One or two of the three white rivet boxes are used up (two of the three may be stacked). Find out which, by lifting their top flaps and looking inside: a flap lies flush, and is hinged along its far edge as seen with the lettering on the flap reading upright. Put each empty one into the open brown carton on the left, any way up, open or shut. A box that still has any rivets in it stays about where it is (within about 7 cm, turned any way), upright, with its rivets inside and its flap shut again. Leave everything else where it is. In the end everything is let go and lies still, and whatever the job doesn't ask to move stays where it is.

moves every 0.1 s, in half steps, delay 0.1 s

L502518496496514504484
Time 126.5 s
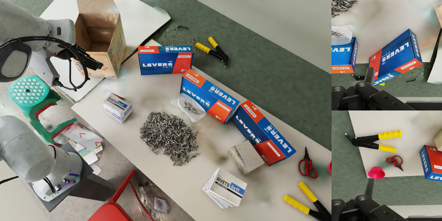C564 R599645221534587537427499569089e485605121 L439645373535587535427501568089e345603253

L502536490491530508484
L504552486488542511468
L509560483485550513482
L512562481485552513468
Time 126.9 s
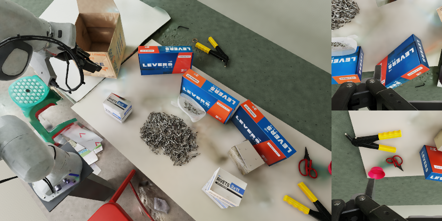C564 R599645221534587537427499569089e485605121 L438650372535589528436501577066e344602256

L515562481484554515482
L512558484485554516468
L509556486485554516482
L506552489488552516468
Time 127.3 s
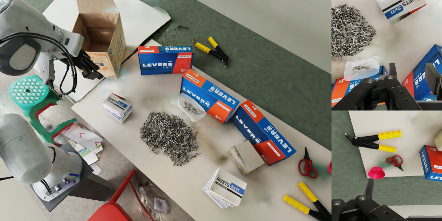C564 R599645221534587537427499569089e485605121 L439661368535593512458504591033e342598265

L505550493488552516482
L505550493489552518477
L505550493491552519490
L503550494493554522493
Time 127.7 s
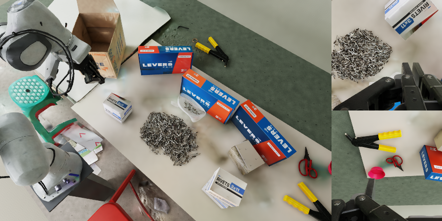C564 R599645221534587537427499569089e485605121 L440670365530595498481508598005e342594275

L504550496497554524500
L504550496497554524500
L503552497497552524500
L502552496497552524500
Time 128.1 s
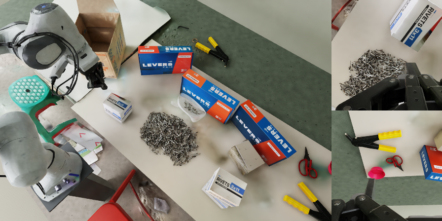C564 R599645221534587537427499569089e485605121 L440678363519598489506510599000e346589284

L500552497499552523500
L501534501500538518500
L501530501499536517500
L501526504501534516500
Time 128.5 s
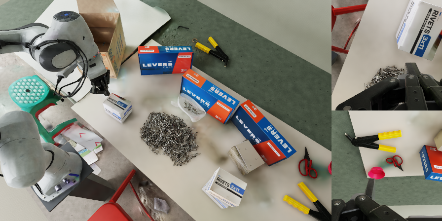C564 R599645221534587537427499569089e485605121 L440687361507599486527512596000e352585291

L500526503499534514500
L500518506499526511500
L500516506499522511500
L501512507501520510500
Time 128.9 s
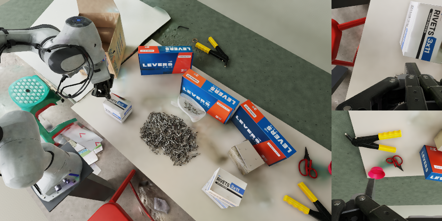C564 R599645221534587537427499569089e485605121 L440691360500599485539514591000e356583295

L501512507501520510500
L503514506500522508500
L503514506500522508500
L501514507500520508500
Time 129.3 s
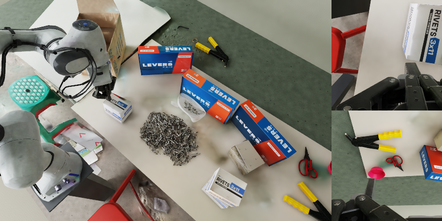C564 R599645221534587537427499569089e485605121 L440694359495599484546516587000e358582297

L502508509501516507500
L502504511503510506500
L504498513501508504500
L504496513503506503500
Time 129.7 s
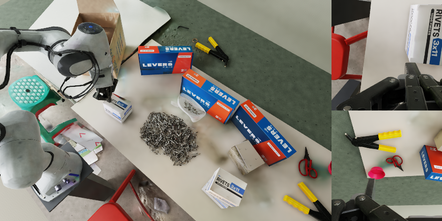C564 R599645221534587537427499569089e485605121 L440696358492598484550518585000e361581298

L505496512501506501500
L504496510
L502498509
L501498504
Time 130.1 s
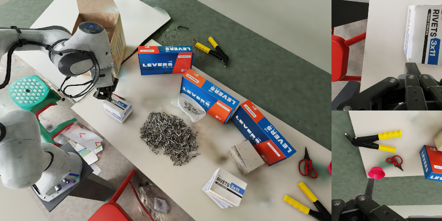C564 R599645221534587537427499569089e485605121 L440695359492599485552517584000e361581299

hold
hold
hold
hold
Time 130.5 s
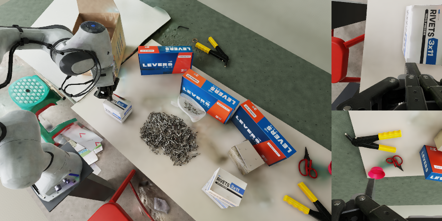C564 R599645221534587537427499569089e485605121 L441695360491599485553517583000e362581299

hold
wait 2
L486526494
L474552486499502501500
L463574477
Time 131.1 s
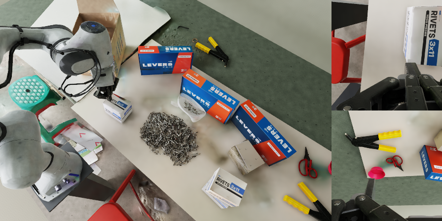C564 R599645221534587537427499569089e485605121 L440696360490598485553518583000e362581300

L459592472497502500500
L459598470497502500500
L459596472
L466600480499502499500
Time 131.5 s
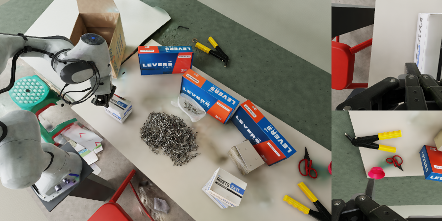C564 R599645221534587537427499569089e485605121 L434707356488598483554521582000e364580301

L472604487
L481584493
L489588499
L500590503
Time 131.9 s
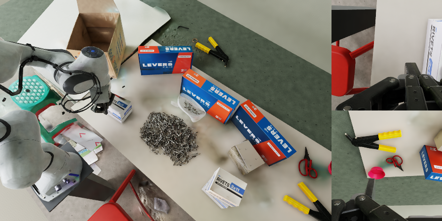C564 R599645221534587537427499569089e485605121 L430719355488598482555522581000e371579305

L507574502
L507556499
L508536500
L511520503
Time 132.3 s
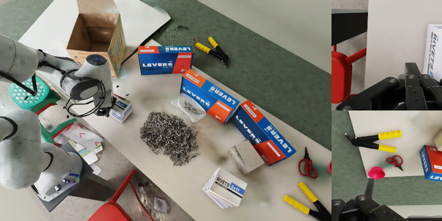C564 R599645221534587537427499569089e485605121 L430729356486598483556522580000e382578309

L518510511499496496500
L519508515500496494500
L520506517500496494500
L520508517
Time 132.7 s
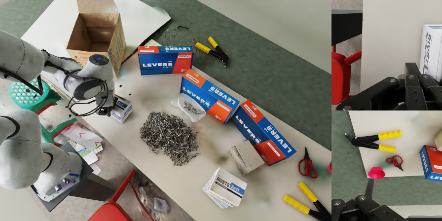C564 R599645221534587537427499569089e485605121 L431730358486598483556522580000e386578310

L518508514
L515508511
L515500511
L515494513
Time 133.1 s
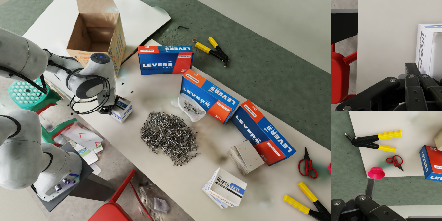C564 R599645221534587537427499569089e485605121 L432730359487598483556522580000e388578311

L515486513
L515480513
L518474514
L518470514502496496500
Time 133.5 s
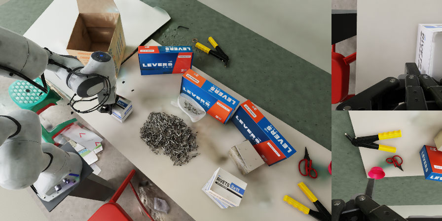C564 R599645221534587537427499569089e485605121 L433729360486597482556523580000e388578311

L519464512502496496500
L521458514502496493500
L525452515502496493500
L529446520503496492500
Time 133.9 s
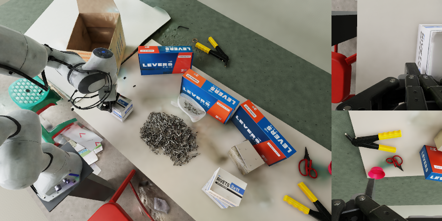C564 R599645221534587537427499569089e485605121 L433726361484597481556524580000e388578311

L531440526503496492500
L537438532506494492500
L545436538506494492500
L553436541506494492500
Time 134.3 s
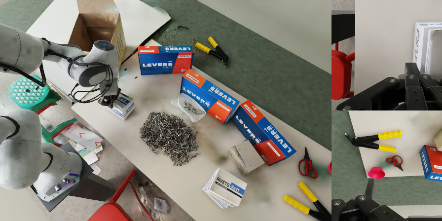C564 R599645221534587537427499569089e485605121 L436720365485597481556524579000e385578310

L563440540511494488500
L568450533513494485500
L567460520515494484500
L549474504511494488500
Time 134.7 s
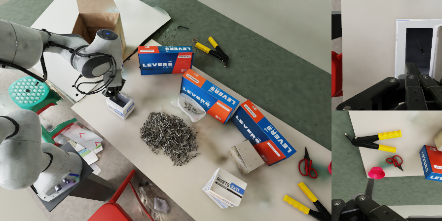C564 R599645221534587537427499569089e485605121 L443713372487598486557519580000e385578310

L543484499511494485500
L537488499512494484500
L534490502512494484500
L530492497512494486500
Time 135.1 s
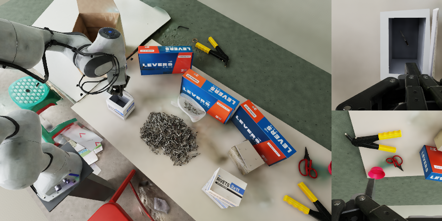C564 R599645221534587537427499569089e485605121 L448710375491599491558512581000e386577309

L526494493512494486500
L525494491512494486500
L522496491511494485500
L520496490509494486500
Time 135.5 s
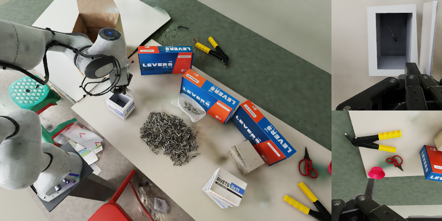C564 R599645221534587537427499569089e485605121 L452710377494600497558506582000e386577309

L513496488506494489500
L508494485505494490500
L505494482503496492500
L505496482503496492500
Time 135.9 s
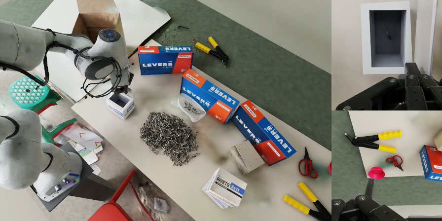C564 R599645221534587537427499569089e485605121 L453710378496600499558503582000e386577309

L504496480502496490500
L502496482502494490500
L501496483500496492500
L498494486500496494500
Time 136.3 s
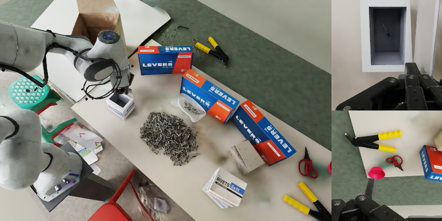C564 R599645221534587537427499569089e485605121 L454710377498600500557501582000e385577309

L497494494
L496496501
L497498506
L497502506
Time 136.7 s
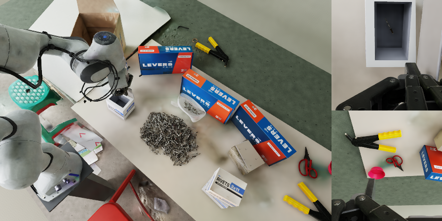C564 R599645221534587537427499569089e485605121 L454709375501600500556500583000e381577308

L500504503
L500504503
L500504503
L500504503
L500504503
L500504503
L500504503
L500504503
L500504503
L500504503
L500504503
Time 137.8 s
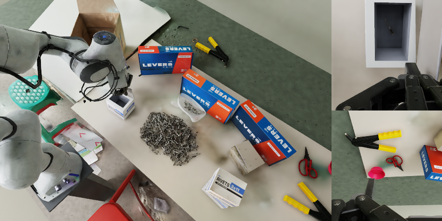C564 R599645221534587537427499569089e485605121 L454709375501600500556500583000e381577308

L501502504
L501500504
L503498506
L504496504
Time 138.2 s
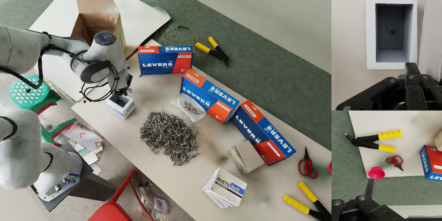C564 R599645221534587537427499569089e485605121 L454710375500600500556500583000e382577308

L504496504
L503498503
hold
hold
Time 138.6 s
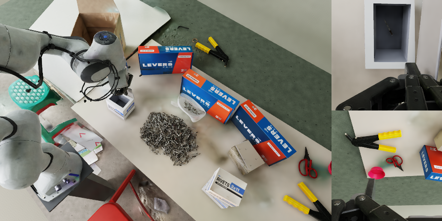C564 R599645221534587537427499569089e485605121 L454709376500600500556500583000e382577308

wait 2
L493464507
L485426513500502500500
L488420532
L496424547
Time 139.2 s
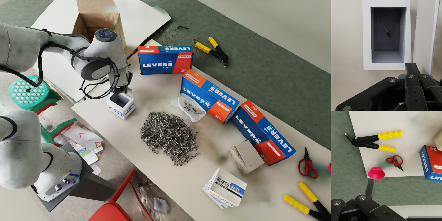C564 R599645221534587537427499569089e485605121 L454706378498600501556500583000e382577308

L504448555
L510472561
L506494548494502497500
L505510538493502501500
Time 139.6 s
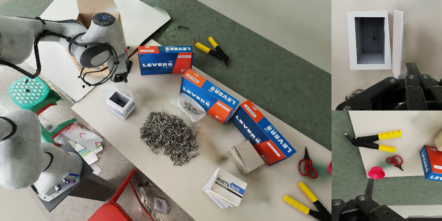C564 R599645221534587537427499569089e485605121 L455698387500600503556497583000e382577308

L504524526493502501500
L503530519494502500500
L504548507
L504564502
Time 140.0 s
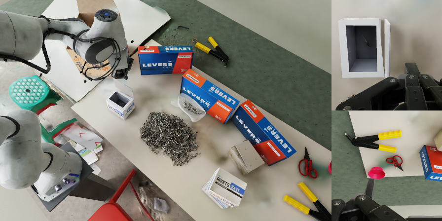C564 R599645221534587537427499569089e485605121 L454701392499600502556499583000e388578310

L491564478
L478560458
L464540430
L455522414497500494500
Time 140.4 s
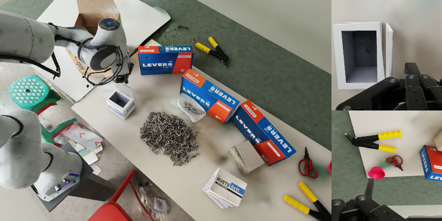C564 R599645221534587537427499569089e485605121 L453710391497600501557501582000e393578312

L462504429496500493500
L465504426496498490500
L467508430498498489500
L467514433499498490500
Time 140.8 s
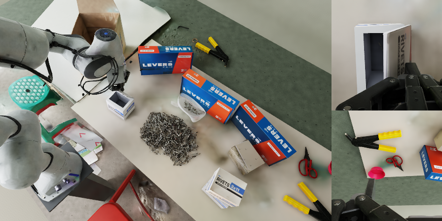C564 R599645221534587537427499569089e485605121 L447714383495600500557502582000e389578311

L472520439499498490500
L480520448499498490500
L485518457499498490500
L491514463499498493500
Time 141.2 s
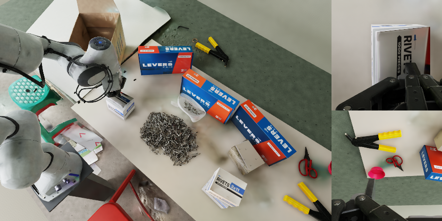C564 R599645221534587537427499569089e485605121 L444718378496600500557502582000e386577310

L492510470499498493500
L494510476499498493500
L494512478499498493500
L494516481500498494500
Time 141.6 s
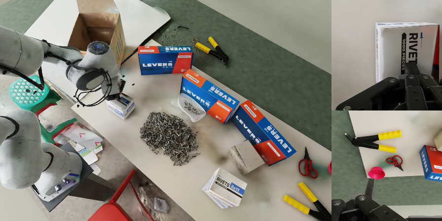C564 R599645221534587537427499569089e485605121 L443720376497600500557501582000e386577310

L495520483
L494516484
L494514487
L494510487
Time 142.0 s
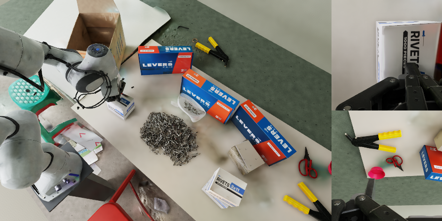C564 R599645221534587537427499569089e485605121 L443722375498600501557500582000e386577310

L494510487
L494510487
L494510487
L494510487
L494510487
L513480469
L532448452496498498500
L552440432
L565436423494498497500
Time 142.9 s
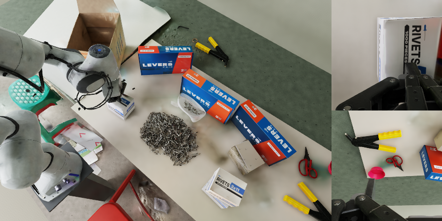C564 R599645221534587537427499569089e485605121 L445720372497600501557501582000e385577309

L568440420496496496500
L547456436496496496500
L547462433494496497500
L550464430493496498500
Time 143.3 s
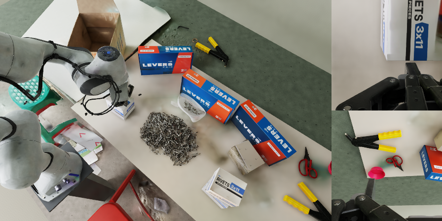C564 R599645221534587537427499569089e485605121 L455714364497600501557501582000e382577306

L561460421492496497500
L549464432492496497500
L552464429492496497500
L553462428492496497500
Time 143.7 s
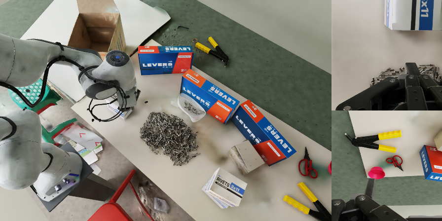C564 R599645221534587537427499569089e485605121 L463711357497600501556501583000e383577305

L561460421492496497500
L547466433493496498500
L549466432493496498500
L550466430492494500500
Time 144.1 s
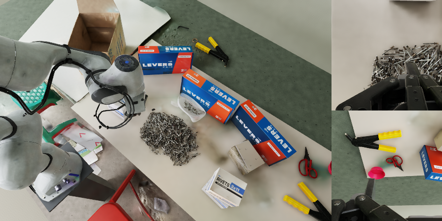C564 R599645221534587537427499569089e485605121 L472708349497600500556502583000e384577304

L558464424492494500500
L544470438492496500500
L548472437493496501500
L551474437491496502500
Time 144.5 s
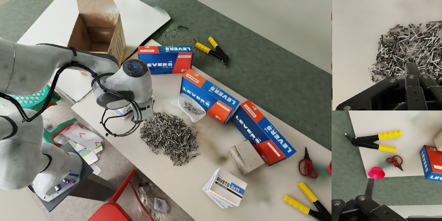C564 R599645221534587537427499569089e485605121 L479704340498600499556502583000e385577303

L562474431491494502500
L551480443493496504500
L552482442493496504500
L555480439493494504500
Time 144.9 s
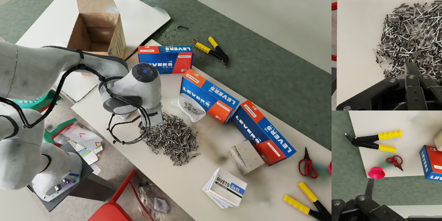C564 R599645221534587537427499569089e485605121 L487700332498600497555503583000e388577302

L563476432493494504500
L549480444493496504500
L552478442493496504500
L555478439493494504500
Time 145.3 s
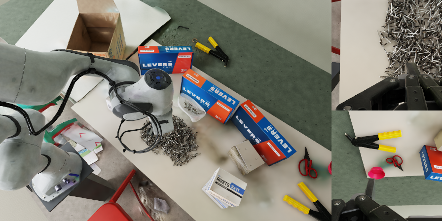C564 R599645221534587537427499569089e485605121 L496697324497600496555504584000e394577301

L563474432493494504500
L549478444493496504500
L552476442493496504500
L555476442493494504500
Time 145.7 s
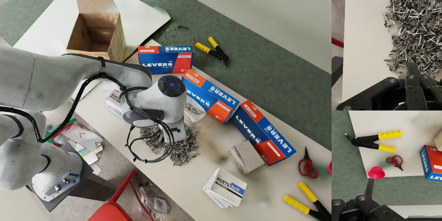C564 R599645221534587537427499569089e485605121 L504695316497600495554506584000e399577300

L563472432493494504500
L549476444493496504500
L552476442493496504500
L555476442493494504500
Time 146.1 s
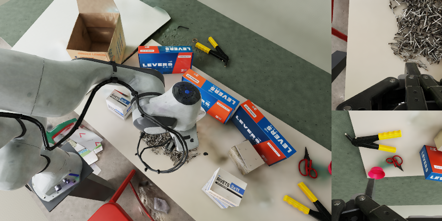C564 R599645221534587537427499569089e485605121 L512692308496600494553507584000e405578299

L563470435493494504500
L551476446496496504500
L554474443494496505500
L557474441493496504500
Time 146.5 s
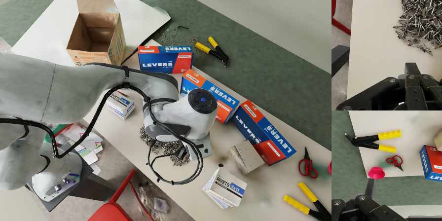C564 R599645221534587537427499569089e485605121 L520689301496600494553508585000e411580298

L564470434493494504500
L552474447494494503500
L552474445493496504500
L555472442493496504500
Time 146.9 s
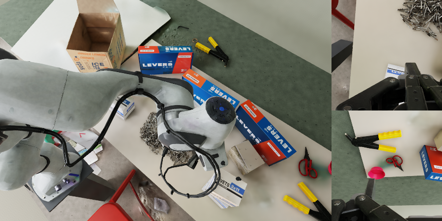C564 R599645221534587537427499569089e485605121 L528686293495600493552509585000e417582296

L563468435493496504500
L552472447496496504500
L555472445496496504500
L560470441494494505500
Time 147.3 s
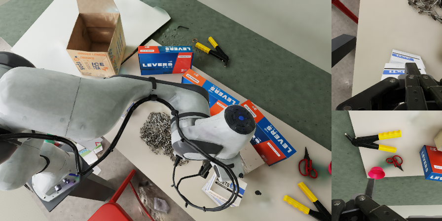C564 R599645221534587537427499569089e485605121 L536683285495599491552510585000e424585294

L566466435493494504500
L554472446494496503500
L555472445494496503500
L558470442494496505500
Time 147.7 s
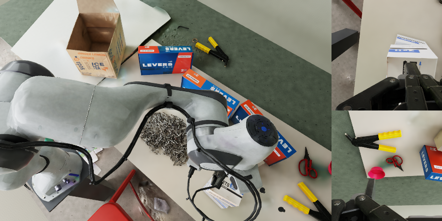C564 R599645221534587537427499569089e485605121 L545680277494599490551511586000e431589292

L563466438494496505500
L555468448494496503500
L552472450494496503500
L543476455494496503500
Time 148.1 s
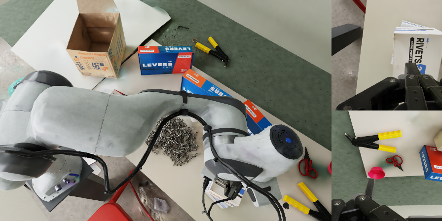C564 R599645221534587537427499569088e485605121 L552677270494599489550512586000e438594290

L537474461496496504500
L533474465494498503500
L528476469
L523478471
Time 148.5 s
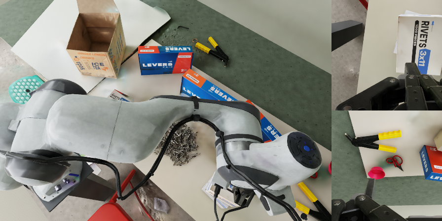C564 R599645221534587537427499569088e485605121 L558676266493599488549514586000e443599289

L518480475
L515480475
L515480475
L513478475
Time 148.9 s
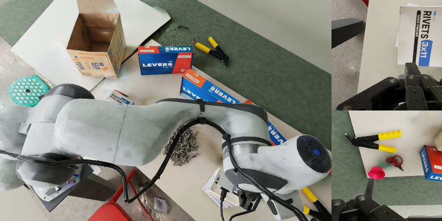C564 R599645221534587537427499569088e485605121 L561675263493599488549514586000e446602288

L511480479
L506482483
L502484487
L499484490
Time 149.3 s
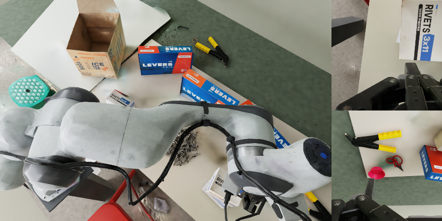C564 R599645221534587537427499569088e485605121 L563675262493599488549514586000e448604288

L496484490
L498486491
L499490496
hold
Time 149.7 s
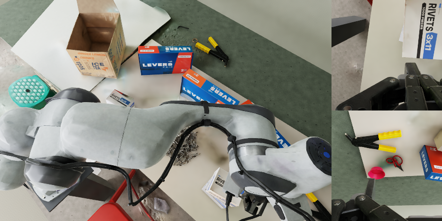C564 R599645221534587537427499569088e485605121 L562673260492599486549516586000e448605287

hold
L500504503
hold
hold
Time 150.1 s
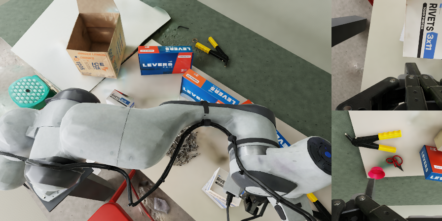C564 R599645221534587537427499569088e485605121 L562672260492599486548516586000e449605287

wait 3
L483522491
L467546481499500501500
L454564476
L439574474496500501500
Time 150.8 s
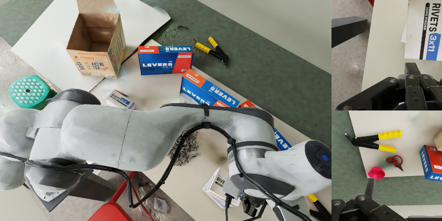C564 R599645221534587537427499569088e485605121 L562676259492599486548516586000e448605287

L429572475
L423562478496502501500
L427564482
L433570485
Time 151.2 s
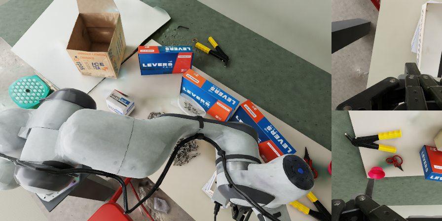C564 R599645221534587537427499569088e485605121 L556689255490598485548518586000e446602286

L445556490
L459562497
L470566500
L479560503497504497500
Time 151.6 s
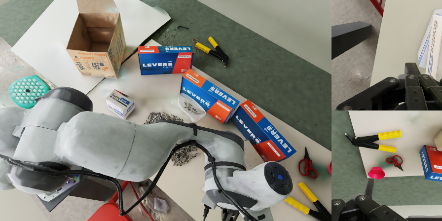C564 R599645221534587537427499569088e485605121 L551700254489598485547519586000e445601285

L486556505497506497500
L491540505497506497500
L495526507496506498500
L498514510496504498500
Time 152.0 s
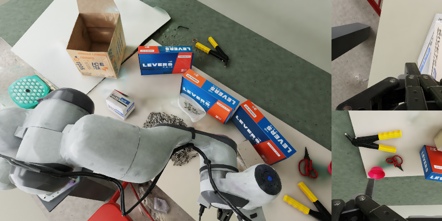C564 R599645221534587537427499569088e485605121 L550707255489598485547518586000e445602285

L501506513496504496500
L506502516496504496500
L510502523497506497500
L511502527497506497500
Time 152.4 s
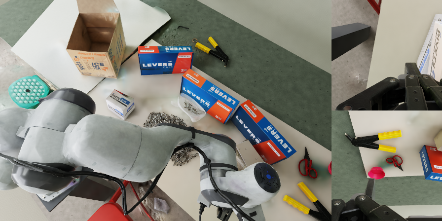C564 R599645221534587537427499569088e485605121 L550708256489598484547519586000e446602286

L510504529497504497500
L509504527
L506502524
L505498523
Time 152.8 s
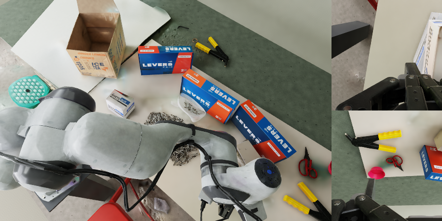C564 R599645221534587537427499569088e485605121 L552707257490598484547519586000e446602286

L503492521
L503486521
L503480521500506500500
L505474523500506500500
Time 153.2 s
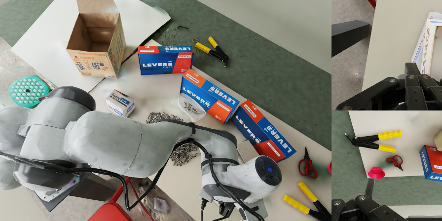C564 R599645221534587537427499569088e485605121 L552706258490598483547519586000e446602287

L506470524500506500500
L506468527501506499500
L507466529500506497500
L510460534500506497500
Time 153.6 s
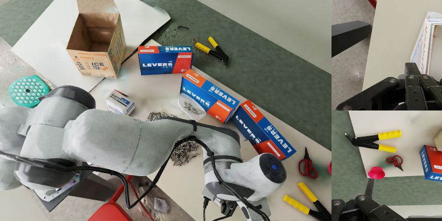C564 R599645221534587537427499569088e485605121 L553703259490598483547520586000e446602287

L509454540500506497500
L515448549501506499500
L519446553501506499500
L528444558503506497500
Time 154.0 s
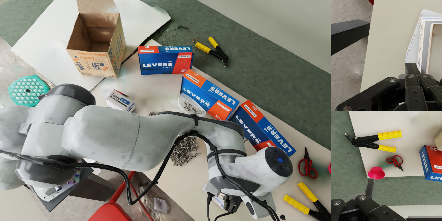C564 R599645221534587537427499569088e485605121 L555698261490598482547520586000e446602288

L538448563506506497500
L548456562512506495500
L552470558515506492500
L552482545517506492500
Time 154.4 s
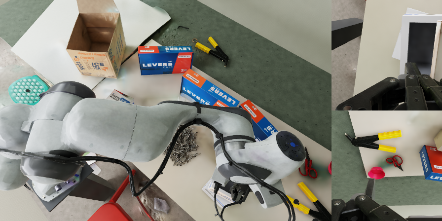C564 R599645221534587537427499569088e485605121 L560689268492598484547518586000e447603290

L537494529514506495500
L531498526514506495500
L528498525516504494500
L526498525516504494500
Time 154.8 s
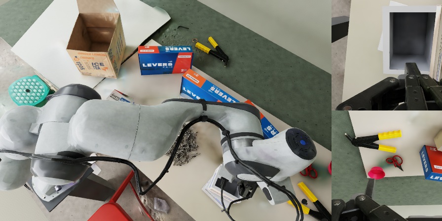C564 R599645221534587537427499569088e485605121 L565686272495599489549513586000e449606290

L524498524516502494500
L524496521516502494500
L524496521516502494500
L526496520516502494500
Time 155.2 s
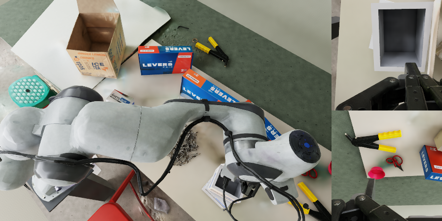C564 R599645221534587537427499569088e485605121 L568686274497600493550507586000e450607290

L522496518514500495500
L518498516512500495500
L512500513510500496500
L508500512509500498500
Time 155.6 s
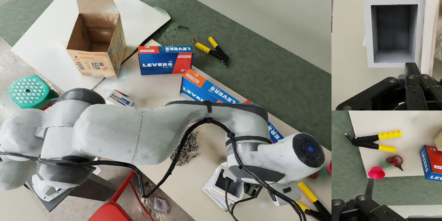C564 R599645221534587537427499569088e485605121 L570685275499600496550504587000e451608289

L508500512509500498500
L508500512509502498500
L507500507506502497500
L504502504
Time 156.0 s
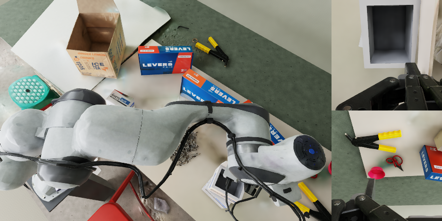C564 R599645221534587537427499569088e485605121 L571685276499600499550501587000e451608289

hold
hold
hold
hold
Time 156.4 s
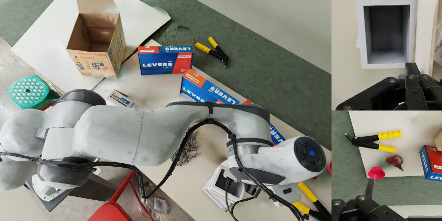C564 R599645221534587537427499569088e485605121 L571685277500600501550500586000e452608289

hold
hold
hold
L474508483499498501524
L448514466499498501524
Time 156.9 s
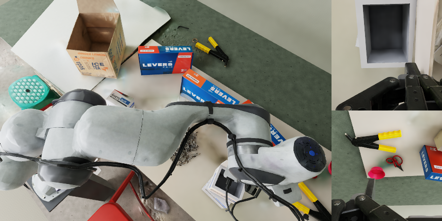C564 R599645221534587537427499569088e485605121 L571685277500600500550499586000e451608288

L440516463499498501523
L419516458501496501537
L404512460501496501526
L405514467500496503525
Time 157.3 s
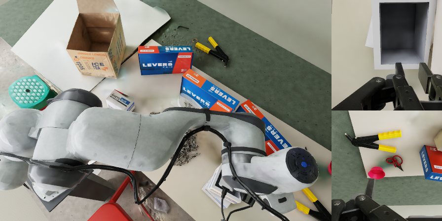C564 R599645221534587537427499569088e485605121 L568688270501600500549500587031e449605287

L420520480500498503514
L439524493
L456532502
L466540504
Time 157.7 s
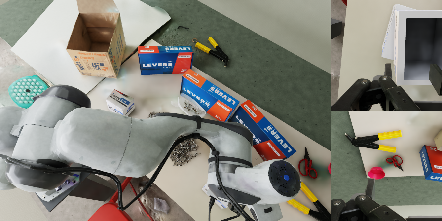C564 R599645221534587537427499569088e485605121 L560693266500600500548500588050e444600286

L473548503
L476548503
L480540502
L486536502
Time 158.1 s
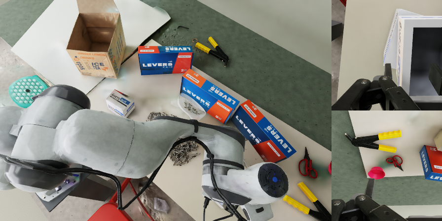C564 R599645221534587537427499569088e485605121 L558700266500600500548500588050e444600286

L489532502
L491528502
L491526502
L491524502
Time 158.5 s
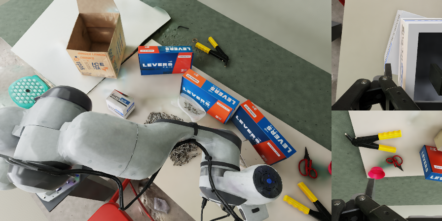C564 R599645221534587537427499569088e485605121 L557705266500600500548500587050e444601286

L491516502
L490516504
L490516504
L490516504
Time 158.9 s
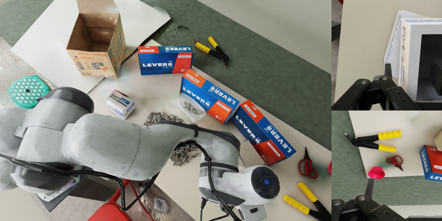C564 R599645221534587537427499569088e485605121 L557707266500600500548500587050e445602286

L490512504500500500460
L491508502500500500460
L491504502500498500460
L493502504501498501465
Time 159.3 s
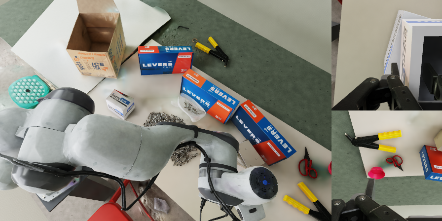C564 R599645221534587537427499569088e485605121 L557709266500600500549500587028e445602286

L491502505501498501480
L491502505501500501489
L491502505501500501490
L491502505501500501490
L491502505
L491502505
L491502505
L491502505
L491502505
L491502505
L491502505
L491502505
L491502505
L491502505
L491502505
L491502505
L484460515
L476418527
L459408548500496500490
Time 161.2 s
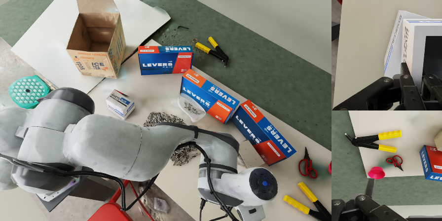C564 R599645221534587537427499569088e485605121 L556709266500600500548500588011e445601286

L451398566
L448396577499496496490
L459408559
L457414557497500494490
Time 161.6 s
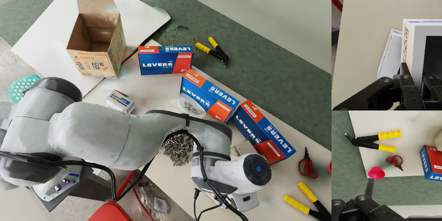C564 R599645221534587537427499569088e485605121 L550703275497600501545500589011e439596289

L459418556
L456418562497500494490
L469422549497502494490
L469420552498502491490
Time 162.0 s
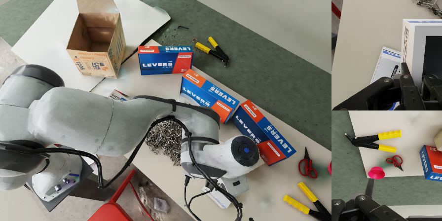C564 R599645221534587537427499569088e485605121 L542699284496600501543500590011e432590292

L466418555498502491490
L460416563498500491490
L472420550498502491490
L470418554496502490490
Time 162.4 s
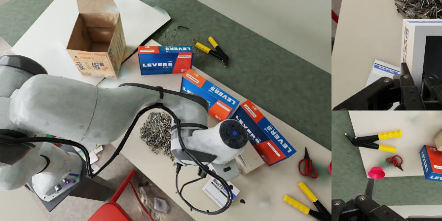C564 R599645221534587537427499569088e485605121 L535696293496600501541500591011e426586295

L467416556496502490490
L463414563498502491490
L473420551498502491490
L470418554498502491490
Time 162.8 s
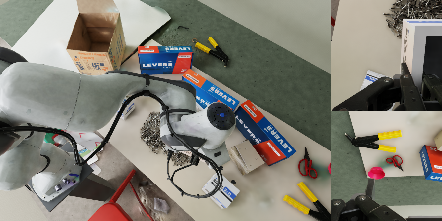C564 R599645221534587537427499569088e485605121 L529692302496600501539501592011e419583297

L467416556498502491490
L463414563498500491490
L472418550498502491490
L469416555499502490490
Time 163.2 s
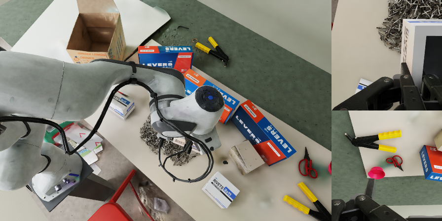C564 R599645221534587537427499569088e485605121 L522688311496600501537501593011e413581299

L466414558499502490490
L463412566499502490490
L472418552498502491490
L470416557499502490490
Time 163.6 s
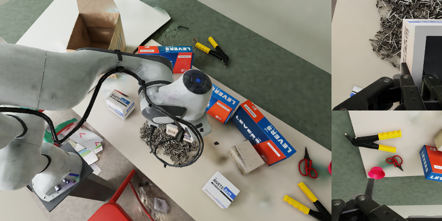C564 R599645221534587537427499569088e485605121 L515685320496600500535501594011e406579300

L469416558500502492490
L464414565500502492490
L475418553499502490490
L473416557499502490490
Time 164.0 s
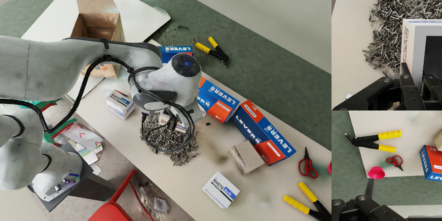C564 R599645221534587537427499569088e485605121 L509681328495600500533501594011e400578301

L470414559499502490490
L464412568499502490490
L476418554499502490490
L472416558501502489490
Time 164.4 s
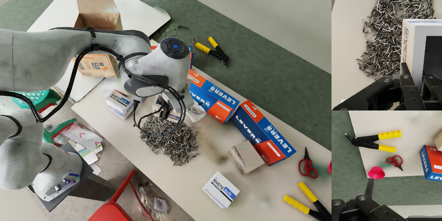C564 R599645221534587537427499569088e485605121 L502678337495600500531502595011e395577302

L470414559502502490490
L464412568502502490490
L473416554501502489490
L472418558501502489490
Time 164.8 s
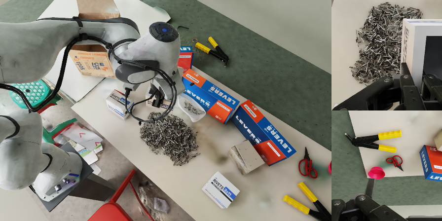C564 R599645221534587537427499569088e485605121 L496674346495600500529502596011e391577302

L469418564501502489490
L462418572502502490490
L474422558502502490490
L471422561502502490490
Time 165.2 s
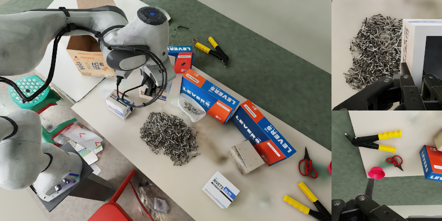C564 R599645221534587537427499569088e485605121 L489671355495600499527502596011e387577302

L471422564502502490490
L465422572502502490490
L474424561502502490490
L473424565503502489490
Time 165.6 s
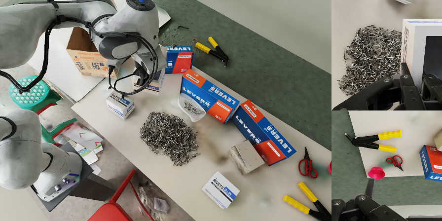C564 R599645221534587537427499569088e485605121 L482669364495600499525502597011e385577303

L472424571503502489490
L466424579503502489490
L477426567502502490490
L475428571503502492490
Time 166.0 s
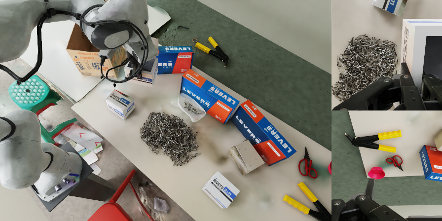C564 R599645221534587537427499569088e485605121 L475668372496600498523503597011e383577303

L474428575505502490490
L469428585505502490490
L478430571505502490490
L478432577506502492490
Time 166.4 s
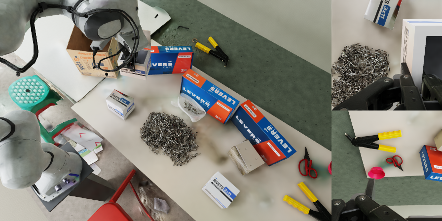C564 R599645221534587537427499569088e485605121 L468668381496600498521503598011e382577304

L476432581506502492490
L471434591505502493490
L483436580505502493490
L480438588506502495490
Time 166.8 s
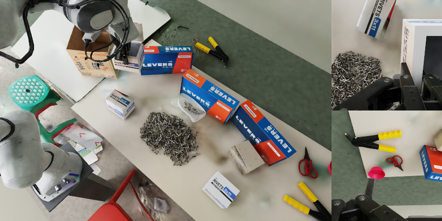C564 R599645221534587537427499569088e485605121 L460667389498600498519503598011e381577304

L478440592506502495490
L475440601506500495490
L486442588506502495490
L484442593506500495490
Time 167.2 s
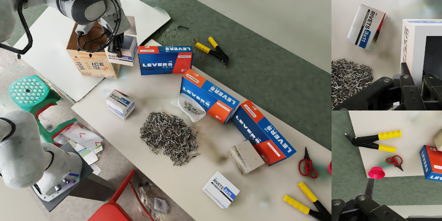C564 R599645221534587537427499569088e485605121 L453667398498600498518503598011e382577306

L484442595506500495490
L478440604506500495490
L489440589505502493490
L488440591503502492490
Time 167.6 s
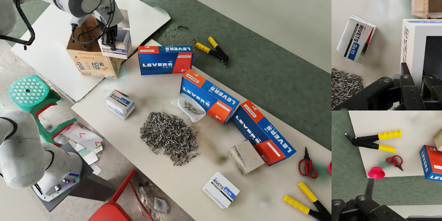C564 R599645221534587537427499569088e485605121 L445667408496600498516502599011e385577308

L488440594503500492490
L482442602503500492490
L491442589505500493490
L488442591505500493490
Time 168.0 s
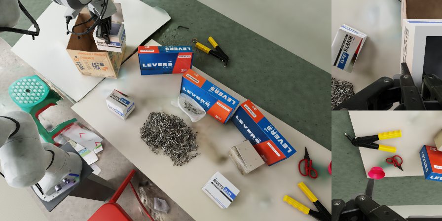C564 R599645221534587537427499569088e485605121 L439667417497600498514502599011e389578311

L488440594505500493490
L482440602503502492490
L490440590505502493490
L487440596506502492490
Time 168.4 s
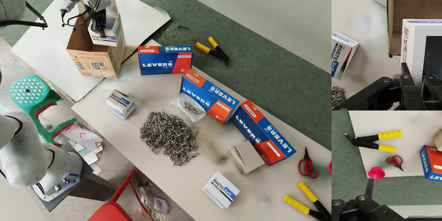C564 R599645221534587537427499569088e485605121 L432667426497600497511503599011e393579316

L485442600506502492490
L481440607506502492490
L490440593506502495490
L487442598506502495490
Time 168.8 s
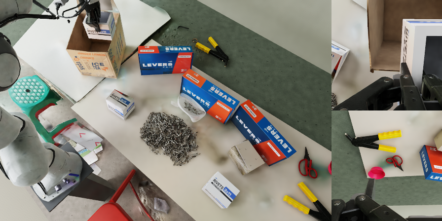C564 R599645221534587537427499569088e485605121 L425667435497600497509503600011e399581321

L486442601507502493490
L485442605507504493490
L488442594507504493490
L493442590509504495490
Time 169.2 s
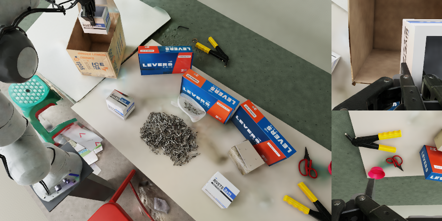C564 R599645221534587537427499569088e485605121 L418667444498600497506504600011e403584328

L500442581509504495490
L506442575507506493490
L509442570507506493490
L512442564507508493490
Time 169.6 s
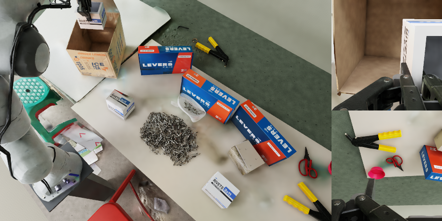C564 R599645221534587537427499569088e485605121 L413667451497600496504504600011e406588333

L515442559507508493490
L520442555507508493490
L523442552509508492490
L522444551509508492490
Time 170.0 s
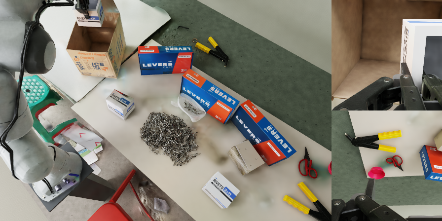C564 R599645221534587537427499569088e485605121 L410667455496600496503504600011e407590337

L522444551509508492490
L525444545509508492490
L528444540509510492490
L532444536509510492490
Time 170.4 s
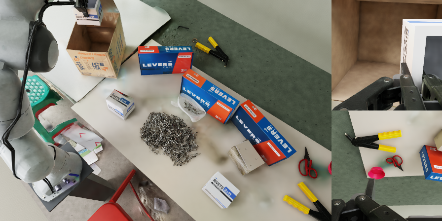C564 R599645221534587537427499569088e485605121 L409667457496600496503504600011e408592339

L532444533508510490490
L534444531508510490490
L532444533509510492490
L527448532509508495490
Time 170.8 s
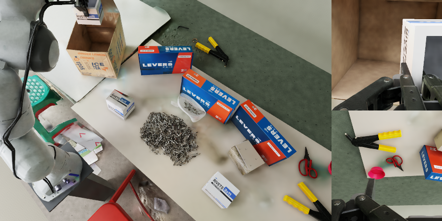C564 R599645221534587537427499569088e485605121 L410666458498600496504504600011e408592340

L523452531510506496490
L517460525509504498490
L510470518507502499490
L504482510
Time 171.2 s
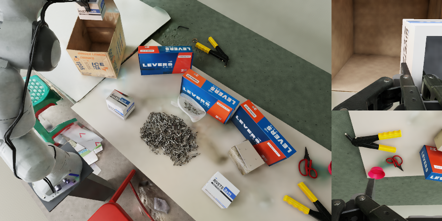C564 R599645221534587537427499569088e485605121 L413662461500600499507501600011e408593341

L500494503
hold
L499504499
L499504499
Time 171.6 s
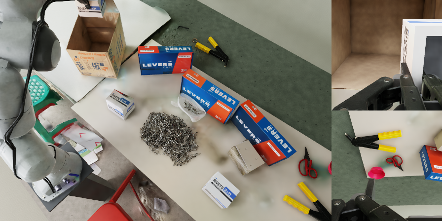C564 R599645221534587537427499569088e485605121 L413660462500600500507500600011e408593341

hold
hold
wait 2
L501530499
L501560499
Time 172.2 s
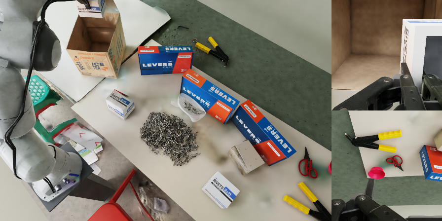C564 R599645221534587537427499569088e485605121 L413660462500600500507500600011e408593341

L503574500
L503590500
L503596500
L501584499
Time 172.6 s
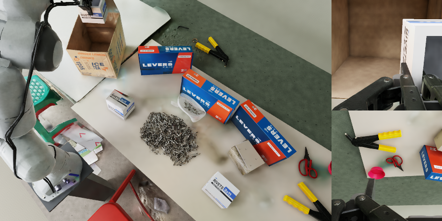C564 R599645221534587537427499569088e485605121 L413670462499600499506501600011e409594342

L501586499
L500586497
L500576497
L500582497
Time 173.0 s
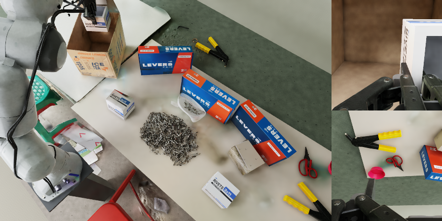C564 R599645221534587537427499569088e485605121 L414683462499600499506501600011e411596343

L500586497
L500578497
L499584499
L499588499
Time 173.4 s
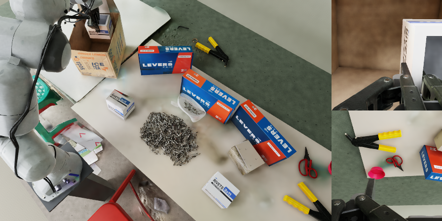C564 R599645221534587537427499569088e485605121 L414696462499600499506501600011e412598346

L499578499
L497582497
L497586497
L497578497
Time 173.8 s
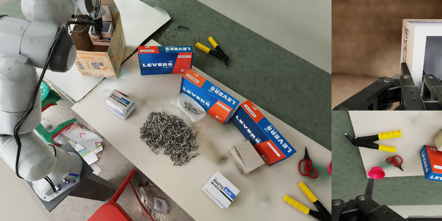C564 R599645221534587537427499569088e485605121 L414708462500600499506501600011e414602349

L496576496
L496568496
L496558496
L496548496
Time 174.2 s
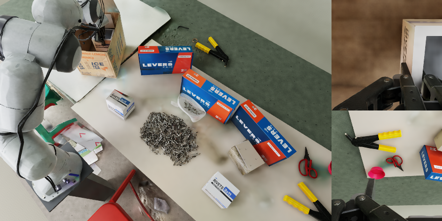C564 R599645221534587537427499569088e485605121 L415720462500600499506501600011e415606352

L496538493
L496530493
L496524493
L495520494
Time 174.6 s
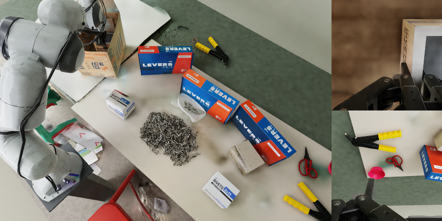C564 R599645221534587537427499569088e485605121 L415726462499600499506501600011e416608355

L493518493
L493518493
L493518493
L495518491
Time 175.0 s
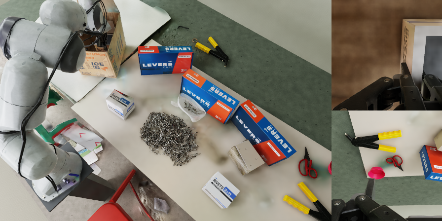C564 R599645221534587537427499569088e485605121 L415728463500600500506501600011e416609355

L495516491500502500518
L495516491500502500518
L495516491500502500518
L495518488500502500510
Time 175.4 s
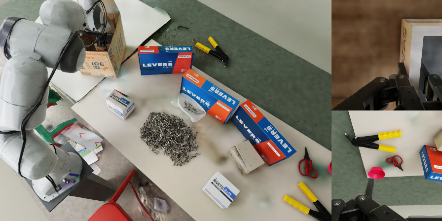C564 R599645221534587537427499569088e485605121 L415728464500600501506499600024e416609355

L493522480
L494524478
L494522478
L497516484
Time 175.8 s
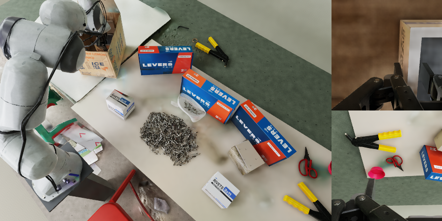C564 R599645221534587537427499569088e485605121 L414729463500600501507499600029e416609356

L498508491
hold
hold
L501496501
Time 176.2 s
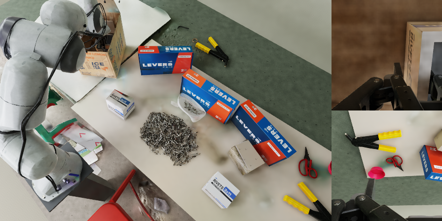C564 R599645221534587537427499569088e485605121 L414731461500600500507500600029e416609355

L501496501
L501496501
L501496501
L501496501
L501496501
L501496501
L501496501
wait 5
L501454499
L501408499
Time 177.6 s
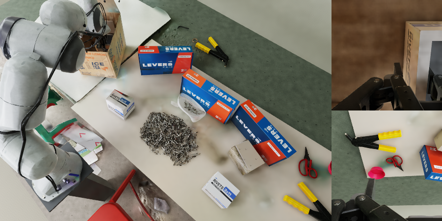C564 R599645221534587537427499569088e485605121 L414730462500600501507499600029e416609355

L499366496
L493340493
L491334487496498504500
L491340487497496506500
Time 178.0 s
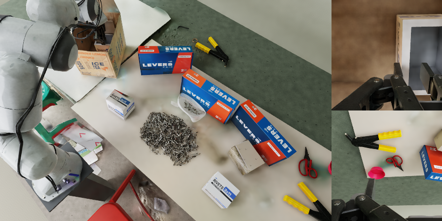C564 R599645221534587537427499569088e485605121 L415712463503600501509498600029e413603351

L491348487497496508500
L491354490497496508500
L492356491497496508500
L490354495498496510500
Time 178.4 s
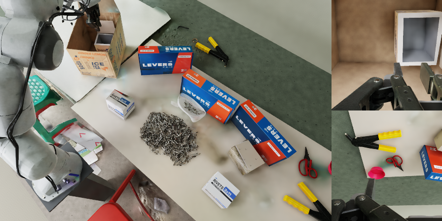C564 R599645221534587537427499569088e485605121 L415688462504600501509499600029e408595344

L505370476498500510500
L519388456497502511500
L534428434495504510500
L545462422495504510500
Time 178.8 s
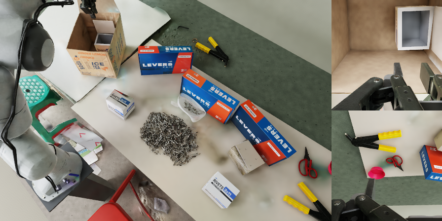C564 R599645221534587537427499569088e485605121 L418668459504600500511499599029e405591339

L547486415495506510500
L530504429497502508500
L531508424497502508493
L531508421498502507493
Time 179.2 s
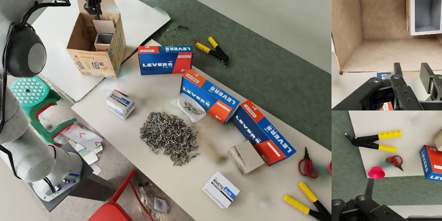C564 R599645221534587537427499569088e485605121 L426663450502600498516502599029e404587332

L538506414500502506493
L529504431
L530502429503502506500
L533504427503502506500
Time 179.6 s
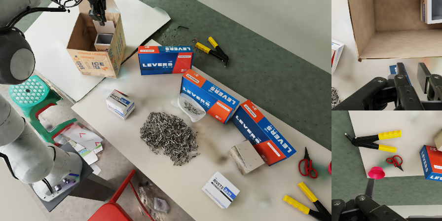C564 R599645221534587537427499569088e485605121 L432664439502600496518504598021e402583326

L541504420503504506500
L531506436504502504500
L532504434504502504495
L532504431505502506495
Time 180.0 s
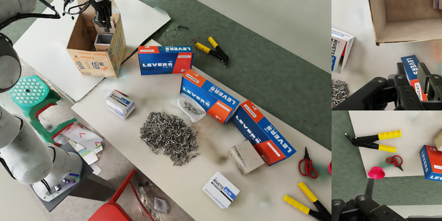C564 R599645221534587537427499569088e485605121 L439664429501600495522505597021e399581320

L538504423504502507495
L529504439505502506500
L530502438504502504500
L530504435504502504500
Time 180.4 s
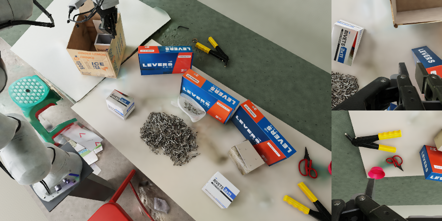C564 R599645221534587537427499569088e485605121 L446664420501600494525506597016e395579315

L536504427504502504500
L528504442505500506500
L531502439505502506495
L533502438505502506495
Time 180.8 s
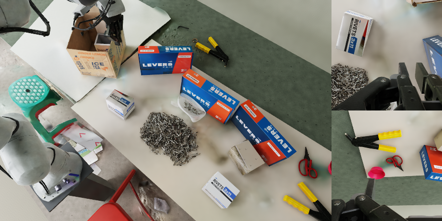C564 R599645221534587537427499569088e485605121 L452664410501600493528507596016e393578311

L538502428505502506495
L527502443505500506500
L528502442507502505500
L530502438507502505500
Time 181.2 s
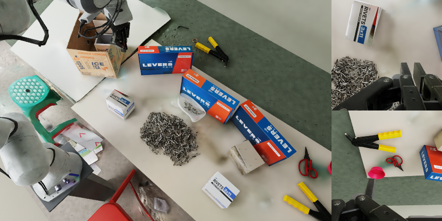C564 R599645221534587537427499569088e485605121 L459664400500600492531508595011e391577308

L536502430507502505500
L527502446507502505500
L530502443507502505495
L531502442507502505495
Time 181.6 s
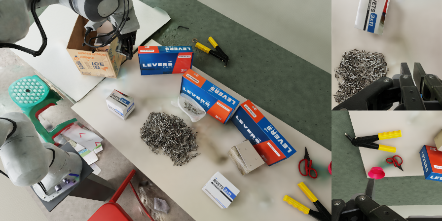C564 R599645221534587537427499569088e485605121 L466664390499600491534508594011e389577305

L539504433507502505495
L528504448507500505500
L531504445506500503500
L534504442506502503500
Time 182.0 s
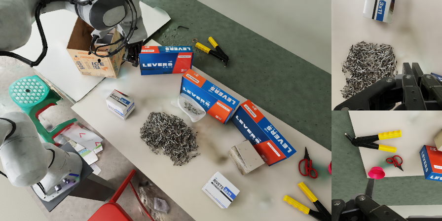C564 R599645221534587537427499569088e485605121 L472664381498600491537509593006e388577303

L540504431504502502490
L531504445
L536506441504500502494
L538506438503500500500
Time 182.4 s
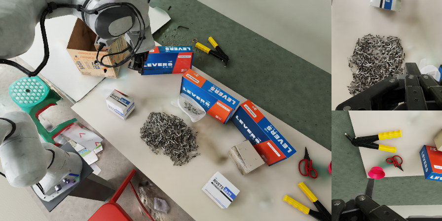C564 R599645221534587537427499569088e485605121 L478664372497600492540509591000e388577302

L546508429503502500500
L537508442
L540510440501500499500
L543514437500500500500
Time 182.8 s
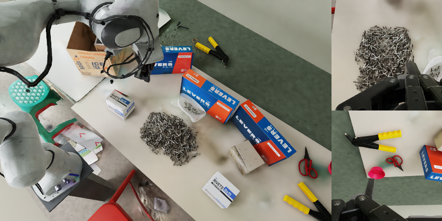C564 R599645221534587537427499569088e485605121 L484665363496600492543509590000e389577301

L549516429
L541516444
L544520444501500499500
L548524443
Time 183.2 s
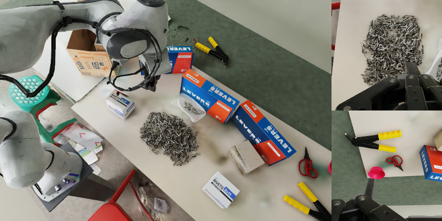C564 R599645221534587537427499569088e485605121 L490666353495600492545509589000e390577300

L556528433500500500500
L545526448
L551530446500500503500
L555532445500500503500
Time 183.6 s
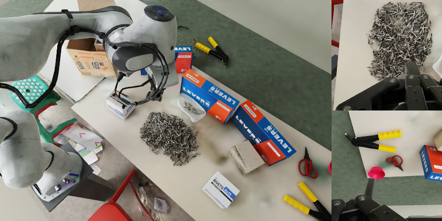C564 R599645221534587537427499569088e485605121 L496667343496600492548509587000e391577299

L564536437500502503500
L555530450
L559528449
L562526446499500501500
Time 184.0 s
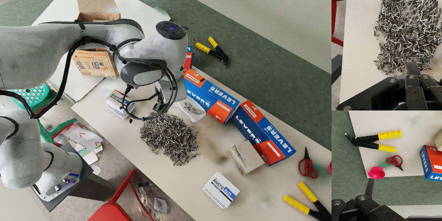C564 R599645221534587537427499569088e485605121 L501671334495599491551510585000e394577299

L571526438
L559522452
L563524448500500503500
L566526445500500503500
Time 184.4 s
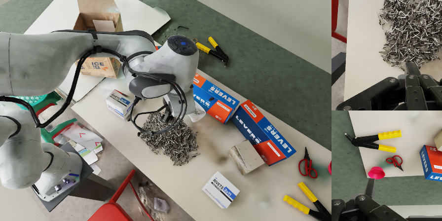C564 R599645221534587537427499569088e485605121 L507674325494599491553511584000e399577299

L574530436499502501500
L562526449
L565528447499500501500
L565528444499500501500
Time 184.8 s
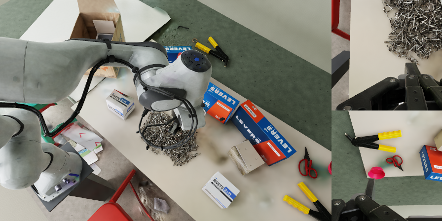C564 R599645221534587537427499569088e485605121 L514676316494599491556511582000e404578299

L573530434499500501500
L562526446
L565528444500500503500
L568528441
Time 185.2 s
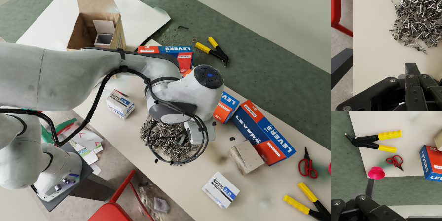C564 R599645221534587537427499569088e485605121 L520679307493599490558512580000e410580299

L574530433500500503500
L561526448
L564530445500500503500
L565532444501502501500
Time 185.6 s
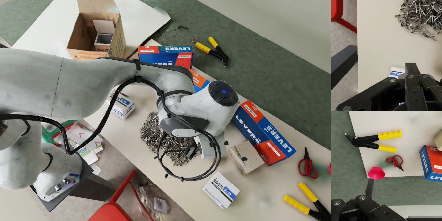C564 R599645221534587537427499569088e485605121 L527681298492599489560513579000e416582299

L571532436
L562528449501500501500
L565532449503500503500
L568534447503502503500
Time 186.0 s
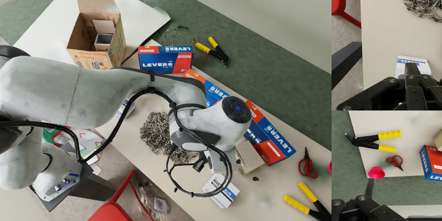C564 R599645221534587537427499569088e485605121 L533684288492599488562515577000e423585299

L572536440504502502500
L560530453
L561532451506502503500
L563532448506502503500
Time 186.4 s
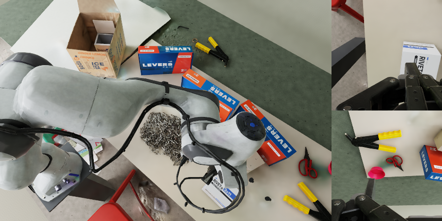C564 R599645221534587537427499569088e485605121 L540687279492599487565516575000e430588298

L566532445506502503500
L557530456507500505500
L553530460507500505500
L547528468507500505500
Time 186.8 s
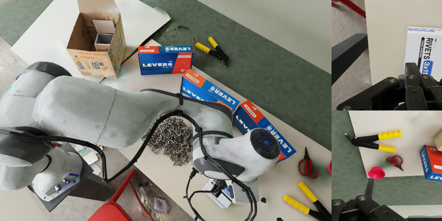C564 R599645221534587537427499569088e485605121 L547689270491599486567516573000e436593296

L544526474506500503500
L539524478506500503500
L535522482507498505500
L530522486507498505500
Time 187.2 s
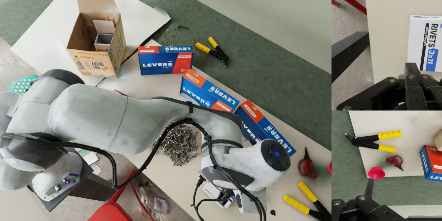C564 R599645221534587537427499569088e485605121 L551691265491599486568517571000e441597295

L527520489507498505500
L526520490507498502500
L525520491507496502500
L525520491508496503500
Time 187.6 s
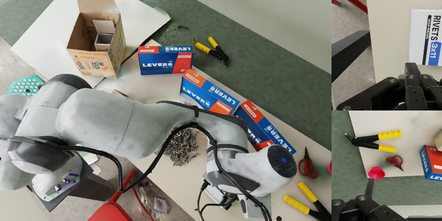C564 R599645221534587537427499569088e485605121 L553692262490598486569517570000e444599294

L521520497508496503500
L518518500508496503500
L517518504507496502500
L514516506507496502500
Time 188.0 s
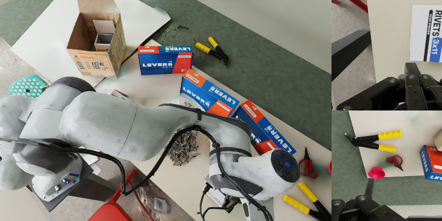C564 R599645221534587537427499569088e485605121 L554692260490599486569517570000e445601293

L512516508507496502500
L512516508507496502500
L510514505506496503500
L508512500
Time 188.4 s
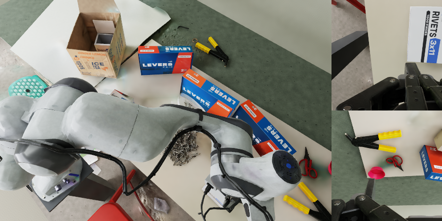C564 R599645221534587537427499569088e485605121 L555693261490599488569516571000e446602293

L504506499
hold
hold
L497496503
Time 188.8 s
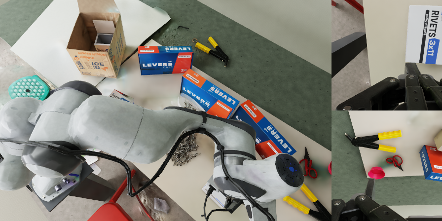C564 R599645221534587537427499569088e485605121 L556695261489599489568516572000e448604293

L497496503
L496498501
L496498501
L496498501
L496498501
L496498501
L496498501
L496498501
L496498501
L496498501
L496498501
L496498501
L496498501
L496500501
L496500501
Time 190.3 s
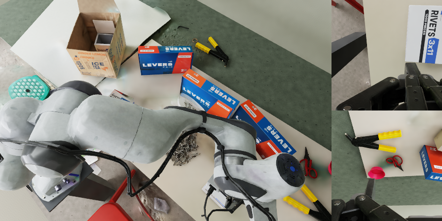C564 R599645221534587537427499569088e485605121 L556694261489599489568516572000e448604293

hold
hold
hold
hold
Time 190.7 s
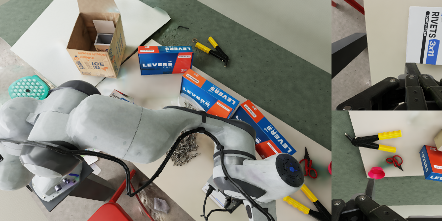C564 R599645221534587537427499569088e485605121 L556694261489599489568516572000e448603293

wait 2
L487526495
L472552490499502501500
L462568485
L456580481496502501500
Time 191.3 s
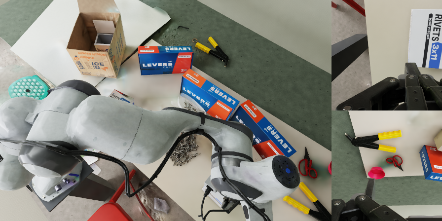C564 R599645221534587537427499569088e485605121 L554698260488599489568516572000e447603293

L454580479496502501500
L454574479493502501500
L463576483494502500500
L471580486494502500500
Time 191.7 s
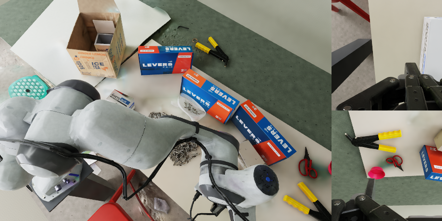C564 R599645221534587537427499569088e485605121 L547711258486598489568517571000e447602293

L483560491493502498500
L497566494493502498500
L509574498493500498500
L517574498493500498500
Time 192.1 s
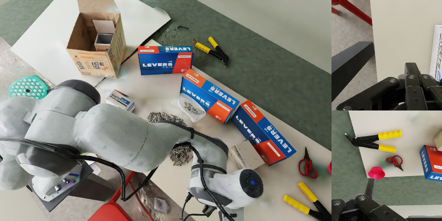C564 R599645221534587537427499569088e485605121 L542720258486598489569518571000e447603293

L521572500494500500500
L525554501
L528536501
L534520505
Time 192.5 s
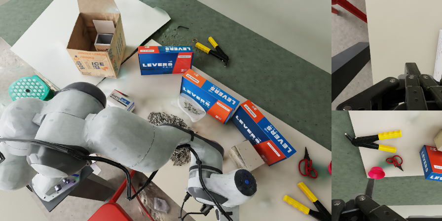C564 R599645221534587537427499569088e485605121 L542729258485598488568519571000e450605293

L538512506
L542510511
L545512514
L543514512
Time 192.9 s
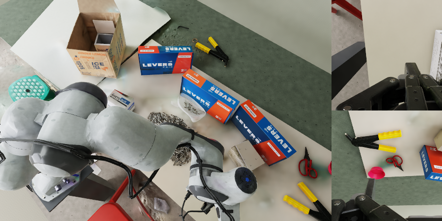C564 R599645221534587537427499569088e485605121 L543729260486598488568518571000e450606294

L540516512
L536512507
L532508506
L528502504
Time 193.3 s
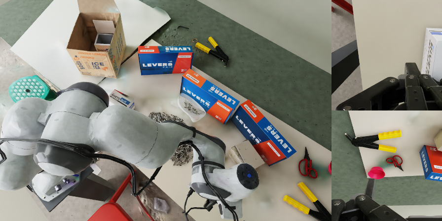C564 R599645221534587537427499569088e485605121 L546729262487598487568518571000e451607294

L527496503
L525492504
L528486504
L529482506
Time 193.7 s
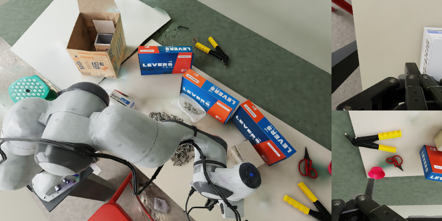C564 R599645221534587537427499569088e485605121 L546728262486598487568519571000e451607294

L531478507
L532474509
L532470512
L536462519
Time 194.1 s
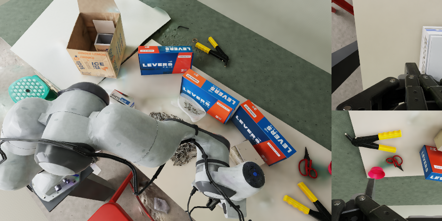C564 R599645221534587537427499569088e485605121 L547725262486598488568519571000e451607295

L538456525
L547452531
L552450534
L563452537497502497500
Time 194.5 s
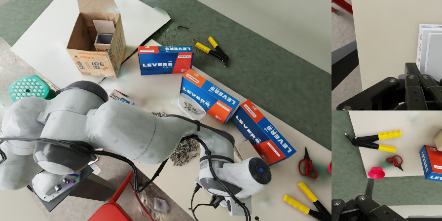C564 R599645221534587537427499569088e485605121 L550719264486598488568519571000e451607295

L572454538499502496500
L580462535503504492500
L583476530508504490500
L577490519509504489500
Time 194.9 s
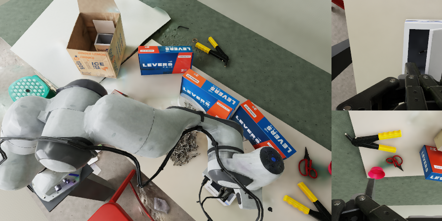C564 R599645221534587537427499569088e485605121 L557710269489599489568516571000e451607296

L559504509507502493500
L552508504507502493500
L549510504510502493500
L549508504510500493500
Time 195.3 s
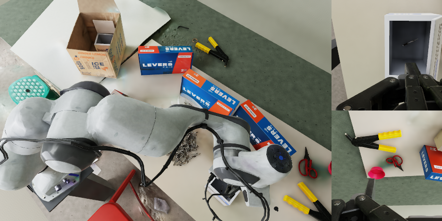C564 R599645221534587537427499569088e485605121 L563708272493599492570511571000e453609296

L550506501509500492500
L547506501509498492500
L547508501509498492500
L547508501510498491500
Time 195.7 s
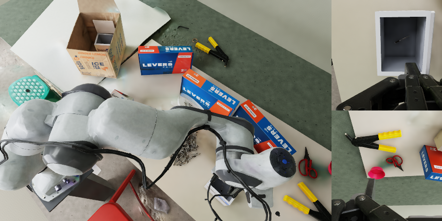C564 R599645221534587537427499569088e485605121 L566707273495600496571506571000e453610295

L545510499508498490500
L541512498505498493500
L536514498503498494500
L531514499
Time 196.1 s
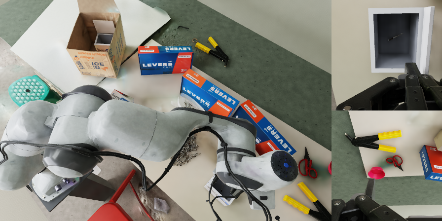C564 R599645221534587537427499569088e485605121 L568706274498600499571502571000e453610294

L530514497
L529514496
L529514496
L529512496
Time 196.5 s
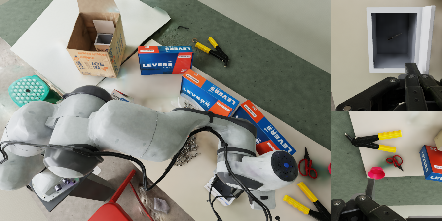C564 R599645221534587537427499569088e485605121 L568706274498600499570502571000e454611294

L524506497
L517500498
L508494500
L501492501
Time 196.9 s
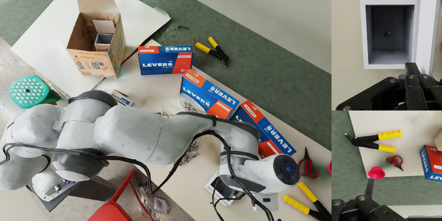C564 R599645221534587537427499569088e485605121 L572709273500600500570500571000e456614293

L497492503
L494496503
L491498502
L491498502
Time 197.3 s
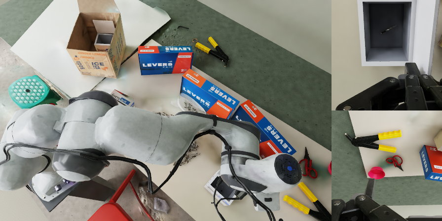C564 R599645221534587537427499569088e485605121 L573708273501600500570500571000e456615293

L490498501
L490498501
L490498501
L491498502
L491498502
L493498501
L493498501
L493498501
L496498501
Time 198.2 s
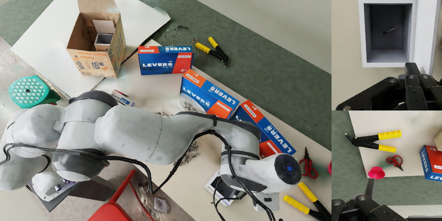C564 R599645221534587537427499569088e485605121 L572708273500600500570500571000e456614293

L496498501
hold
hold
hold
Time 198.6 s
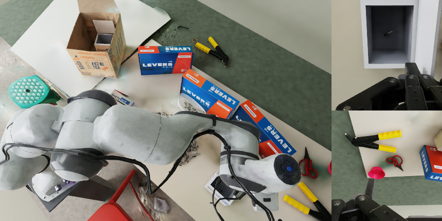C564 R599645221534587537427499569088e485605121 L571708273500600500570500571000e456614293

hold
L504500499
L504500499
L504500499
L504500499
L494462503
L487424506
L494416527
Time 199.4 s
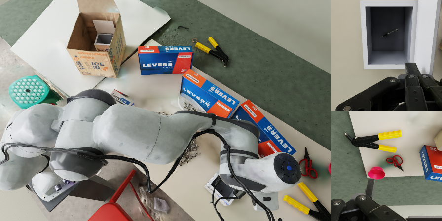C564 R599645221534587537427499569088e485605121 L571706274500600500570500572000e455613293

L499424547
L511456560
L525486566
L527508551
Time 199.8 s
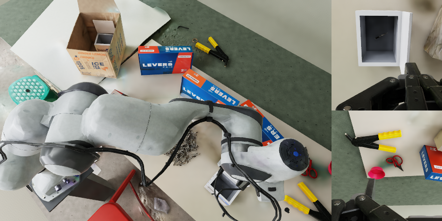C564 R599645221534587537427499569088e485605121 L571695281501600501569498573000e452609295

L525520534
L522536515
L518548505
L516566497
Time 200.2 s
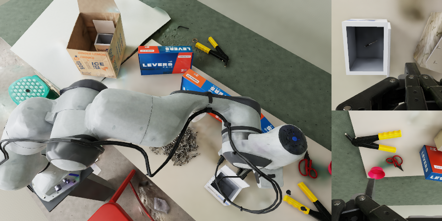C564 R599645221534587537427499569088e485605121 L572696288500600501569499573000e453610298

L516580494
L494574473
L471562453
L451544437
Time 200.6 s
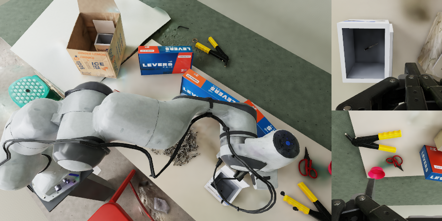C564 R599645221534587537427499569088e485605121 L572706287500600500569500572000e455612297

L439528426
L445512442
L450516454
L458524465
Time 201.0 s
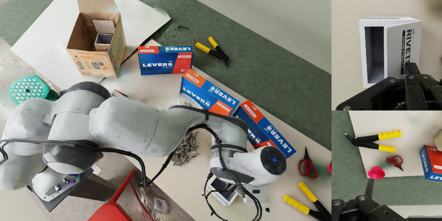C564 R599645221534587537427499569088e485605121 L566712278499600499570501571000e452609296

L466532471
L473530476
L483528481
L488524484
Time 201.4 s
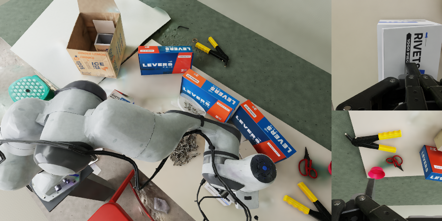C564 R599645221534587537427499569088e485605121 L561716274499600499570501571000e451607295

L492520488
L496514490
L499514490
L500516492
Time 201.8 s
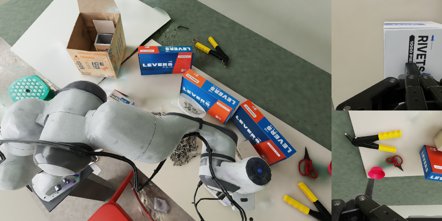C564 R599645221534587537427499569088e485605121 L559719273499600499570501571000e451607294

L503518492
L505522493
L505518493
L507516493
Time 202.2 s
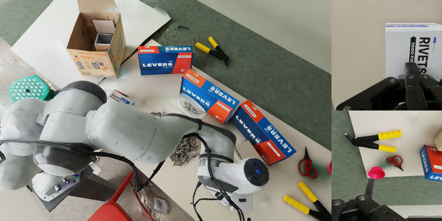C564 R599645221534587537427499569088e485605121 L558720273499600499570501571000e451607294

L510512493
L510510493
L510510493
L510510493
L510510493
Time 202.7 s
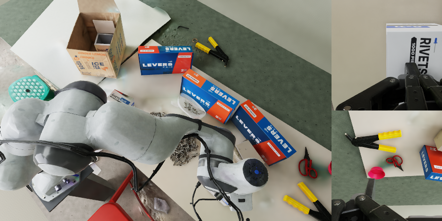C564 R599645221534587537427499569088e485605121 L558721273499600499570501571000e451607294

L509510495
L509510498
L507510499
L507510499
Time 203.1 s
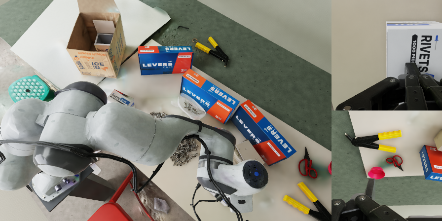C564 R599645221534587537427499569088e485605121 L558721272500600500570500571000e451607294

L507510499
L507476499500500500514
L507444499500500500505
L506412500501500501540
L501384501500498503535
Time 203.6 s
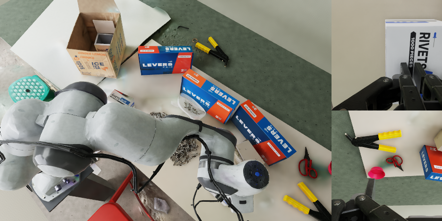C564 R599645221534587537427499569088e485605121 L560719272501600500570499571010e450606294

L493368501500500503540
L489362499500500503540
L485396498498500504540
L483434496497500506540
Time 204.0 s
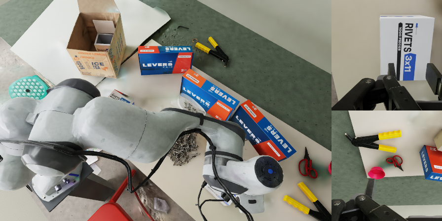C564 R599645221534587537427499569088e485605121 L561704273502600502570498572049e447603293

L483468496497500506534
L485486495496500504522
L486488494496500504510
L486488494496500504500
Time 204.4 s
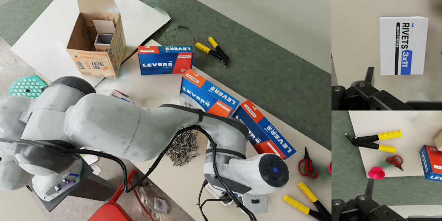C564 R599645221534587537427499569088e485605121 L561699273502600502570497572089e445601293

L486488494496500504500
L489488497
L493488498
L496490501
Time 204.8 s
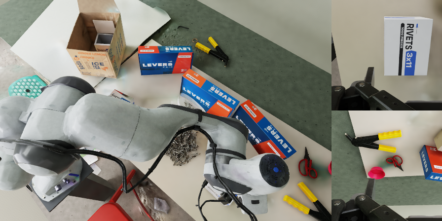C564 R599645221534587537427499569088e485605121 L560699272500600501569499572089e445601293

L497494503
L498498504
hold
L499504501
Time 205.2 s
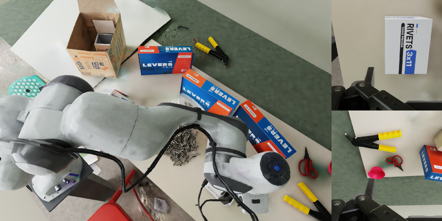C564 R599645221534587537427499569088e485605121 L560697272500600500570500572089e445600294

L497504500
L499504499
L499504499
hold
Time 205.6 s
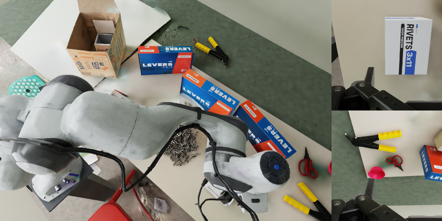C564 R599645221534587537427499569088e485605121 L559697272500600500570500572089e445600294

hold
hold
hold
hold
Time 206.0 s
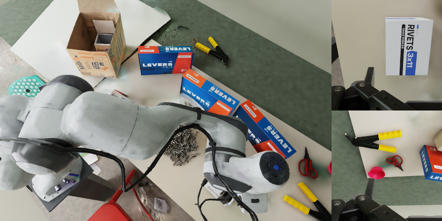C564 R599645221534587537427499569088e485605121 L559698272500600500570500572089e445600294

hold
hold
hold
hold
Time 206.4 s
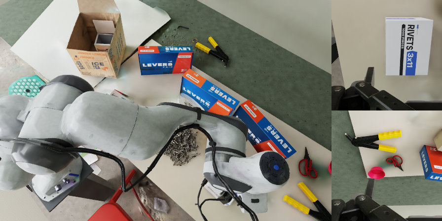C564 R599645221534587537427499569088e485605121 L559698272500600500570500572089e445600294

hold
hold
hold
hold
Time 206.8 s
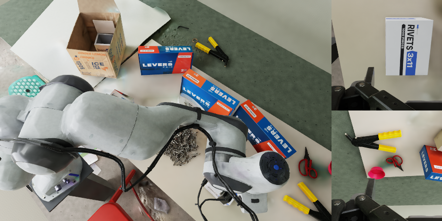C564 R599645221534587537427499569088e485605121 L559698272500600500570500572089e445600294

done
